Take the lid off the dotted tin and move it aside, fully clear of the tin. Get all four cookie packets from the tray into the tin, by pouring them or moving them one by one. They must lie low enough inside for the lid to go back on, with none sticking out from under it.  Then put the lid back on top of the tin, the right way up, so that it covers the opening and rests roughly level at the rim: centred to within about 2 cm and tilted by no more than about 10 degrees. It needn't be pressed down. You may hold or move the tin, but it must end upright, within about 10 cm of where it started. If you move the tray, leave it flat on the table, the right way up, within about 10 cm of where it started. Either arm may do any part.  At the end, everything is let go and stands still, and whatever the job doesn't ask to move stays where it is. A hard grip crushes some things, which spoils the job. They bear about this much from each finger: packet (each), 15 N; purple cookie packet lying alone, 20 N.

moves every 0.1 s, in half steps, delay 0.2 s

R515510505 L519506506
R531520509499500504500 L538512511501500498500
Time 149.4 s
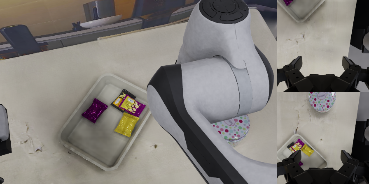C562 R526665326497600502526502403085e559582211 L419668292500600498530498405085e453581180

R544530515 L559518520
R544530515499498504500 L562522523501500496500
R540528514499498504500 L564522523502500494500
R542528515 L562522523
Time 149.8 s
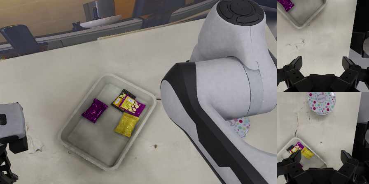C562 R534671328494600501526502404085e559581213 L431672295503600499530498405085e452581181

R545530516499500504500 L563520521503500497500
R542530515 L566520522
R544528515499498504500 L565522521501500496500
R542528515499498504500 L562522523
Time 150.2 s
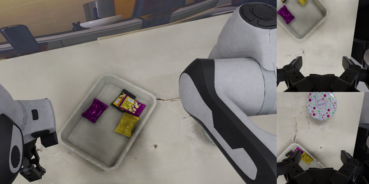C562 R543677331491600500526502403085e559579217 L444676299505600500529499404085e451579185

R544530515497500503500 L563520525501500496500
R544530515497498503500 L566518524502500494500
R543528517 L565520521
R544526515499500504500 L562522523501498496500
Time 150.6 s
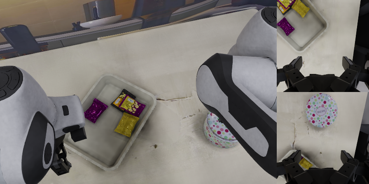C562 R550682333489599498527501404085e559578222 L456680303507600501529498404085e450578190

R542528515499500504500 L566520524
R542528515498498506500 L564520523501500496500
R541528516 L564520523501500496500
R541528516499500504500 L564520523502500494500
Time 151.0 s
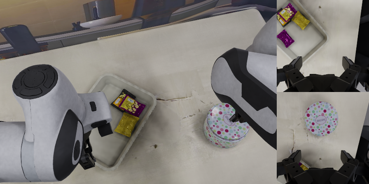C562 R559688336486599497527501404085e559576229 L469684308510600501529498404085e450576197

R539528516498500506500 L566520522
R540530514498500506500 L565520521501500496500
R542530515498498506500 L564520523
R539530516 L564520523501500496500
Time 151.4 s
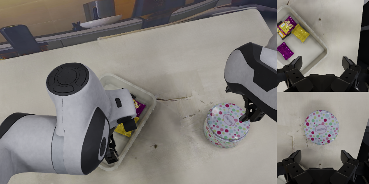C562 R568694339483598496527500404085e559575238 L483688312512599502529498404085e450575206

R539530516498500506500 L564520523501500496500
R539530516 L564520523503500497500
R539532516499498504500 L564522523503500497500
R537532515 L565522521501500496500
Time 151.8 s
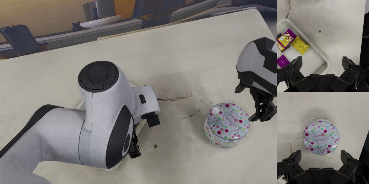C562 R577700341480598494527500404085e559575249 L496692316515599503529499404085e451575216

R535534515499500504500 L562522523501500496500
R535534515 L562520525501500496500
R535536515499500504500 L565522521501500496500
R533538514499498504500 L565524521501500496500
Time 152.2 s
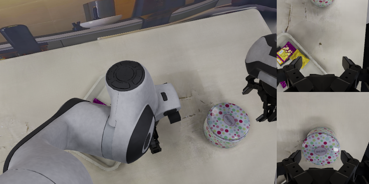C562 R585707343478597493528500404085e558576260 L509697321518598504529499404085e453576227

R536540513 L564526523
R536538513499500504500 L562526523501500496500
R520522510 L562526523
R505506506 L560528522501500496500
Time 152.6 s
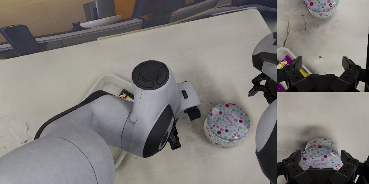C562 R592715346476597492528499404085e557579271 L523702325521598505528499404085e455579239

R495496503 L560530522
L560532522503500497500
L554532520
L545528518
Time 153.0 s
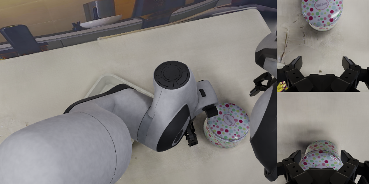C562 R592716346475597492529500404085e557580274 L536708329523597506528499404085e458585250

L533520516501498498500
L517510511
L515510506
L517510505
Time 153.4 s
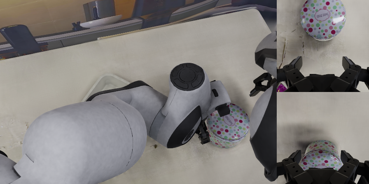C562 R592716346475597492528500404085e557580274 L543712331524597507529499404085e461589257

L523512507
L517512507
L512508510
L513508506
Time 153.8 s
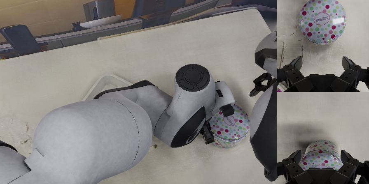C562 R592716346475597492528500404085e557580274 L546714332524597507529499404085e463591258

L513508504501500498500
L513510506
L507506506
L503502503
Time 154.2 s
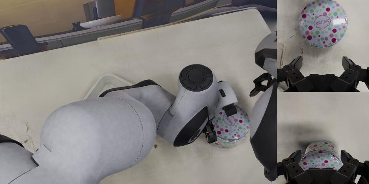C562 R592716346475597492528500404085e557580274 L549716333525597507529499404085e464593260

hold
hold
hold
R498516499500500500460 L502518499500500500460
R497532497500500500460 L504534499500500500460
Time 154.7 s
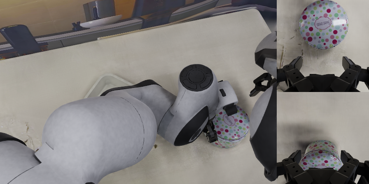C562 R592716346475597492528500404085e557581275 L549716333525596507529499404085e464594261

R492548498502500501460 L506550500500500500460
R492552500502500501467 L508552502502500501469
R492532500502500501475 L510532503502500501479
R492514500502500501484 L511514503501500498489
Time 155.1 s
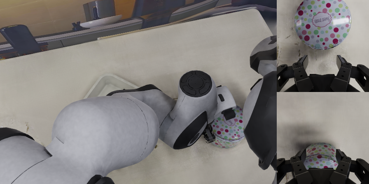C562 R591724345475597492529499404056e556582279 L549724333525597507529499404051e466596264

R487498500502500501493 L511500505
R487498496 L511500505
R485500495 L516504503
R483498495 L520502504
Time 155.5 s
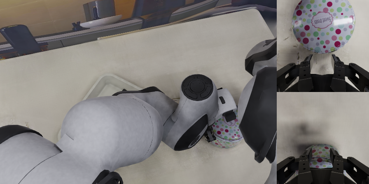C562 R590726345476597492529499404040e555583281 L552726333525597507529500404040e468599265

R483498495 L517500505
R483498495 L515498505
R483484495 L514482502
R483470495 L514468502
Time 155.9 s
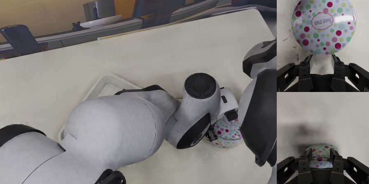C562 R590726345477597493528500404040e555582279 L552726334524597506529499404040e468599265

R481454494 L514452502
R482452490 L513448500
R475458501 L508454509
R469466512 L501460519
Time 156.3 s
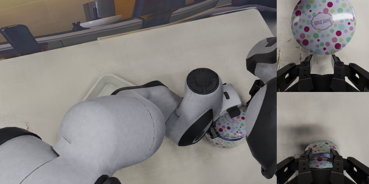C562 R590718346477597493528500404040e556580275 L552719334524597507529500404040e467596263

R472484510 L503478518
R479496500 L513492506
R486502490 L520498497
R485502494 L519498499
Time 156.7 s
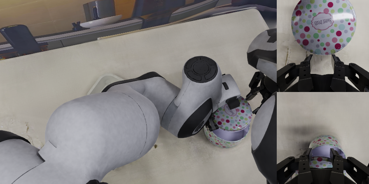C562 R588714348477597493528500404040e556579271 L550714337524597507529499404040e465594261

R482500497 L516496503
R482500497 L516496503
R482500497 L516496503
R483500495 L516496503
R471502514 L504496522
R459504534 L492496539
R449508552 L483498557
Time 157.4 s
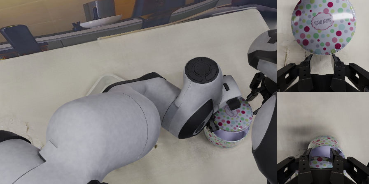C562 R587714350477597493528500404040e555580273 L549714339524597507529500404040e465595263

R449508554 L482500559
R451506552 L485500558
R449504552 L485502558
R449506552 L483502557
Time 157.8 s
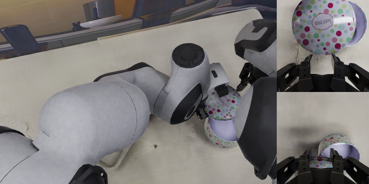C562 R580715360477597493528500404040e553582279 L543715349524597507529500404040e463597266

R450504554 L485502558
R449504554 L484502560
R450504554 L484502560
R452518548 L486516554
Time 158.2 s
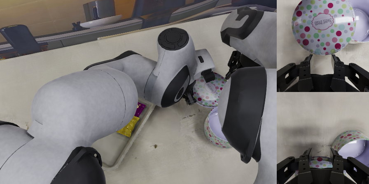C562 R573716372477597493528500404040e550586287 L535716361524597507529500404040e461602271

R456530543 L490528549
R466550523 L502548530
R476558510 L510556516
R484536499 L517534505
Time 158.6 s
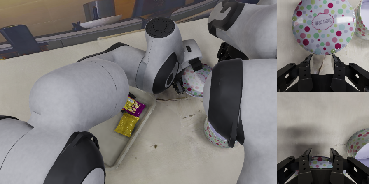C562 R567722381477597492528499404040e547591295 L530722370524597506529499404040e460608276

R483528501 L517526505
R481526501 L515524506
R482538497 L516536503
R484528499 L517526505
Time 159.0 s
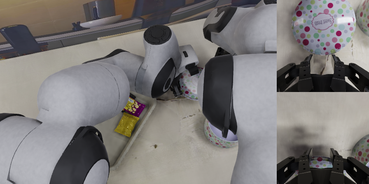C562 R568732381477597492528499404040e547596300 L530731370524597506529499404040e460613280

R481514501 L515514506
R482512499 L515510505
R482518497 L516516503
R482512499 L517510505
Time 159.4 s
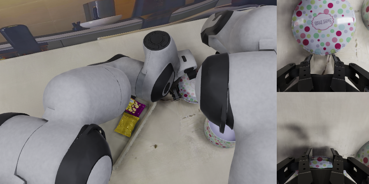C562 R567735382477597492528499404040e547598302 L530735370524597506529499404040e461615281

R482508499 L515506505
R482510497 L515508505
R482516497 L516514503
R482514499 L515512505
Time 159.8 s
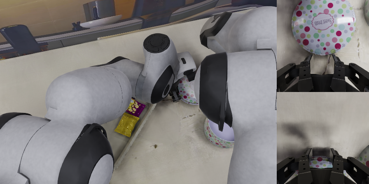C562 R568738381477597492528499404040e547600303 L530738370524597506529499404040e461617282

R482506499 L515504505
R482500499 L517498505
R482498497 L518496503
R482500497 L516496503
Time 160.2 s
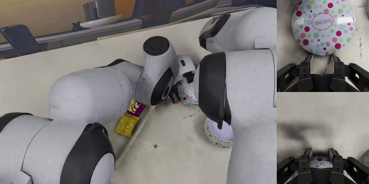C562 R568740382477597492528499404040e547601304 L530739371524597506529499404040e461617282

R482500497 L516498503
R482500497 L516498503
R482500497 L516498503
R482500497 L516498503
R492498500 L506498500
R501498502 L497500497
R507488504 L489490495
R512478508 L483478493
R511448505 L487446496
R506422500 L493426494
R499406496 L490412493
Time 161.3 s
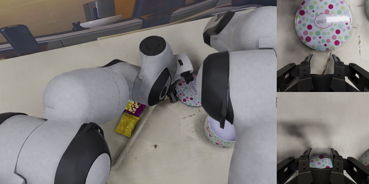C562 R570735383475597492529500404040e548598302 L527735370525596508529500404040e460613280

R492410491 L481416492
R470444483501492498519 L459444496498498499500
R452470473503484497519 L446466499498496499500
R439496465504482495516 L435490499500494500500
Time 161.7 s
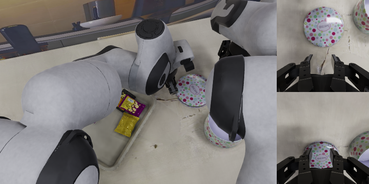C562 R568717382475597492531500405043e548591294 L523717370525597507529500404040e456604274

R441502468506484495508 L435496499501494498500
R442504470506484495500 L436500498
R442504470506484495500 L435500499501496498500
R440502470504484495500 L437498502501494498500
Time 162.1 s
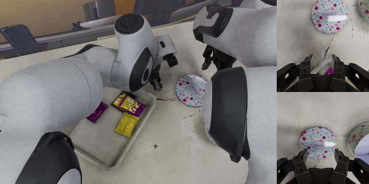C562 R555717375480598492543501410059e545586287 L509716370524597508533500406040e451600271

R443502468504484495500 L437498500501494498500
R443502468504484495500 L435500499500496500500
R443504468506486495500 L435500499500496500500
R442502470506486495500 L437498500501494498500
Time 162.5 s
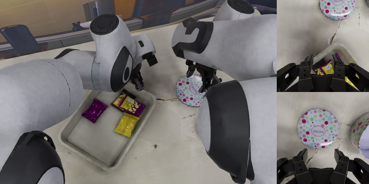C562 R541718368485598492556502417059e543583281 L493716371524597509538500407040e445597269

R442502470506484495500 L435498499501494498500
R440502470503484497500 L433500501
R442504470503484497500 L437500502500496500500
R442504470504484495500 L437498500499494498500
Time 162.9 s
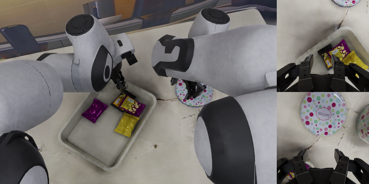C562 R529719363488599493564502423059e541581277 L480715371523597511541500409040e441595267

R442502470506486495500 L435498499499494498500
R441502468506486495500 L434498499501496498500
R445502469504484495500 L437500500500496500500
R444504471504484495500 L437500500500494500500
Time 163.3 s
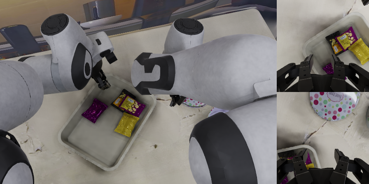C562 R517720357492600495573502432059e538580274 L466715372523597511545500411040e437594266

R442502472505484497500 L437498502
R442506470505484497500 L435498499501496498500
R445508469504482495500 L435498499499494498500
R444512471504484495500 L435500499500494500500
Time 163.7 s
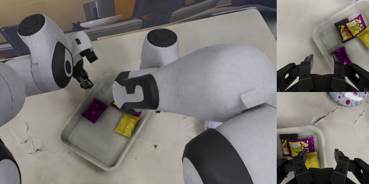C562 R504721351496600496581502442059e535580272 L452715372523597512549500413040e433594265

R443516473503488497500 L437500502
R445522473505488497500 L439498503501496498500
R447524476506486495500 L436498504499494498500
R469516485503492497500 L461500503
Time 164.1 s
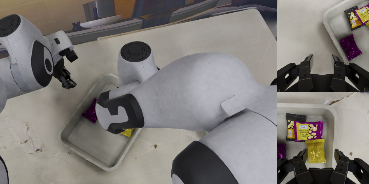C562 R491725344499600499588500453059e531581272 L436714373522597513553500415040e429594264

R492504498 L470502503
R508496509 L472502502501498498500
R504496501 L458500502501496498500
R497498495 L475502501
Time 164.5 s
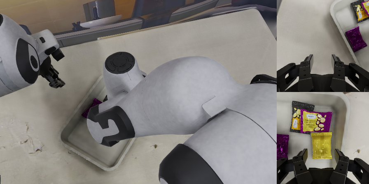C562 R489727343500600500589500455059e529582273 L430714373522597514555499416040e427594264

L487502502
L486502504500498500500
L478500504
L483500501
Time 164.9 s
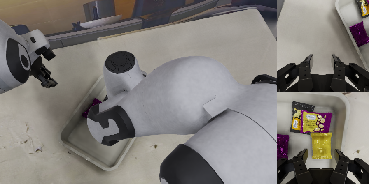C562 R488726343500600500589500455059e529582273 L424714373522597514556500417040e425594264

L489502501
L487502502
L485502502501498498500
L485502502
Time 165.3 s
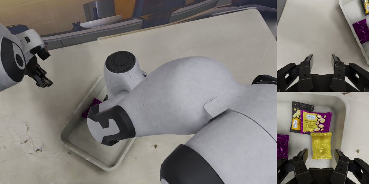C562 R488726343500600500589500455059e529582272 L421714373521597514556500417040e424595264

L494502500
hold
hold
hold
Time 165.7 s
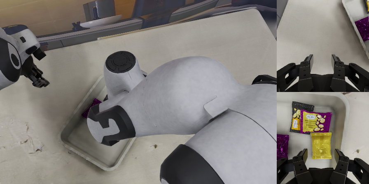C562 R488726343500600500589500455059e529582272 L419714373522597515557500418040e423595264

hold
R498518501495500490500
R496534501491500483500
R493528508494500486500
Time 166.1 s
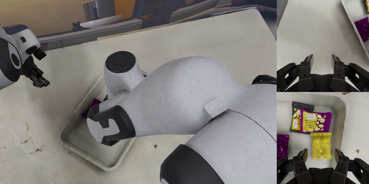C562 R489727342502600498589497455059e528582274 L419714373522596515557499418040e423595264

R495520509498500493500
R506518502498500493500
R502518501498500493500
R497520503
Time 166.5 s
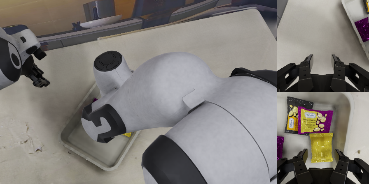C562 R488732342510599494589488455059e524585277 L419714373522596515557499418040e423595264

R501514504
R503516503
R501518502
R501518502
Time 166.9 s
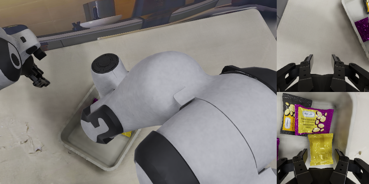C562 R488736342512599493589487455059e522587280 L419714373522596515557499418040e423595264

R499518502
R499514502
R499508502
R499504502
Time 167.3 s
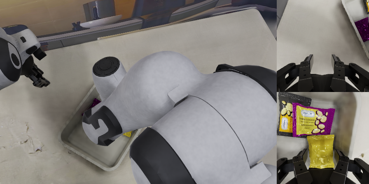C562 R488738342512599494589487456059e521588281 L419714373522596515557499418040e423595264

hold
hold
hold
hold
hold
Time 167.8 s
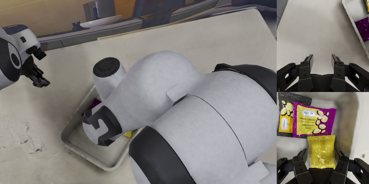C562 R488739342511599494589487455059e521589281 L419714373522596515557499418040e423595264

hold
R500500500502500501492
R500502500502500501492
R501500498500500500495
hold
R502496499
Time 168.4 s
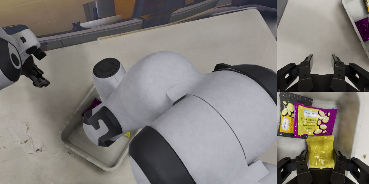C562 R488739343511599495589488455051e521589281 L419714373522596515557499418040e423595264

R501494498
R498474499
R495458503
R499436502
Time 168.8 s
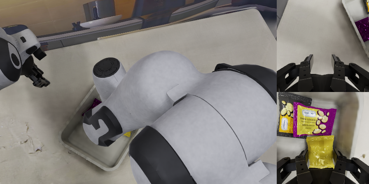C562 R488738343511599494589487455052e522587280 L419714373522596515557499418040e423595264

R506430500
R522428496
R533434495
R524464497
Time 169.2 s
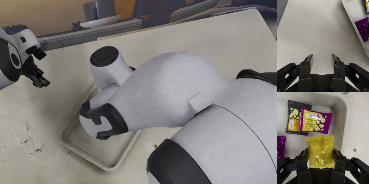C562 R489724343511599494588487455052e527583274 L419714373522596515557499418040e423595264

R507490498
R496506499
R496502501
R498496501
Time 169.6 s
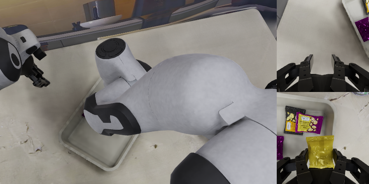C562 R492720342511599494589487455052e532580269 L419714373522596515557499418040e423595264

hold
hold
hold
hold
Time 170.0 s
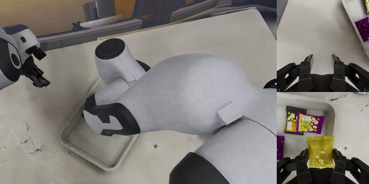C562 R492719342511599494589487455052e533580270 L419714373522596515557499418040e423595264

R524498509500498500500e508498500
R588496526501494496500e528494498
R673492541502488492500e553488491
R738490536501482490500e569484479
R755492507499480489500e570484467
R740494473497480491500e563486458
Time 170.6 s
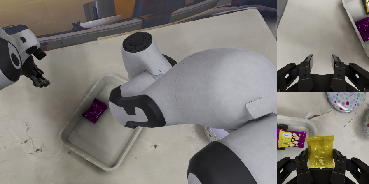C562 R524718349517598495591483463052e540578267 L419714373522596515557499418040e423595264

R703498450496480493500e551488455
R650498447495484494500e538492457
R584500463497490497500e520496475
R526500489e506498493
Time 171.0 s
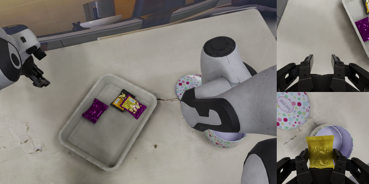C562 R569717340523597494594476475052e551576260 L419714373522596515557499418040e423595264

hold
R497500503
hold
hold
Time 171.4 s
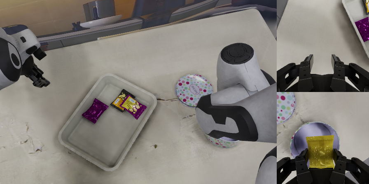C562 R572717338524597494594476477052e553575258 L419714373522596515557499418040e423595264

hold
hold
R504520501
R508538500
R511554499
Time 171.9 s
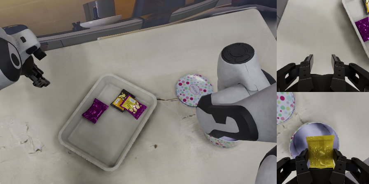C562 R572718338524597494594475478052e553576260 L419714373522596515557499418040e423595264

R511548499
R506530502
R506522502
R504522501
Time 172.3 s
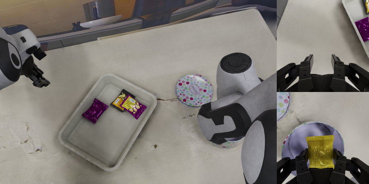C562 R574728338524597494594476478052e552578269 L419714373522596515557499418040e423595264

R504524499
R504518501
R504510501
R504510499
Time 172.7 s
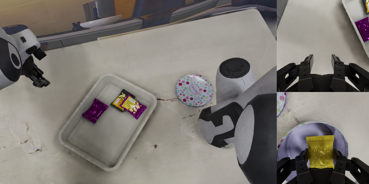C562 R575732338524597494594475478052e552580274 L419714373522596515557499418040e423595264

R502516499
R502516501
R501510502
R504504501500500500505
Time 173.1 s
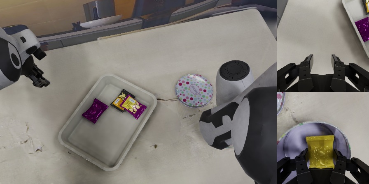C562 R575735338524597494594476478052e552580276 L419714373522596515557499418040e423595264

R502502501500500500505
hold
hold
hold
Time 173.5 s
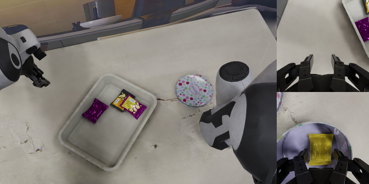C562 R576735338524597494594475478057e552581277 L419714373522596515557499418040e423595264

hold
R496472501
R491446502
R484416499
R480410498
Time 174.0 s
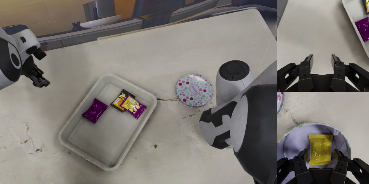C562 R575728339524597494594475478057e552579269 L419714373522596515557499418040e423595264

R462430501499502502500
R446452505501504504500
R431486507501506504500
R433498509501506504500
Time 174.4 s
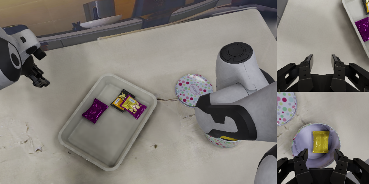C562 R568715340523597495594477476057e553575258 L419714373522596515557499418040e423595264

R433506509499506504500
R432506511501508504500
R432504511501508504500
R433504509501506504500
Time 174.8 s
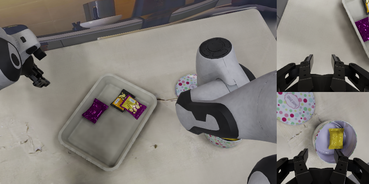C562 R553716342520598495594479472057e550575258 L419714373522596515557499418040e423595264

R433504509501506504500
R430506510501506504500
R430504510501506504500
R432504511501506504500
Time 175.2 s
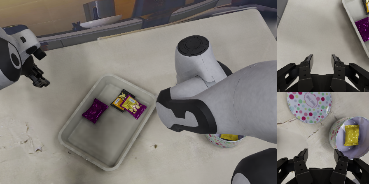C562 R539717344517598495593483468057e547576262 L419714373522596515557499418040e423595264

R434504512501506504500
R432506511501506504500
R432506511501506504500
R431506509501506504500
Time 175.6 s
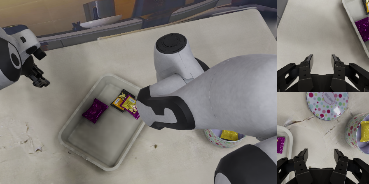C562 R523718347513599496592486463057e542577266 L419714373522596515557499418040e423595264

R433504509501508504500
R432504511501508504500
R432504511501506504500
R432506511501506504500
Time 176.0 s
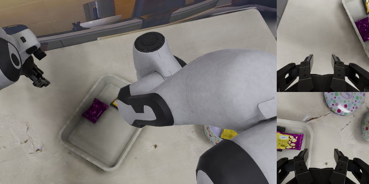C562 R509719349510599496590489459057e538579270 L419714373522596515557499418040e423595264

R432504511501506504500
R432504511501506504500
R432504511501506504500
R433506509501506502500
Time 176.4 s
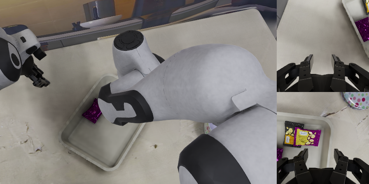C562 R496720351507600497589492456057e534581274 L419714373522596515557499418040e423595264

R432506511501506502500
R432504511501506504500
R434506512501508504500
R434508510501508504500
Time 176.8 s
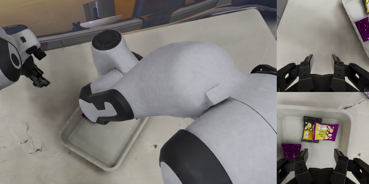C562 R481721353505600498587495452057e528584278 L419714373522596515557499418040e423595264

R437512508501506504500
R448512507
R462510508
R480504504
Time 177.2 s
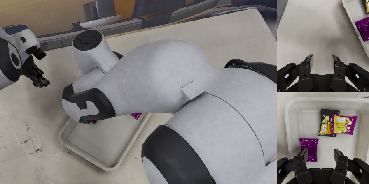C562 R469723355502600499586498448057e524587281 L419714373522596515557499418040e423595264

R482504503499502502500
R483506501
R479508502499504502500
R480506503
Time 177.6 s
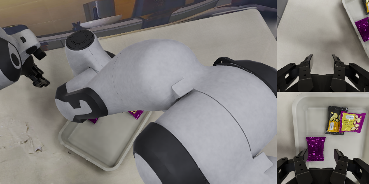C562 R465724356501600499585499448057e521590283 L419714373522596515557499418040e423595264

R484502504
R485504500
R485506500
R485504500501502502500
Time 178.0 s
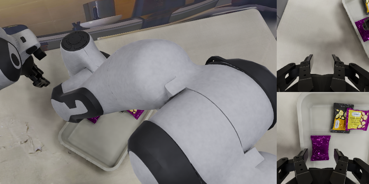C562 R461726357501600499584499447057e520591285 L419714373522596515557499418040e423595264

R491502502
hold
hold
hold
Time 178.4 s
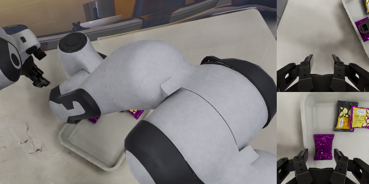C562 R460727357500600500584500446057e519592285 L419714373522596515557499418040e423595264

hold
R505510489505506510500
R511520478513512520500
R515530477512508516500
R508530486505502506500
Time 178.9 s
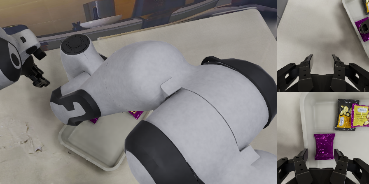C562 R460729355493600504581508442057e519592285 L419714373522596515557499418040e423595264

R495514503
R496514505
R499516502
R499520502
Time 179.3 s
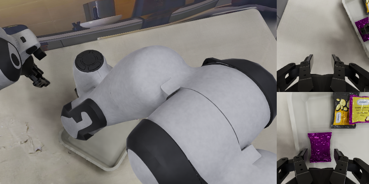C562 R461733354491599506580511442057e519592286 L419714373522596515557499418040e423595264

R498512501
R499508502
R499510502
R499516504
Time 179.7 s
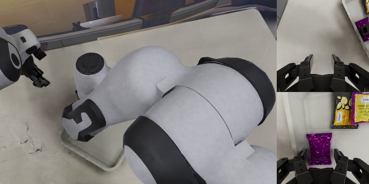C562 R461736354490599506580511442057e518594287 L419714373522596515557499418040e423595264

R497518503
R497512503
R499504502
hold
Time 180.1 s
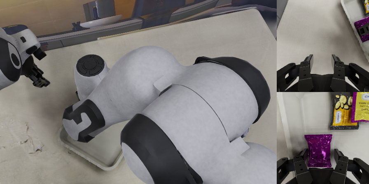C562 R460739354490599506580512441057e517595288 L419714373522596515557499418040e423595264

hold
hold
R500502500500500500489
R500502500500500500489
R500502500500500500492
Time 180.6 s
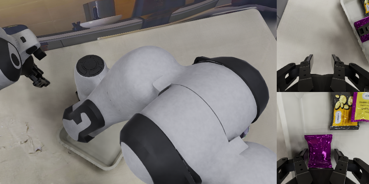C562 R461739354490599506580512441054e517595289 L419714373522596515557499418040e423595264

R500500500
R500496500
R500494500
R502476499
R506460495
R511440493
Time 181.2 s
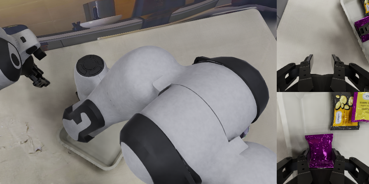C562 R460736354490599507580512442046e519593286 L419714373522596515557499418040e423595264

R512432493
R516430494
R520432496
R514462496
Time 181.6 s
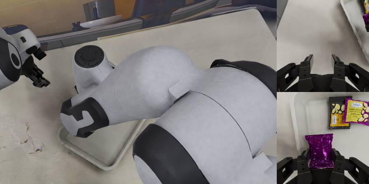C562 R462724354491599507580512441046e522588281 L419714373522596515557499418040e423595264

R505490497
R499508496
hold
hold
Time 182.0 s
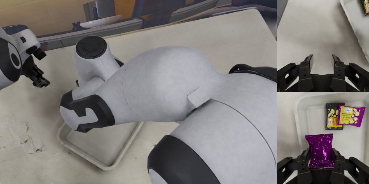C562 R464720354491599507580511441046e526585278 L419714373522596515557499418040e423595264

hold
hold
hold
hold
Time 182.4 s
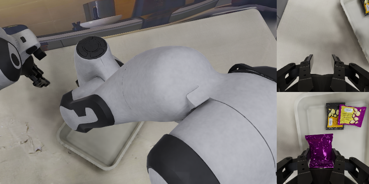C562 R464719354490599507580512441046e526585278 L419714373522596515557499418040e423595264

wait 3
R503500503e502500501
R519500508500498500500e506498500
R542498515501496498500e513496498
R565498521501494498500e518492495
R582496525501492498500e523490494
R595496524499492498500e527490493
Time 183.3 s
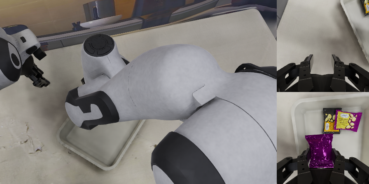C562 R475719357491599506582511445046e529584277 L419714373522596515557499418040e423595264

R609496520499492498500e532488491
R618494517499490498500e535488488
R626496511498488499500e536486484
R630494503498488499500e537486482
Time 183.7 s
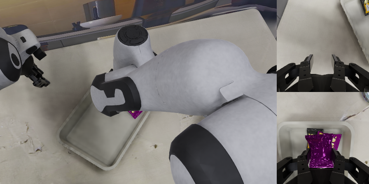C562 R499718361493600505586509450046e536581275 L419714373522596515557499418040e423595264

R631494495499488502500e537486480
R630496485499486502500e537486475
R626498477499486502500e533488474
R621498472499488504500e531490474
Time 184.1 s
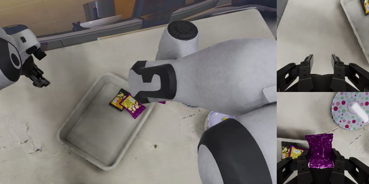C562 R524717360492600503590509458046e543579271 L419714373522596515557499418040e423595264

R613496465500488506500e530490469
R604498460500488506500e526490468
R590500456503488505500e522492469
R578500456503488505500e519494470
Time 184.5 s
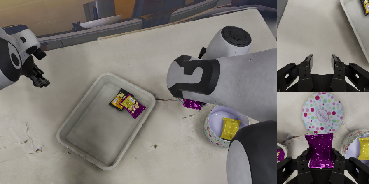C562 R551717352488599502594512467046e550577265 L419714373522596515557499418040e423595264

R569500456505490506500e519494470
R558500461505492506500e516496474
R544500465503494505500e511496478
R535500473503494505500e507498483
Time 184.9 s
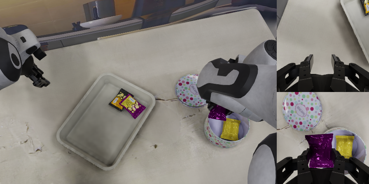C562 R565717343484599503595517474046e553575259 L419714373522596515557499418040e423595264

R527500481501496502500e505498489
R512500489e502500494
Re501500498
hold
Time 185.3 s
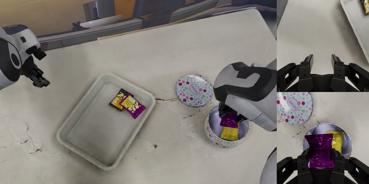C562 R569717339482598504595519476046e554575257 L419714373522596515557499418040e423595264

hold
hold
hold
hold
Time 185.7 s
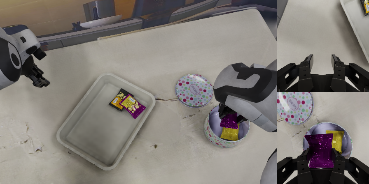C562 R569717339482598504595519477046e554575256 L419714373522596515557499418040e423595264

hold
hold
R496524501
R493544502
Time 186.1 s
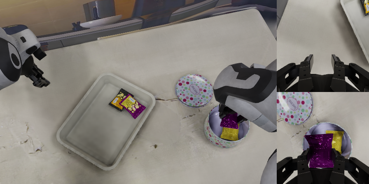C562 R570717339482598504595518477046e554575258 L419714373522596515557499418040e423595264

R493540502
R496530505
R494522507
R493532502
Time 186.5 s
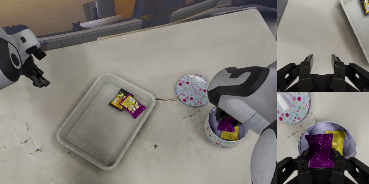C562 R569724339482598504596518476046e554577265 L419714373522596515557499418040e423595264

R494528505
R496512505
R499510504
R498514501
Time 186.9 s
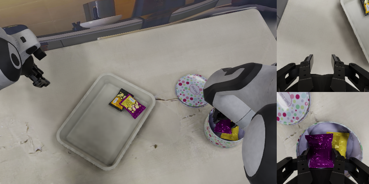C562 R568729340482598504596518477046e553578270 L419714373522596515557499418040e423595264

R498518501
R497516503
R497514503
R497510503501498502512
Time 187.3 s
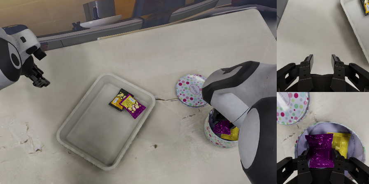C562 R567731339482598504596518477046e553579272 L419714373522596515557499418040e423595264

R498506501501498502512
R499502502502500501509
hold
hold
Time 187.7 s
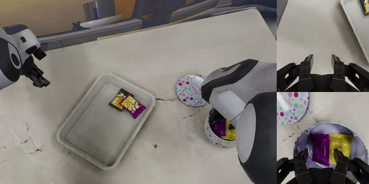C562 R567732340482598504596519477058e553580274 L419714373522596515557499418040e423595264

hold
hold
hold
R504476499
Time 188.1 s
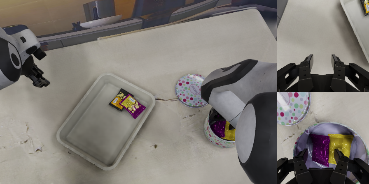C562 R567732340482598504596519477058e553579272 L419714373522596515557499418040e423595264

R509450498
R510422495
R509414492
R485440500499490498500
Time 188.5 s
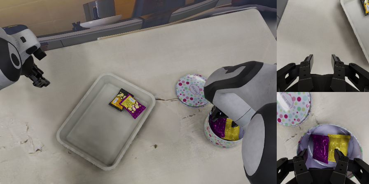C562 R568724340481598505596519478058e553577266 L419714373522596515557499418040e423595264

R463464506499478498500
R440496511499474496500
R439504515500474494500
R442508514502472494500
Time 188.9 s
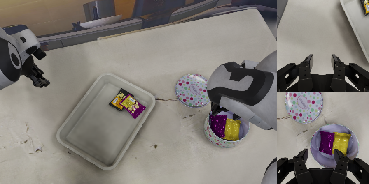C562 R561715341482598503598518491058e553575255 L419714373522596515557499418040e423595264

R441508516502472494500
R441506516501474496500
R440508518501474496500
R440508518501472496500
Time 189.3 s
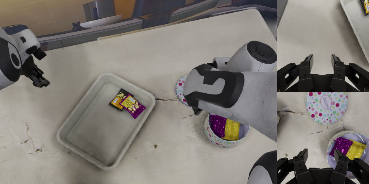C562 R547716345486599500598514514058e550575259 L419714373522596515557499418040e423595264

R441508516502472494500
R441506516502474494500
R440506518502474494500
R440508518502472494500
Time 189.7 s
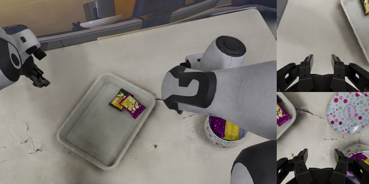C562 R535718348489599499594511532058e547576263 L419714373522596515557499418040e423595264

R440508518502474494500
R441508516501474496500
R442506518501472496500
R442506518502472494500
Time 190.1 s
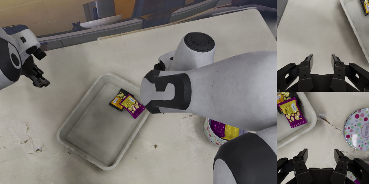C562 R522719351492600499585507552058e543578268 L419714373522596515557499418040e423595264

R440508518502472494500
R441510516502472494500
R441510516502470494500
R449512516502476494500
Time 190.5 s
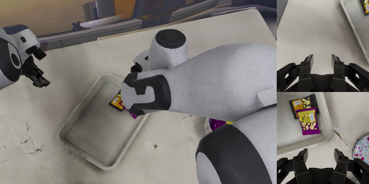C562 R507721355496600499570503571058e538580274 L419714373522596515557499418040e423595264

R456512514501484496500
R469512512501488496500
R483504507501494498500
R486504504501494498500
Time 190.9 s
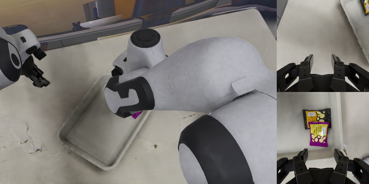C562 R499724357498600499561501579058e535583278 L419714373522596515557499418040e423595264

R486506504501492498500
R482508505501492498500
R486506506501494498500
R490504505501494498500
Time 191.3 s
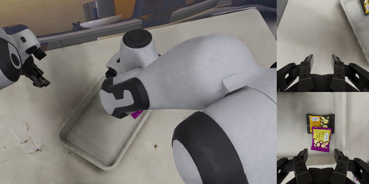C562 R495725358499600500557501582058e534584280 L419714373522596515557499418040e423595264

R488506505501494498500
R488506505501494498500
R490504505501494498500
R497502503
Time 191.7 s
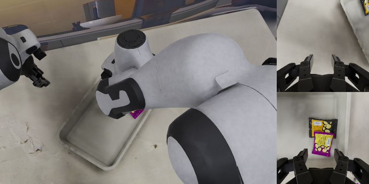C562 R492726359500600500553500585058e532585282 L419714373522596515557499418040e423595264

hold
hold
hold
R504512501501514498500
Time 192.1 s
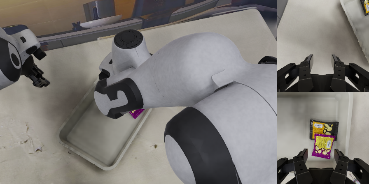C562 R492727359500600500552500585058e532586283 L419714373522596515557499418040e423595264

R508526502500526500500
R505536504500524500500
R503532503500518500500
R499516502500510500500
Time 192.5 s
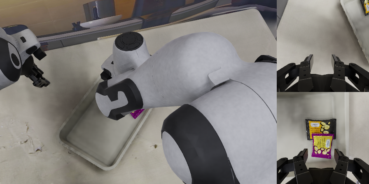C562 R494731359500600500564500577058e531587285 L419714373522596515557499418040e423595264

R498512501
R499514502
R499518502
R498512501
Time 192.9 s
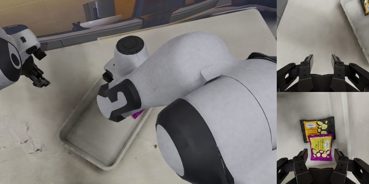C562 R494734359501600499567500574058e530589287 L419714373522596515557499418040e423595264

R498508501
R498510499
R500516500
R499516502
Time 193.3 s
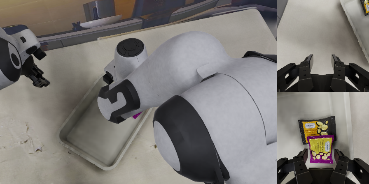C562 R493737359500600499567500574058e529590289 L419714373522596515557499418040e423595264

R499508502
hold
hold
hold
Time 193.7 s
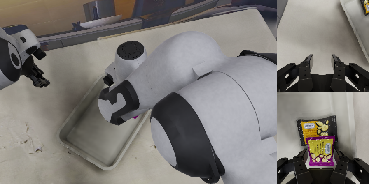C562 R493739359500600499567500574058e528591290 L419714373522596515557499418040e423595264

R500498500502500501490
R500500500500500500490
R501500498500500500493
hold
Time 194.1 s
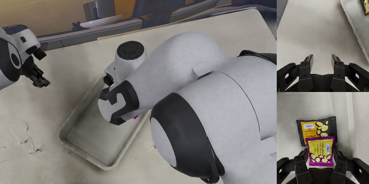C562 R493739360500600500567500574048e528591290 L419714373522596515557499418040e423595264

R499496498
R501494498
R500476500
R500460500
R502440499
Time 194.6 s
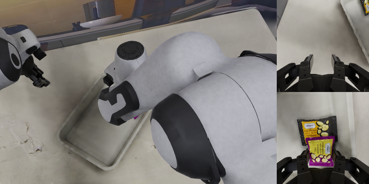C562 R493737359500600500567500574048e529590288 L419714373522596515557499418040e423595264

R507432496
R516432494
R525434493
R516464494
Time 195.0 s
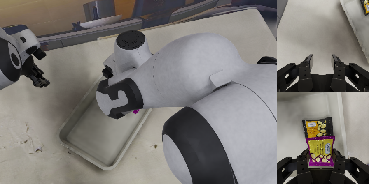C562 R495724359500600500567500574048e532585281 L419714373522596515557499418040e423595264

R505490497
R496508499
R497504503
R499498504
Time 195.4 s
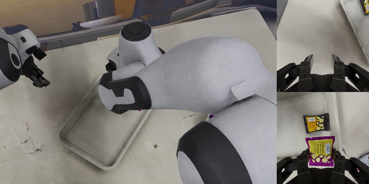C562 R497719358501600500567500574048e535582276 L419714373522596515557499418040e423595264

hold
hold
hold
R504500501500504500500e502500501
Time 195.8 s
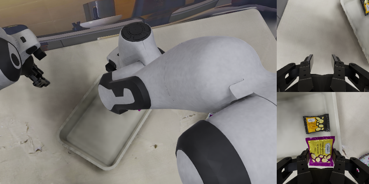C562 R497719359500600500567500574048e535582276 L419714373522596515557499418040e423595264

R520500502500514500500e507498498
R543498504501528502500e513494491
R563496504503542503500e521490485
R579494503503556503500e527488481
R590494498503564505500e528488477
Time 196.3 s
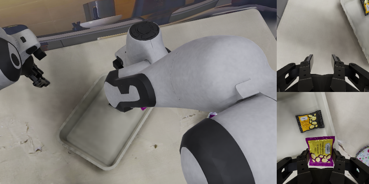C562 R505719360499600500581501559048e538581275 L419714373522596515557499418040e423595264

R600494494505570506500e529488473
R606494488505578506500e530486469
R608496480504582507500e531488467
R609496476503584509500e527488466
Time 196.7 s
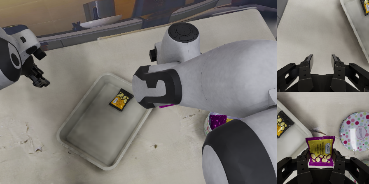C562 R526718359496600504600504507048e544579270 L419714373522596515557499418040e423595264

R607496469504584507500e525488464
R599498463504582507500e522490463
R592498459504580507500e518492461
R584500456503574509500e517492463
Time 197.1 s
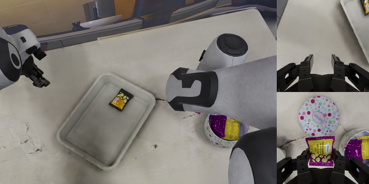C562 R549717353494599510583510445048e549576263 L419714373522596515557499418040e423595264

R573498459502566507500e512494466
R559500463502558507500e509496471
R547500468503546505500e505496476
R532500476503534505500e504498480
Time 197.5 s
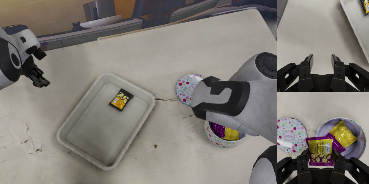C562 R566717344494599514543515411048e552575257 L419714373522596515557499418040e423595264

R517500484501520502500e502498488
R504498495500506500500e500500494
hold
hold
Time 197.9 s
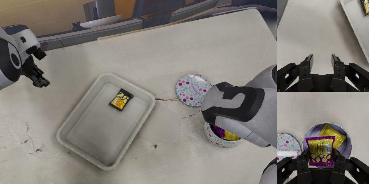C562 R570717341495599516528517406048e553575254 L419714373522596515557499418040e423595264

hold
hold
hold
hold
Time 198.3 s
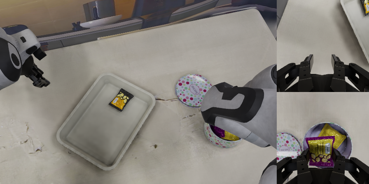C562 R570717341495599516528517406048e553575254 L419714373522596515557499418040e423595264

R500506500
R501512502
R501518504
R500518508
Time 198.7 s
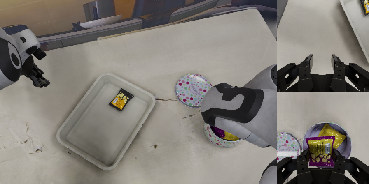C562 R570718340495599516528516405048e553575255 L419714373522596515557499418040e423595264

R498516508
R500514506
R501516504
R501512504
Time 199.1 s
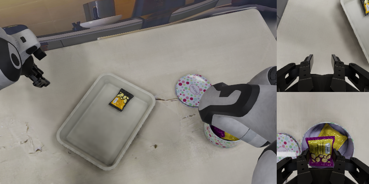C562 R570721341495599516528517405048e553575259 L419714373522596515557499418040e423595264

R498512506
R498512506
R500516506
R500518506
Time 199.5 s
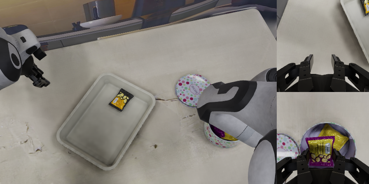C562 R570723342495599516528517406048e553576262 L419714373522596515557499418040e423595264

R500516506
R498516506
R499516504
R499516504
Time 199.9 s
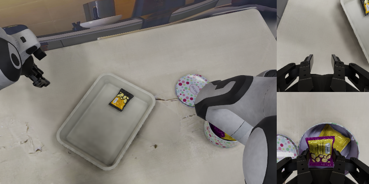C562 R570727342495599516528517405048e552577267 L419714373522596515557499418040e423595264

R498514506
R498514506
R500516506
R501518504
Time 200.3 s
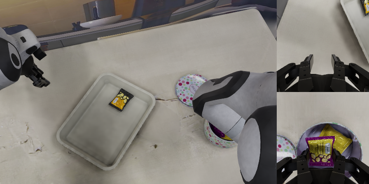C562 R570729343495599516528517406048e552578270 L419714373522596515557499418040e423595264

R501516504
R501510504502500501509
R501504502502500501509
R501502502500500500507
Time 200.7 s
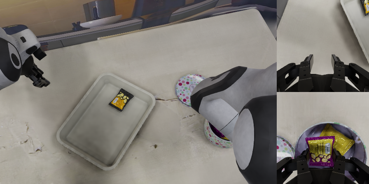C562 R570732343495599516528517406050e552580274 L419714373522596515557499418040e423595264

hold
hold
hold
hold
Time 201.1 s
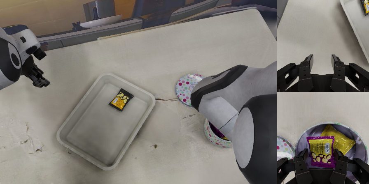C562 R570732343495599516528517406057e552580274 L419714373522596515557499418040e423595264

hold
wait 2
R501474496
R502448492
R496420484
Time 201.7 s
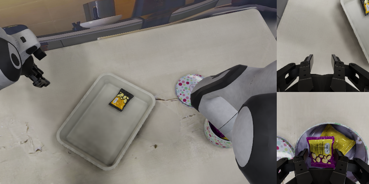C562 R570731344495599516528517406057e552579270 L419714373522596515557499418040e423595264

R491414481
R469444493499494498500
R448474505497486497500
R435502514495486496500
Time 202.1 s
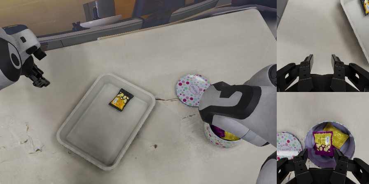C562 R568715342495598517530518406057e552575255 L419714373522596515557499418040e423595264

R438504519495488496500
R442506518497488497500
R439508517496486499500
R439506517496486499500
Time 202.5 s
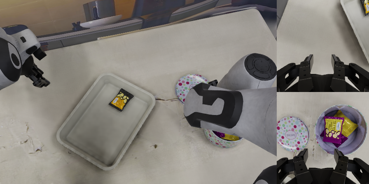C562 R554715345495599513541514410057e550575255 L419714373522596515557499418040e423595264

R438504519497488497500
R438506519497488497500
R439508517497488497500
R440506518497488497500
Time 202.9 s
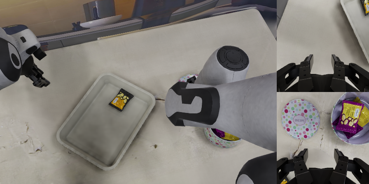C562 R540717349495599511550512414057e548576260 L419714373522596515557499418040e423595264

R440506520495486496500
R440506520495486496500
R440506520497488497500
R440506518497488497500
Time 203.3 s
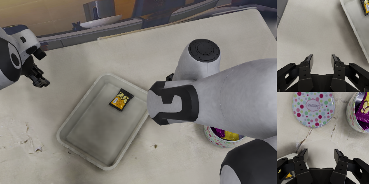C562 R527718353496600507559509420057e545577266 L419714373522596515557499418040e423595264

R439506515497486497500
R440506520497486497500
R442506520497488497500
R440506520497488497500
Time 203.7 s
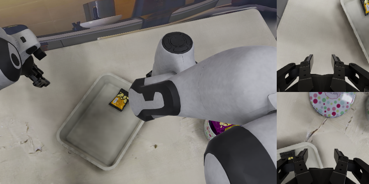C562 R513720357496600505568506427057e541579272 L419714373522596515557499418040e423595264

R440506520497486497500
R440508518495486496500
R442510520495486494500
R448510520497488495500
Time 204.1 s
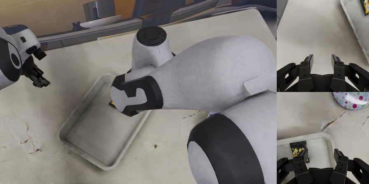C562 R500721361497600502575504434057e537583279 L419714373522596515557499418040e423595264

R456512516499492498500
R467510511498494499500
R485504508
R488504505
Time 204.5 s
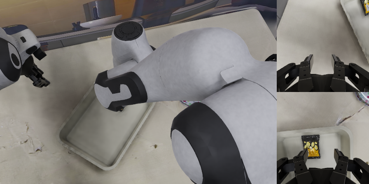C562 R490724364498600501580502440057e534586284 L419714373522596515557499418040e423595264

R488506505501496498500
R482508505
R486506506499498498500
R490502505
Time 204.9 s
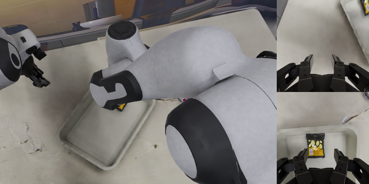C562 R486725365499600500581501442057e532588286 L419714373522596515557499418040e423595264

R490502505499498498500
R488504505501496498500
R491506503
R497502503
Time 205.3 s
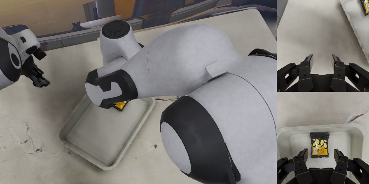C562 R483726366500600500582500443057e531589288 L419714373522596515557499418040e423595264

hold
R504498501
R504498501
R504498501
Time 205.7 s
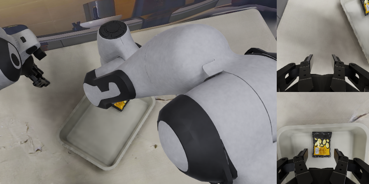C562 R483727366500600500583500444057e530590289 L419714373522596515557499418040e423595264

hold
hold
hold
hold
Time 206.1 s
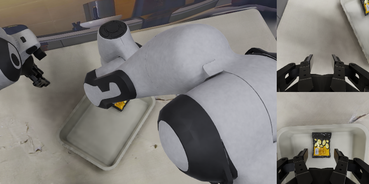C562 R483726366500600500582500443057e530590289 L419714373522596515557499418040e423595264

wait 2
R501518498500504500500
R501536498500508500500
R499532502
R499524504500504500500
R497516503
R498518501
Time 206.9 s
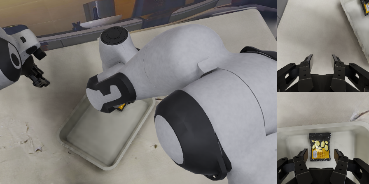C562 R483732366500600499580500440057e529592292 L419714373522596515557499418040e423595264

R497520503
R500516506
R499518504
R499518504
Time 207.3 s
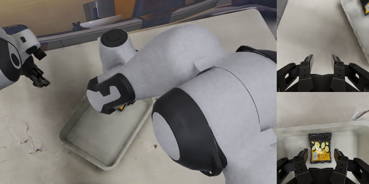C562 R483735365500600499580499439057e528594293 L419714373522596515557499418040e423595264

R499516504
R499516504
R499514504
R497508503
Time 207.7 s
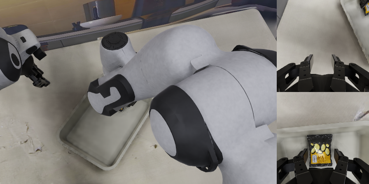C562 R483739365500600499580499439057e528595295 L419714373522596515557499418040e423595264

R499502504
hold
hold
hold
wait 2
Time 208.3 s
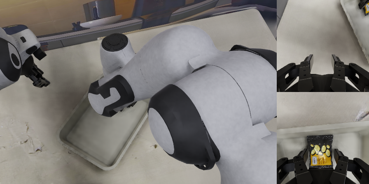C562 R483739366500600499580499440057e527596295 L419714373522596515557499418040e423595264

hold
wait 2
R500500500500500500489
R499502502500500500489
R500500500500500500492
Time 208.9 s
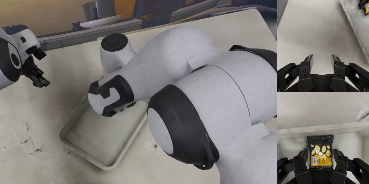C562 R483739366500600499580499440054e527596295 L419714373522596515557499418040e423595264

hold
R501498498
R501494498
R500476500
R501456498
R503436497
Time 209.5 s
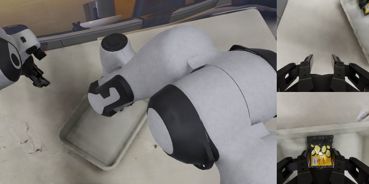C562 R483738366500600500580500440046e528595294 L419714373522596515557499418040e423595264

R507428492
R517428491
R524432488
R517462491
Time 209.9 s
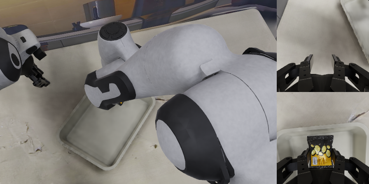C562 R484724366501600500580500439046e530589288 L419714373522596515557499418040e423595264

R506490495
R497506497
hold
R499496502
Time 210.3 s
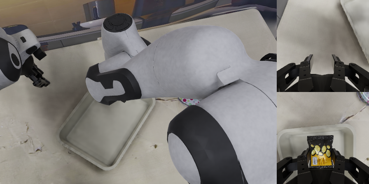C562 R487720365500600500580499440046e533586283 L419714373522596515557499418040e423595264

hold
hold
hold
hold
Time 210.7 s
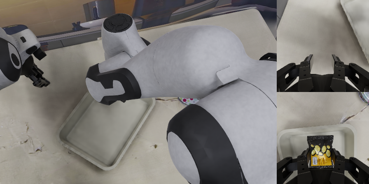C562 R487719365500600500580499439046e534586283 L419714373522596515557499418040e423595264

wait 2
R547498504501508498500e513492491
R668492502498528491500e543476469
R807486477496552486500e577458437
R718488475498534491500e555470450
R706490432497536495500e551472436
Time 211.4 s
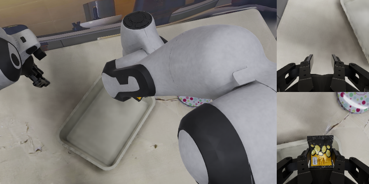C562 R527717363506600496562494422046e541582276 L419714373522596515557499418040e423595264

R709498381492556498500e547474418
R693498399494536498500e543478427
R627496411499526502500e526484435
R535506439497526503500e512494466
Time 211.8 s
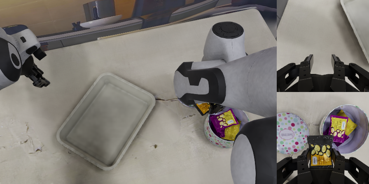C562 R568716344505599491538490408046e551577265 L419714373522596515557499418040e423595264

R550504446499514502500e514494469
R519496491
R484500510
R495504503
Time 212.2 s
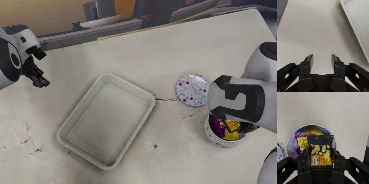C562 R572716336503600491528490405046e554575257 L419714373522596515557499418040e423595264

R508502500
hold
hold
hold
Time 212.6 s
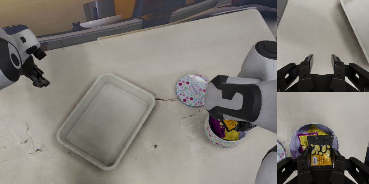C562 R572717336503599490528490405046e553575257 L419714373522596515557499418040e423595264

hold
hold
R500506500
R501512498
R501516498
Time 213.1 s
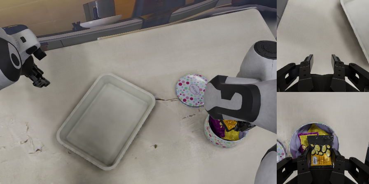C562 R572717336503599490528490405046e553575258 L419714373522596515557499418040e423595264

R501514496
R501514496
R501510496
R501512498
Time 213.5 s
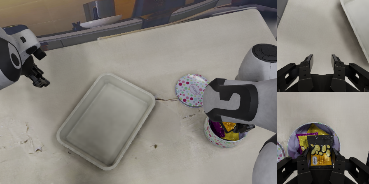C562 R572720335503599490528490405046e553576260 L419714373522596515557499418040e423595264

R502512499
R503514497
R501514496
R501514496
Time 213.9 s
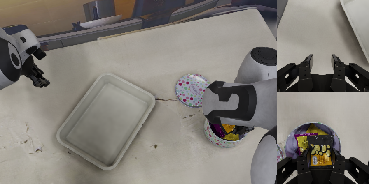C562 R572723335503599490528489405046e554576262 L419714373522596515557499418040e423595264

R501510498
R501510498
R502512499
R501516496
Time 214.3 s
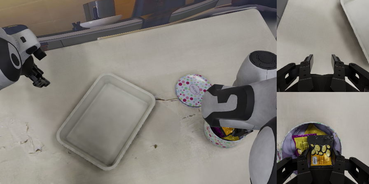C562 R572725335503599490528489405046e554577265 L419714373522596515557499418040e423595264

R501514496
R501506498499500502509
R500502500499500502509
R502502501499500502506
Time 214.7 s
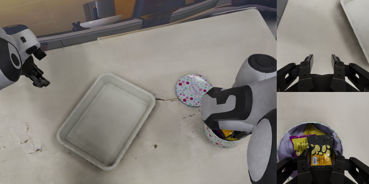C562 R572728334503599490528489405049e554577267 L419714373522596515557499418040e423595264

hold
hold
hold
hold
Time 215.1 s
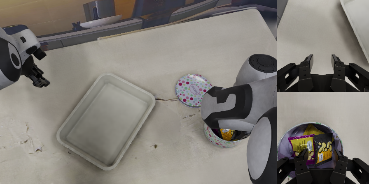C562 R572728334503599490528489405055e554577267 L419714373522596515557499418040e423595264

R499472504 L521502500
R497444510 L542504498500504500500
R495428524 L561506497
R494436534499500504500 L561506497499504502500
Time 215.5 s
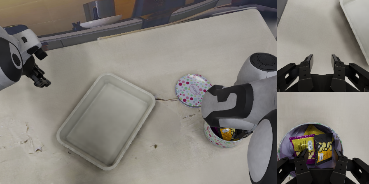C562 R572723336502599490528490405055e554577265 L424715373523596514556499417040e424595264

R496468528 L537502496
R497492539500500508500 L540502497500504500500
R496506555501500511500 L551504496502506501500
R496508576500500513485 L572508496502506501500
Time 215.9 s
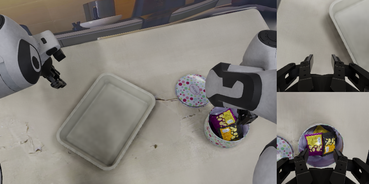C562 R572714342499599490528491405055e553576262 L434716373523597513553499416040e428594265

R497504574500500513485 L573508499500504500500
R496506568500500513488 L564506496500504500500
R496506568500500513500 L561506497499506502500
R498510570500502515500 L568508497499506502500
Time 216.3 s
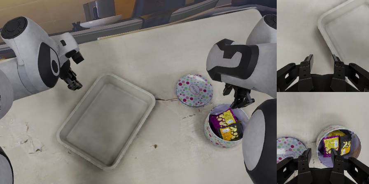C562 R571716359490599491529495404040e554580275 L451717372524596512549499413040e433594266

R498512570502502515500 L569508500500504500500
R499518566500500513500 L566508501502504501500
R495524565499500510500 L565508501502506501500
R495530565501500511500 L569506500500506500500
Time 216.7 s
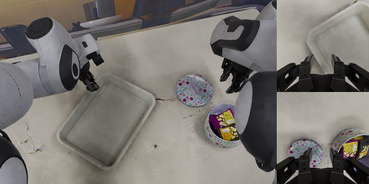C562 R571719372481598492529498404040e555586286 L463718372524597511546499411040e437595267

R498534562501500511500 L567506499500504500500
R500520534500500506500 L565508501500504500500
R498502512 L566508501500506500500
R495492496 L566508501500506500500
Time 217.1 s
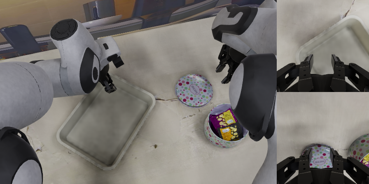C562 R571725383475597492529500404040e557592295 L480720371524596510541499409040e442597269

R499494496 L566508501500506500500
L567508499500506500500
L566508501502504501500
L566506501501504502500
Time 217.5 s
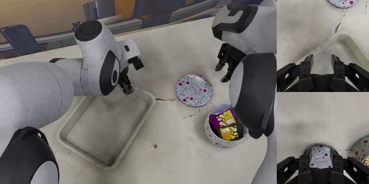C562 R570724383475597492529500404040e558593296 L493721370525596509537499407040e446599271

L566508501499506502500
L568508502
L564508502500504500500
L537506501
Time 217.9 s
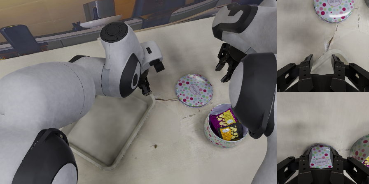C562 R570724383475597492529500404040e558593296 L508722370525596508534499406040e451601273

L533504501500502500500
L532504503500504500500
L544506501
L527504500
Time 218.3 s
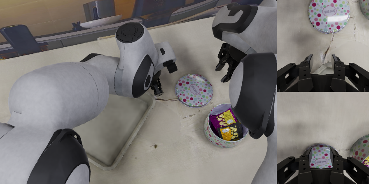C562 R570724383475597492529500404040e558593296 L518723369526596507531499405040e455604274

L514502502499502502500
L514502502
L525502501
L520504502
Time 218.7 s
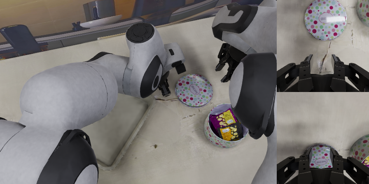C562 R570724383475597492529500404040e558593296 L521723369525597507530499405040e457605275

L511504503502502501500
L512502502
L515502500
L516502501
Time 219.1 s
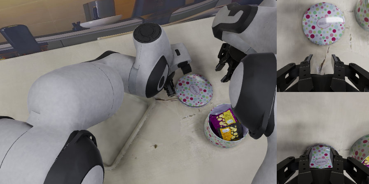C562 R570724383475597492529500404040e558593296 L525724369525597507529499404040e459607276

L508504502
L501502502
hold
hold
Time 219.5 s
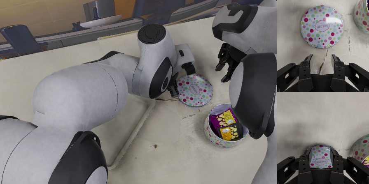C562 R570724383475597492529500404040e558593296 L527724369525597507529499404040e460607276

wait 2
R498520499 L502520501
R498540499 L504540501
R498558501 L508558502
R495560503 L508558502
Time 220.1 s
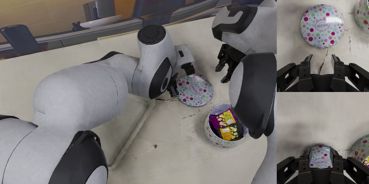C562 R570727382476597492529499404040e558594297 L527728369525597507529499404040e461609277

R495542503 L505540504
R494528505 L505524506
R494516505 L505514506
R493514502 L507512504
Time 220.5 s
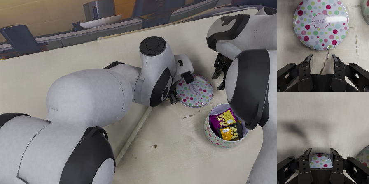C562 R570737382476597492529499404040e558598301 L528737369525597507529499404040e462615280

R489512501 L511510503
R485510500 L513506506
R484506499 L515502506
R480504496 L517502507
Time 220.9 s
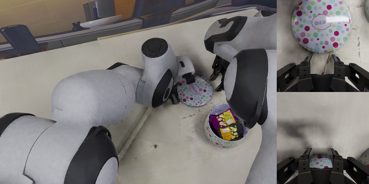C562 R568739381476597492529499404040e558599302 L530739370525597507529500404040e463616281

R480502496 L517500505
R481500494 L516498503
R481476494 L516474503
R481450494 L516448503
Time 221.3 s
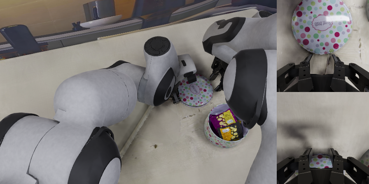C562 R568739382476597493528500404040e558598301 L530739370524597507529499404040e464616281

R479422492 L515416500
R480414490 L515404498
R487426481 L522416488
R492440472 L529432479
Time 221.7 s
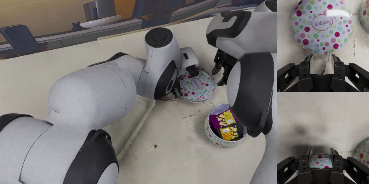C562 R568724382476597494528501404040e557592295 L530726371523597507529500404040e463610277

R490474476 L526466483
R483496489 L518488495
R478508496 L514500502
R480504496 L515496505
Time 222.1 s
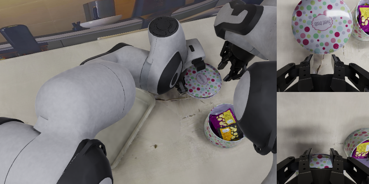C562 R570716379476597493528500404040e557588289 L532717368523597507529499404040e462604273

R482500497 L517492505
R480502496 L518494503
R480502496 L518494503
R480502496 L518494503
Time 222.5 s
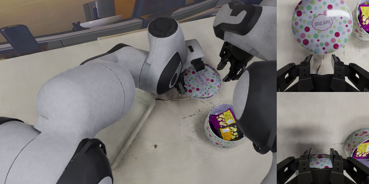C562 R570716379476597493528500404040e557587288 L531718368523597507529499404040e463604273

R492504477 L528492483
R504504457 L540490464
R514504439 L551492446
R514502439 L550494446
R512504439 L547498447
R512504439 L548496445
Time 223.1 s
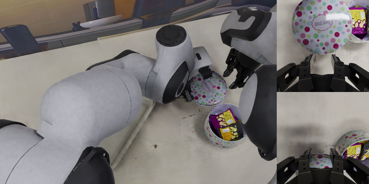C562 R576717369476597493528500404040e558585284 L537717358523597506529499404040e464601269

R514504438 L550494446
R514504439 L550494446
R510504445 L546496451
R506504454 L541496460
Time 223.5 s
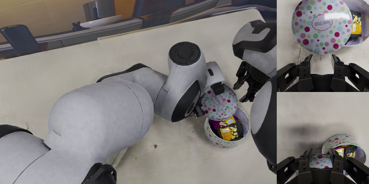C562 R583717356476597493528500404040e559582277 L545718345523597506529499404040e467597265

R501502463 L534494470
R492502479 L525494485
R489502480 L524494488
R489504480 L525494487
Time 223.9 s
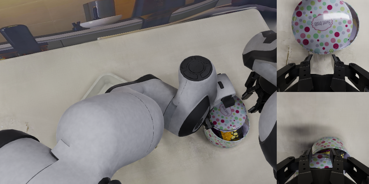C562 R587718350476597493528500404040e560580274 L549718339524597506529499404040e468596262

R493504475 L528494483
R492502479 L527492487
R488502484 L523492492
R488502484 L521494492
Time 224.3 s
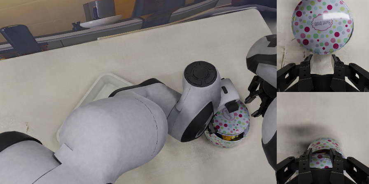C562 R589718347476597493528500404040e560580272 L551718336524597506529499404040e469595261

R489502482 L524494488
R489502482 L524494490
R484502489 L520492496
R481502494 L516492503
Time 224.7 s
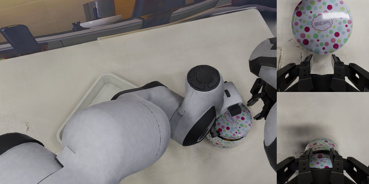C562 R590718345476597493528500404040e560579271 L552719333524597506529499404040e470595260

R480502496 L515492505
R481502494 L516492503
R481502494 L516492503
R481502494 L516492503
R481502494 L516492503
R481502494 L516492503
R481510494 L516500503
R481518492 L516508501
R481518494 L516508501
R482516497 L516506503
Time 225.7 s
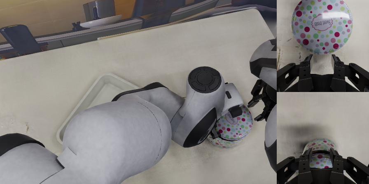C562 R590719344477597493528500404040e560579271 L552720333523597506529499404040e470595260

R482514497 L515504505
R482516497 L517506505
R482518497 L517508505
R482518499 L517508505
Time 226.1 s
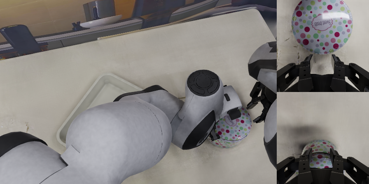C562 R590721344477597493528500404040e561580273 L552722332524597506529499404040e470596261

R482516497 L515506505
R482512497 L517502505
R482506497 L517496505
R482504497 L517492505
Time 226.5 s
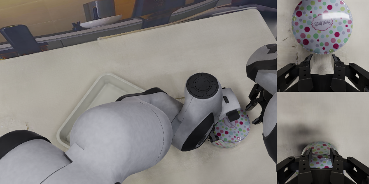C562 R590724344477597493528500404040e561581275 L552725332524597506529499404040e471597262

R482504497 L517492505
R482504497 L517494505
R482504497 L515494505
R482504497 L515494505
R482504497 L515494505
R492502500 L506494502
R501500502 L496494499
R507490504 L489486495
R514482508 L483478493
R521454508500500500540 L479452492498502499540
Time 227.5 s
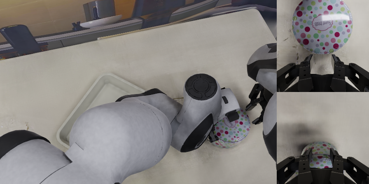C562 R590723344475597492529499404040e561581274 L551724332525597507529500404040e470596261

R521430506500500500540 L478430491498502499540
R523412507500500500540 L476412491500500500540
R523414507499500502534 L474414488500500500532
R513454504498500501526 L486454490498500499522
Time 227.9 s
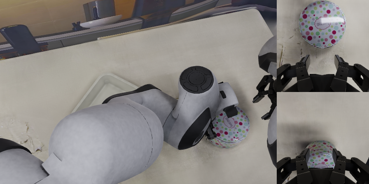C562 R595710346475597493529500404059e561579269 L547710332525597508529500404062e466590255

R504490501500500500518 L495490496498500499513
R498512499500500500510 L500512500
R499506502 L502504501
R500498506
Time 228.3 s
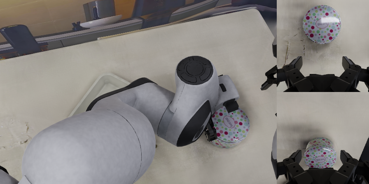C562 R597704345475596492528499404085e560577265 L545705330525597507529499404085e463586250

R499500504
hold
hold
hold
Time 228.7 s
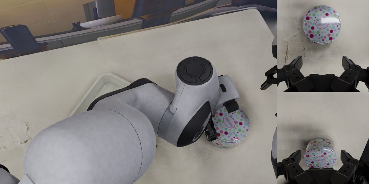C562 R597704346474596492528500404085e560578265 L545704330525597507529499404085e463586250

hold
hold
hold
hold
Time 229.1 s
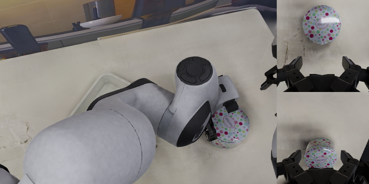C562 R597704346474596492528500404085e560578266 L545704330525597507529499404085e463586250

hold
hold
hold
hold
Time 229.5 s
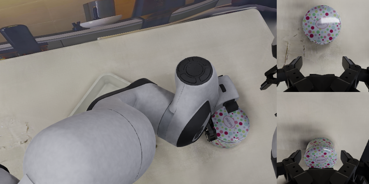C562 R597704346474596492528500404085e560578266 L545704330525597507529499404085e463586250

hold
hold
hold
hold
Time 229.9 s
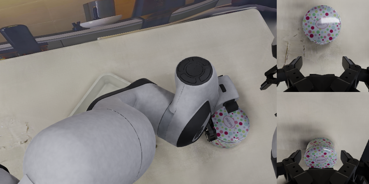C562 R597704346474596492528500404085e560578266 L545704330525597507529499404085e463586250

done
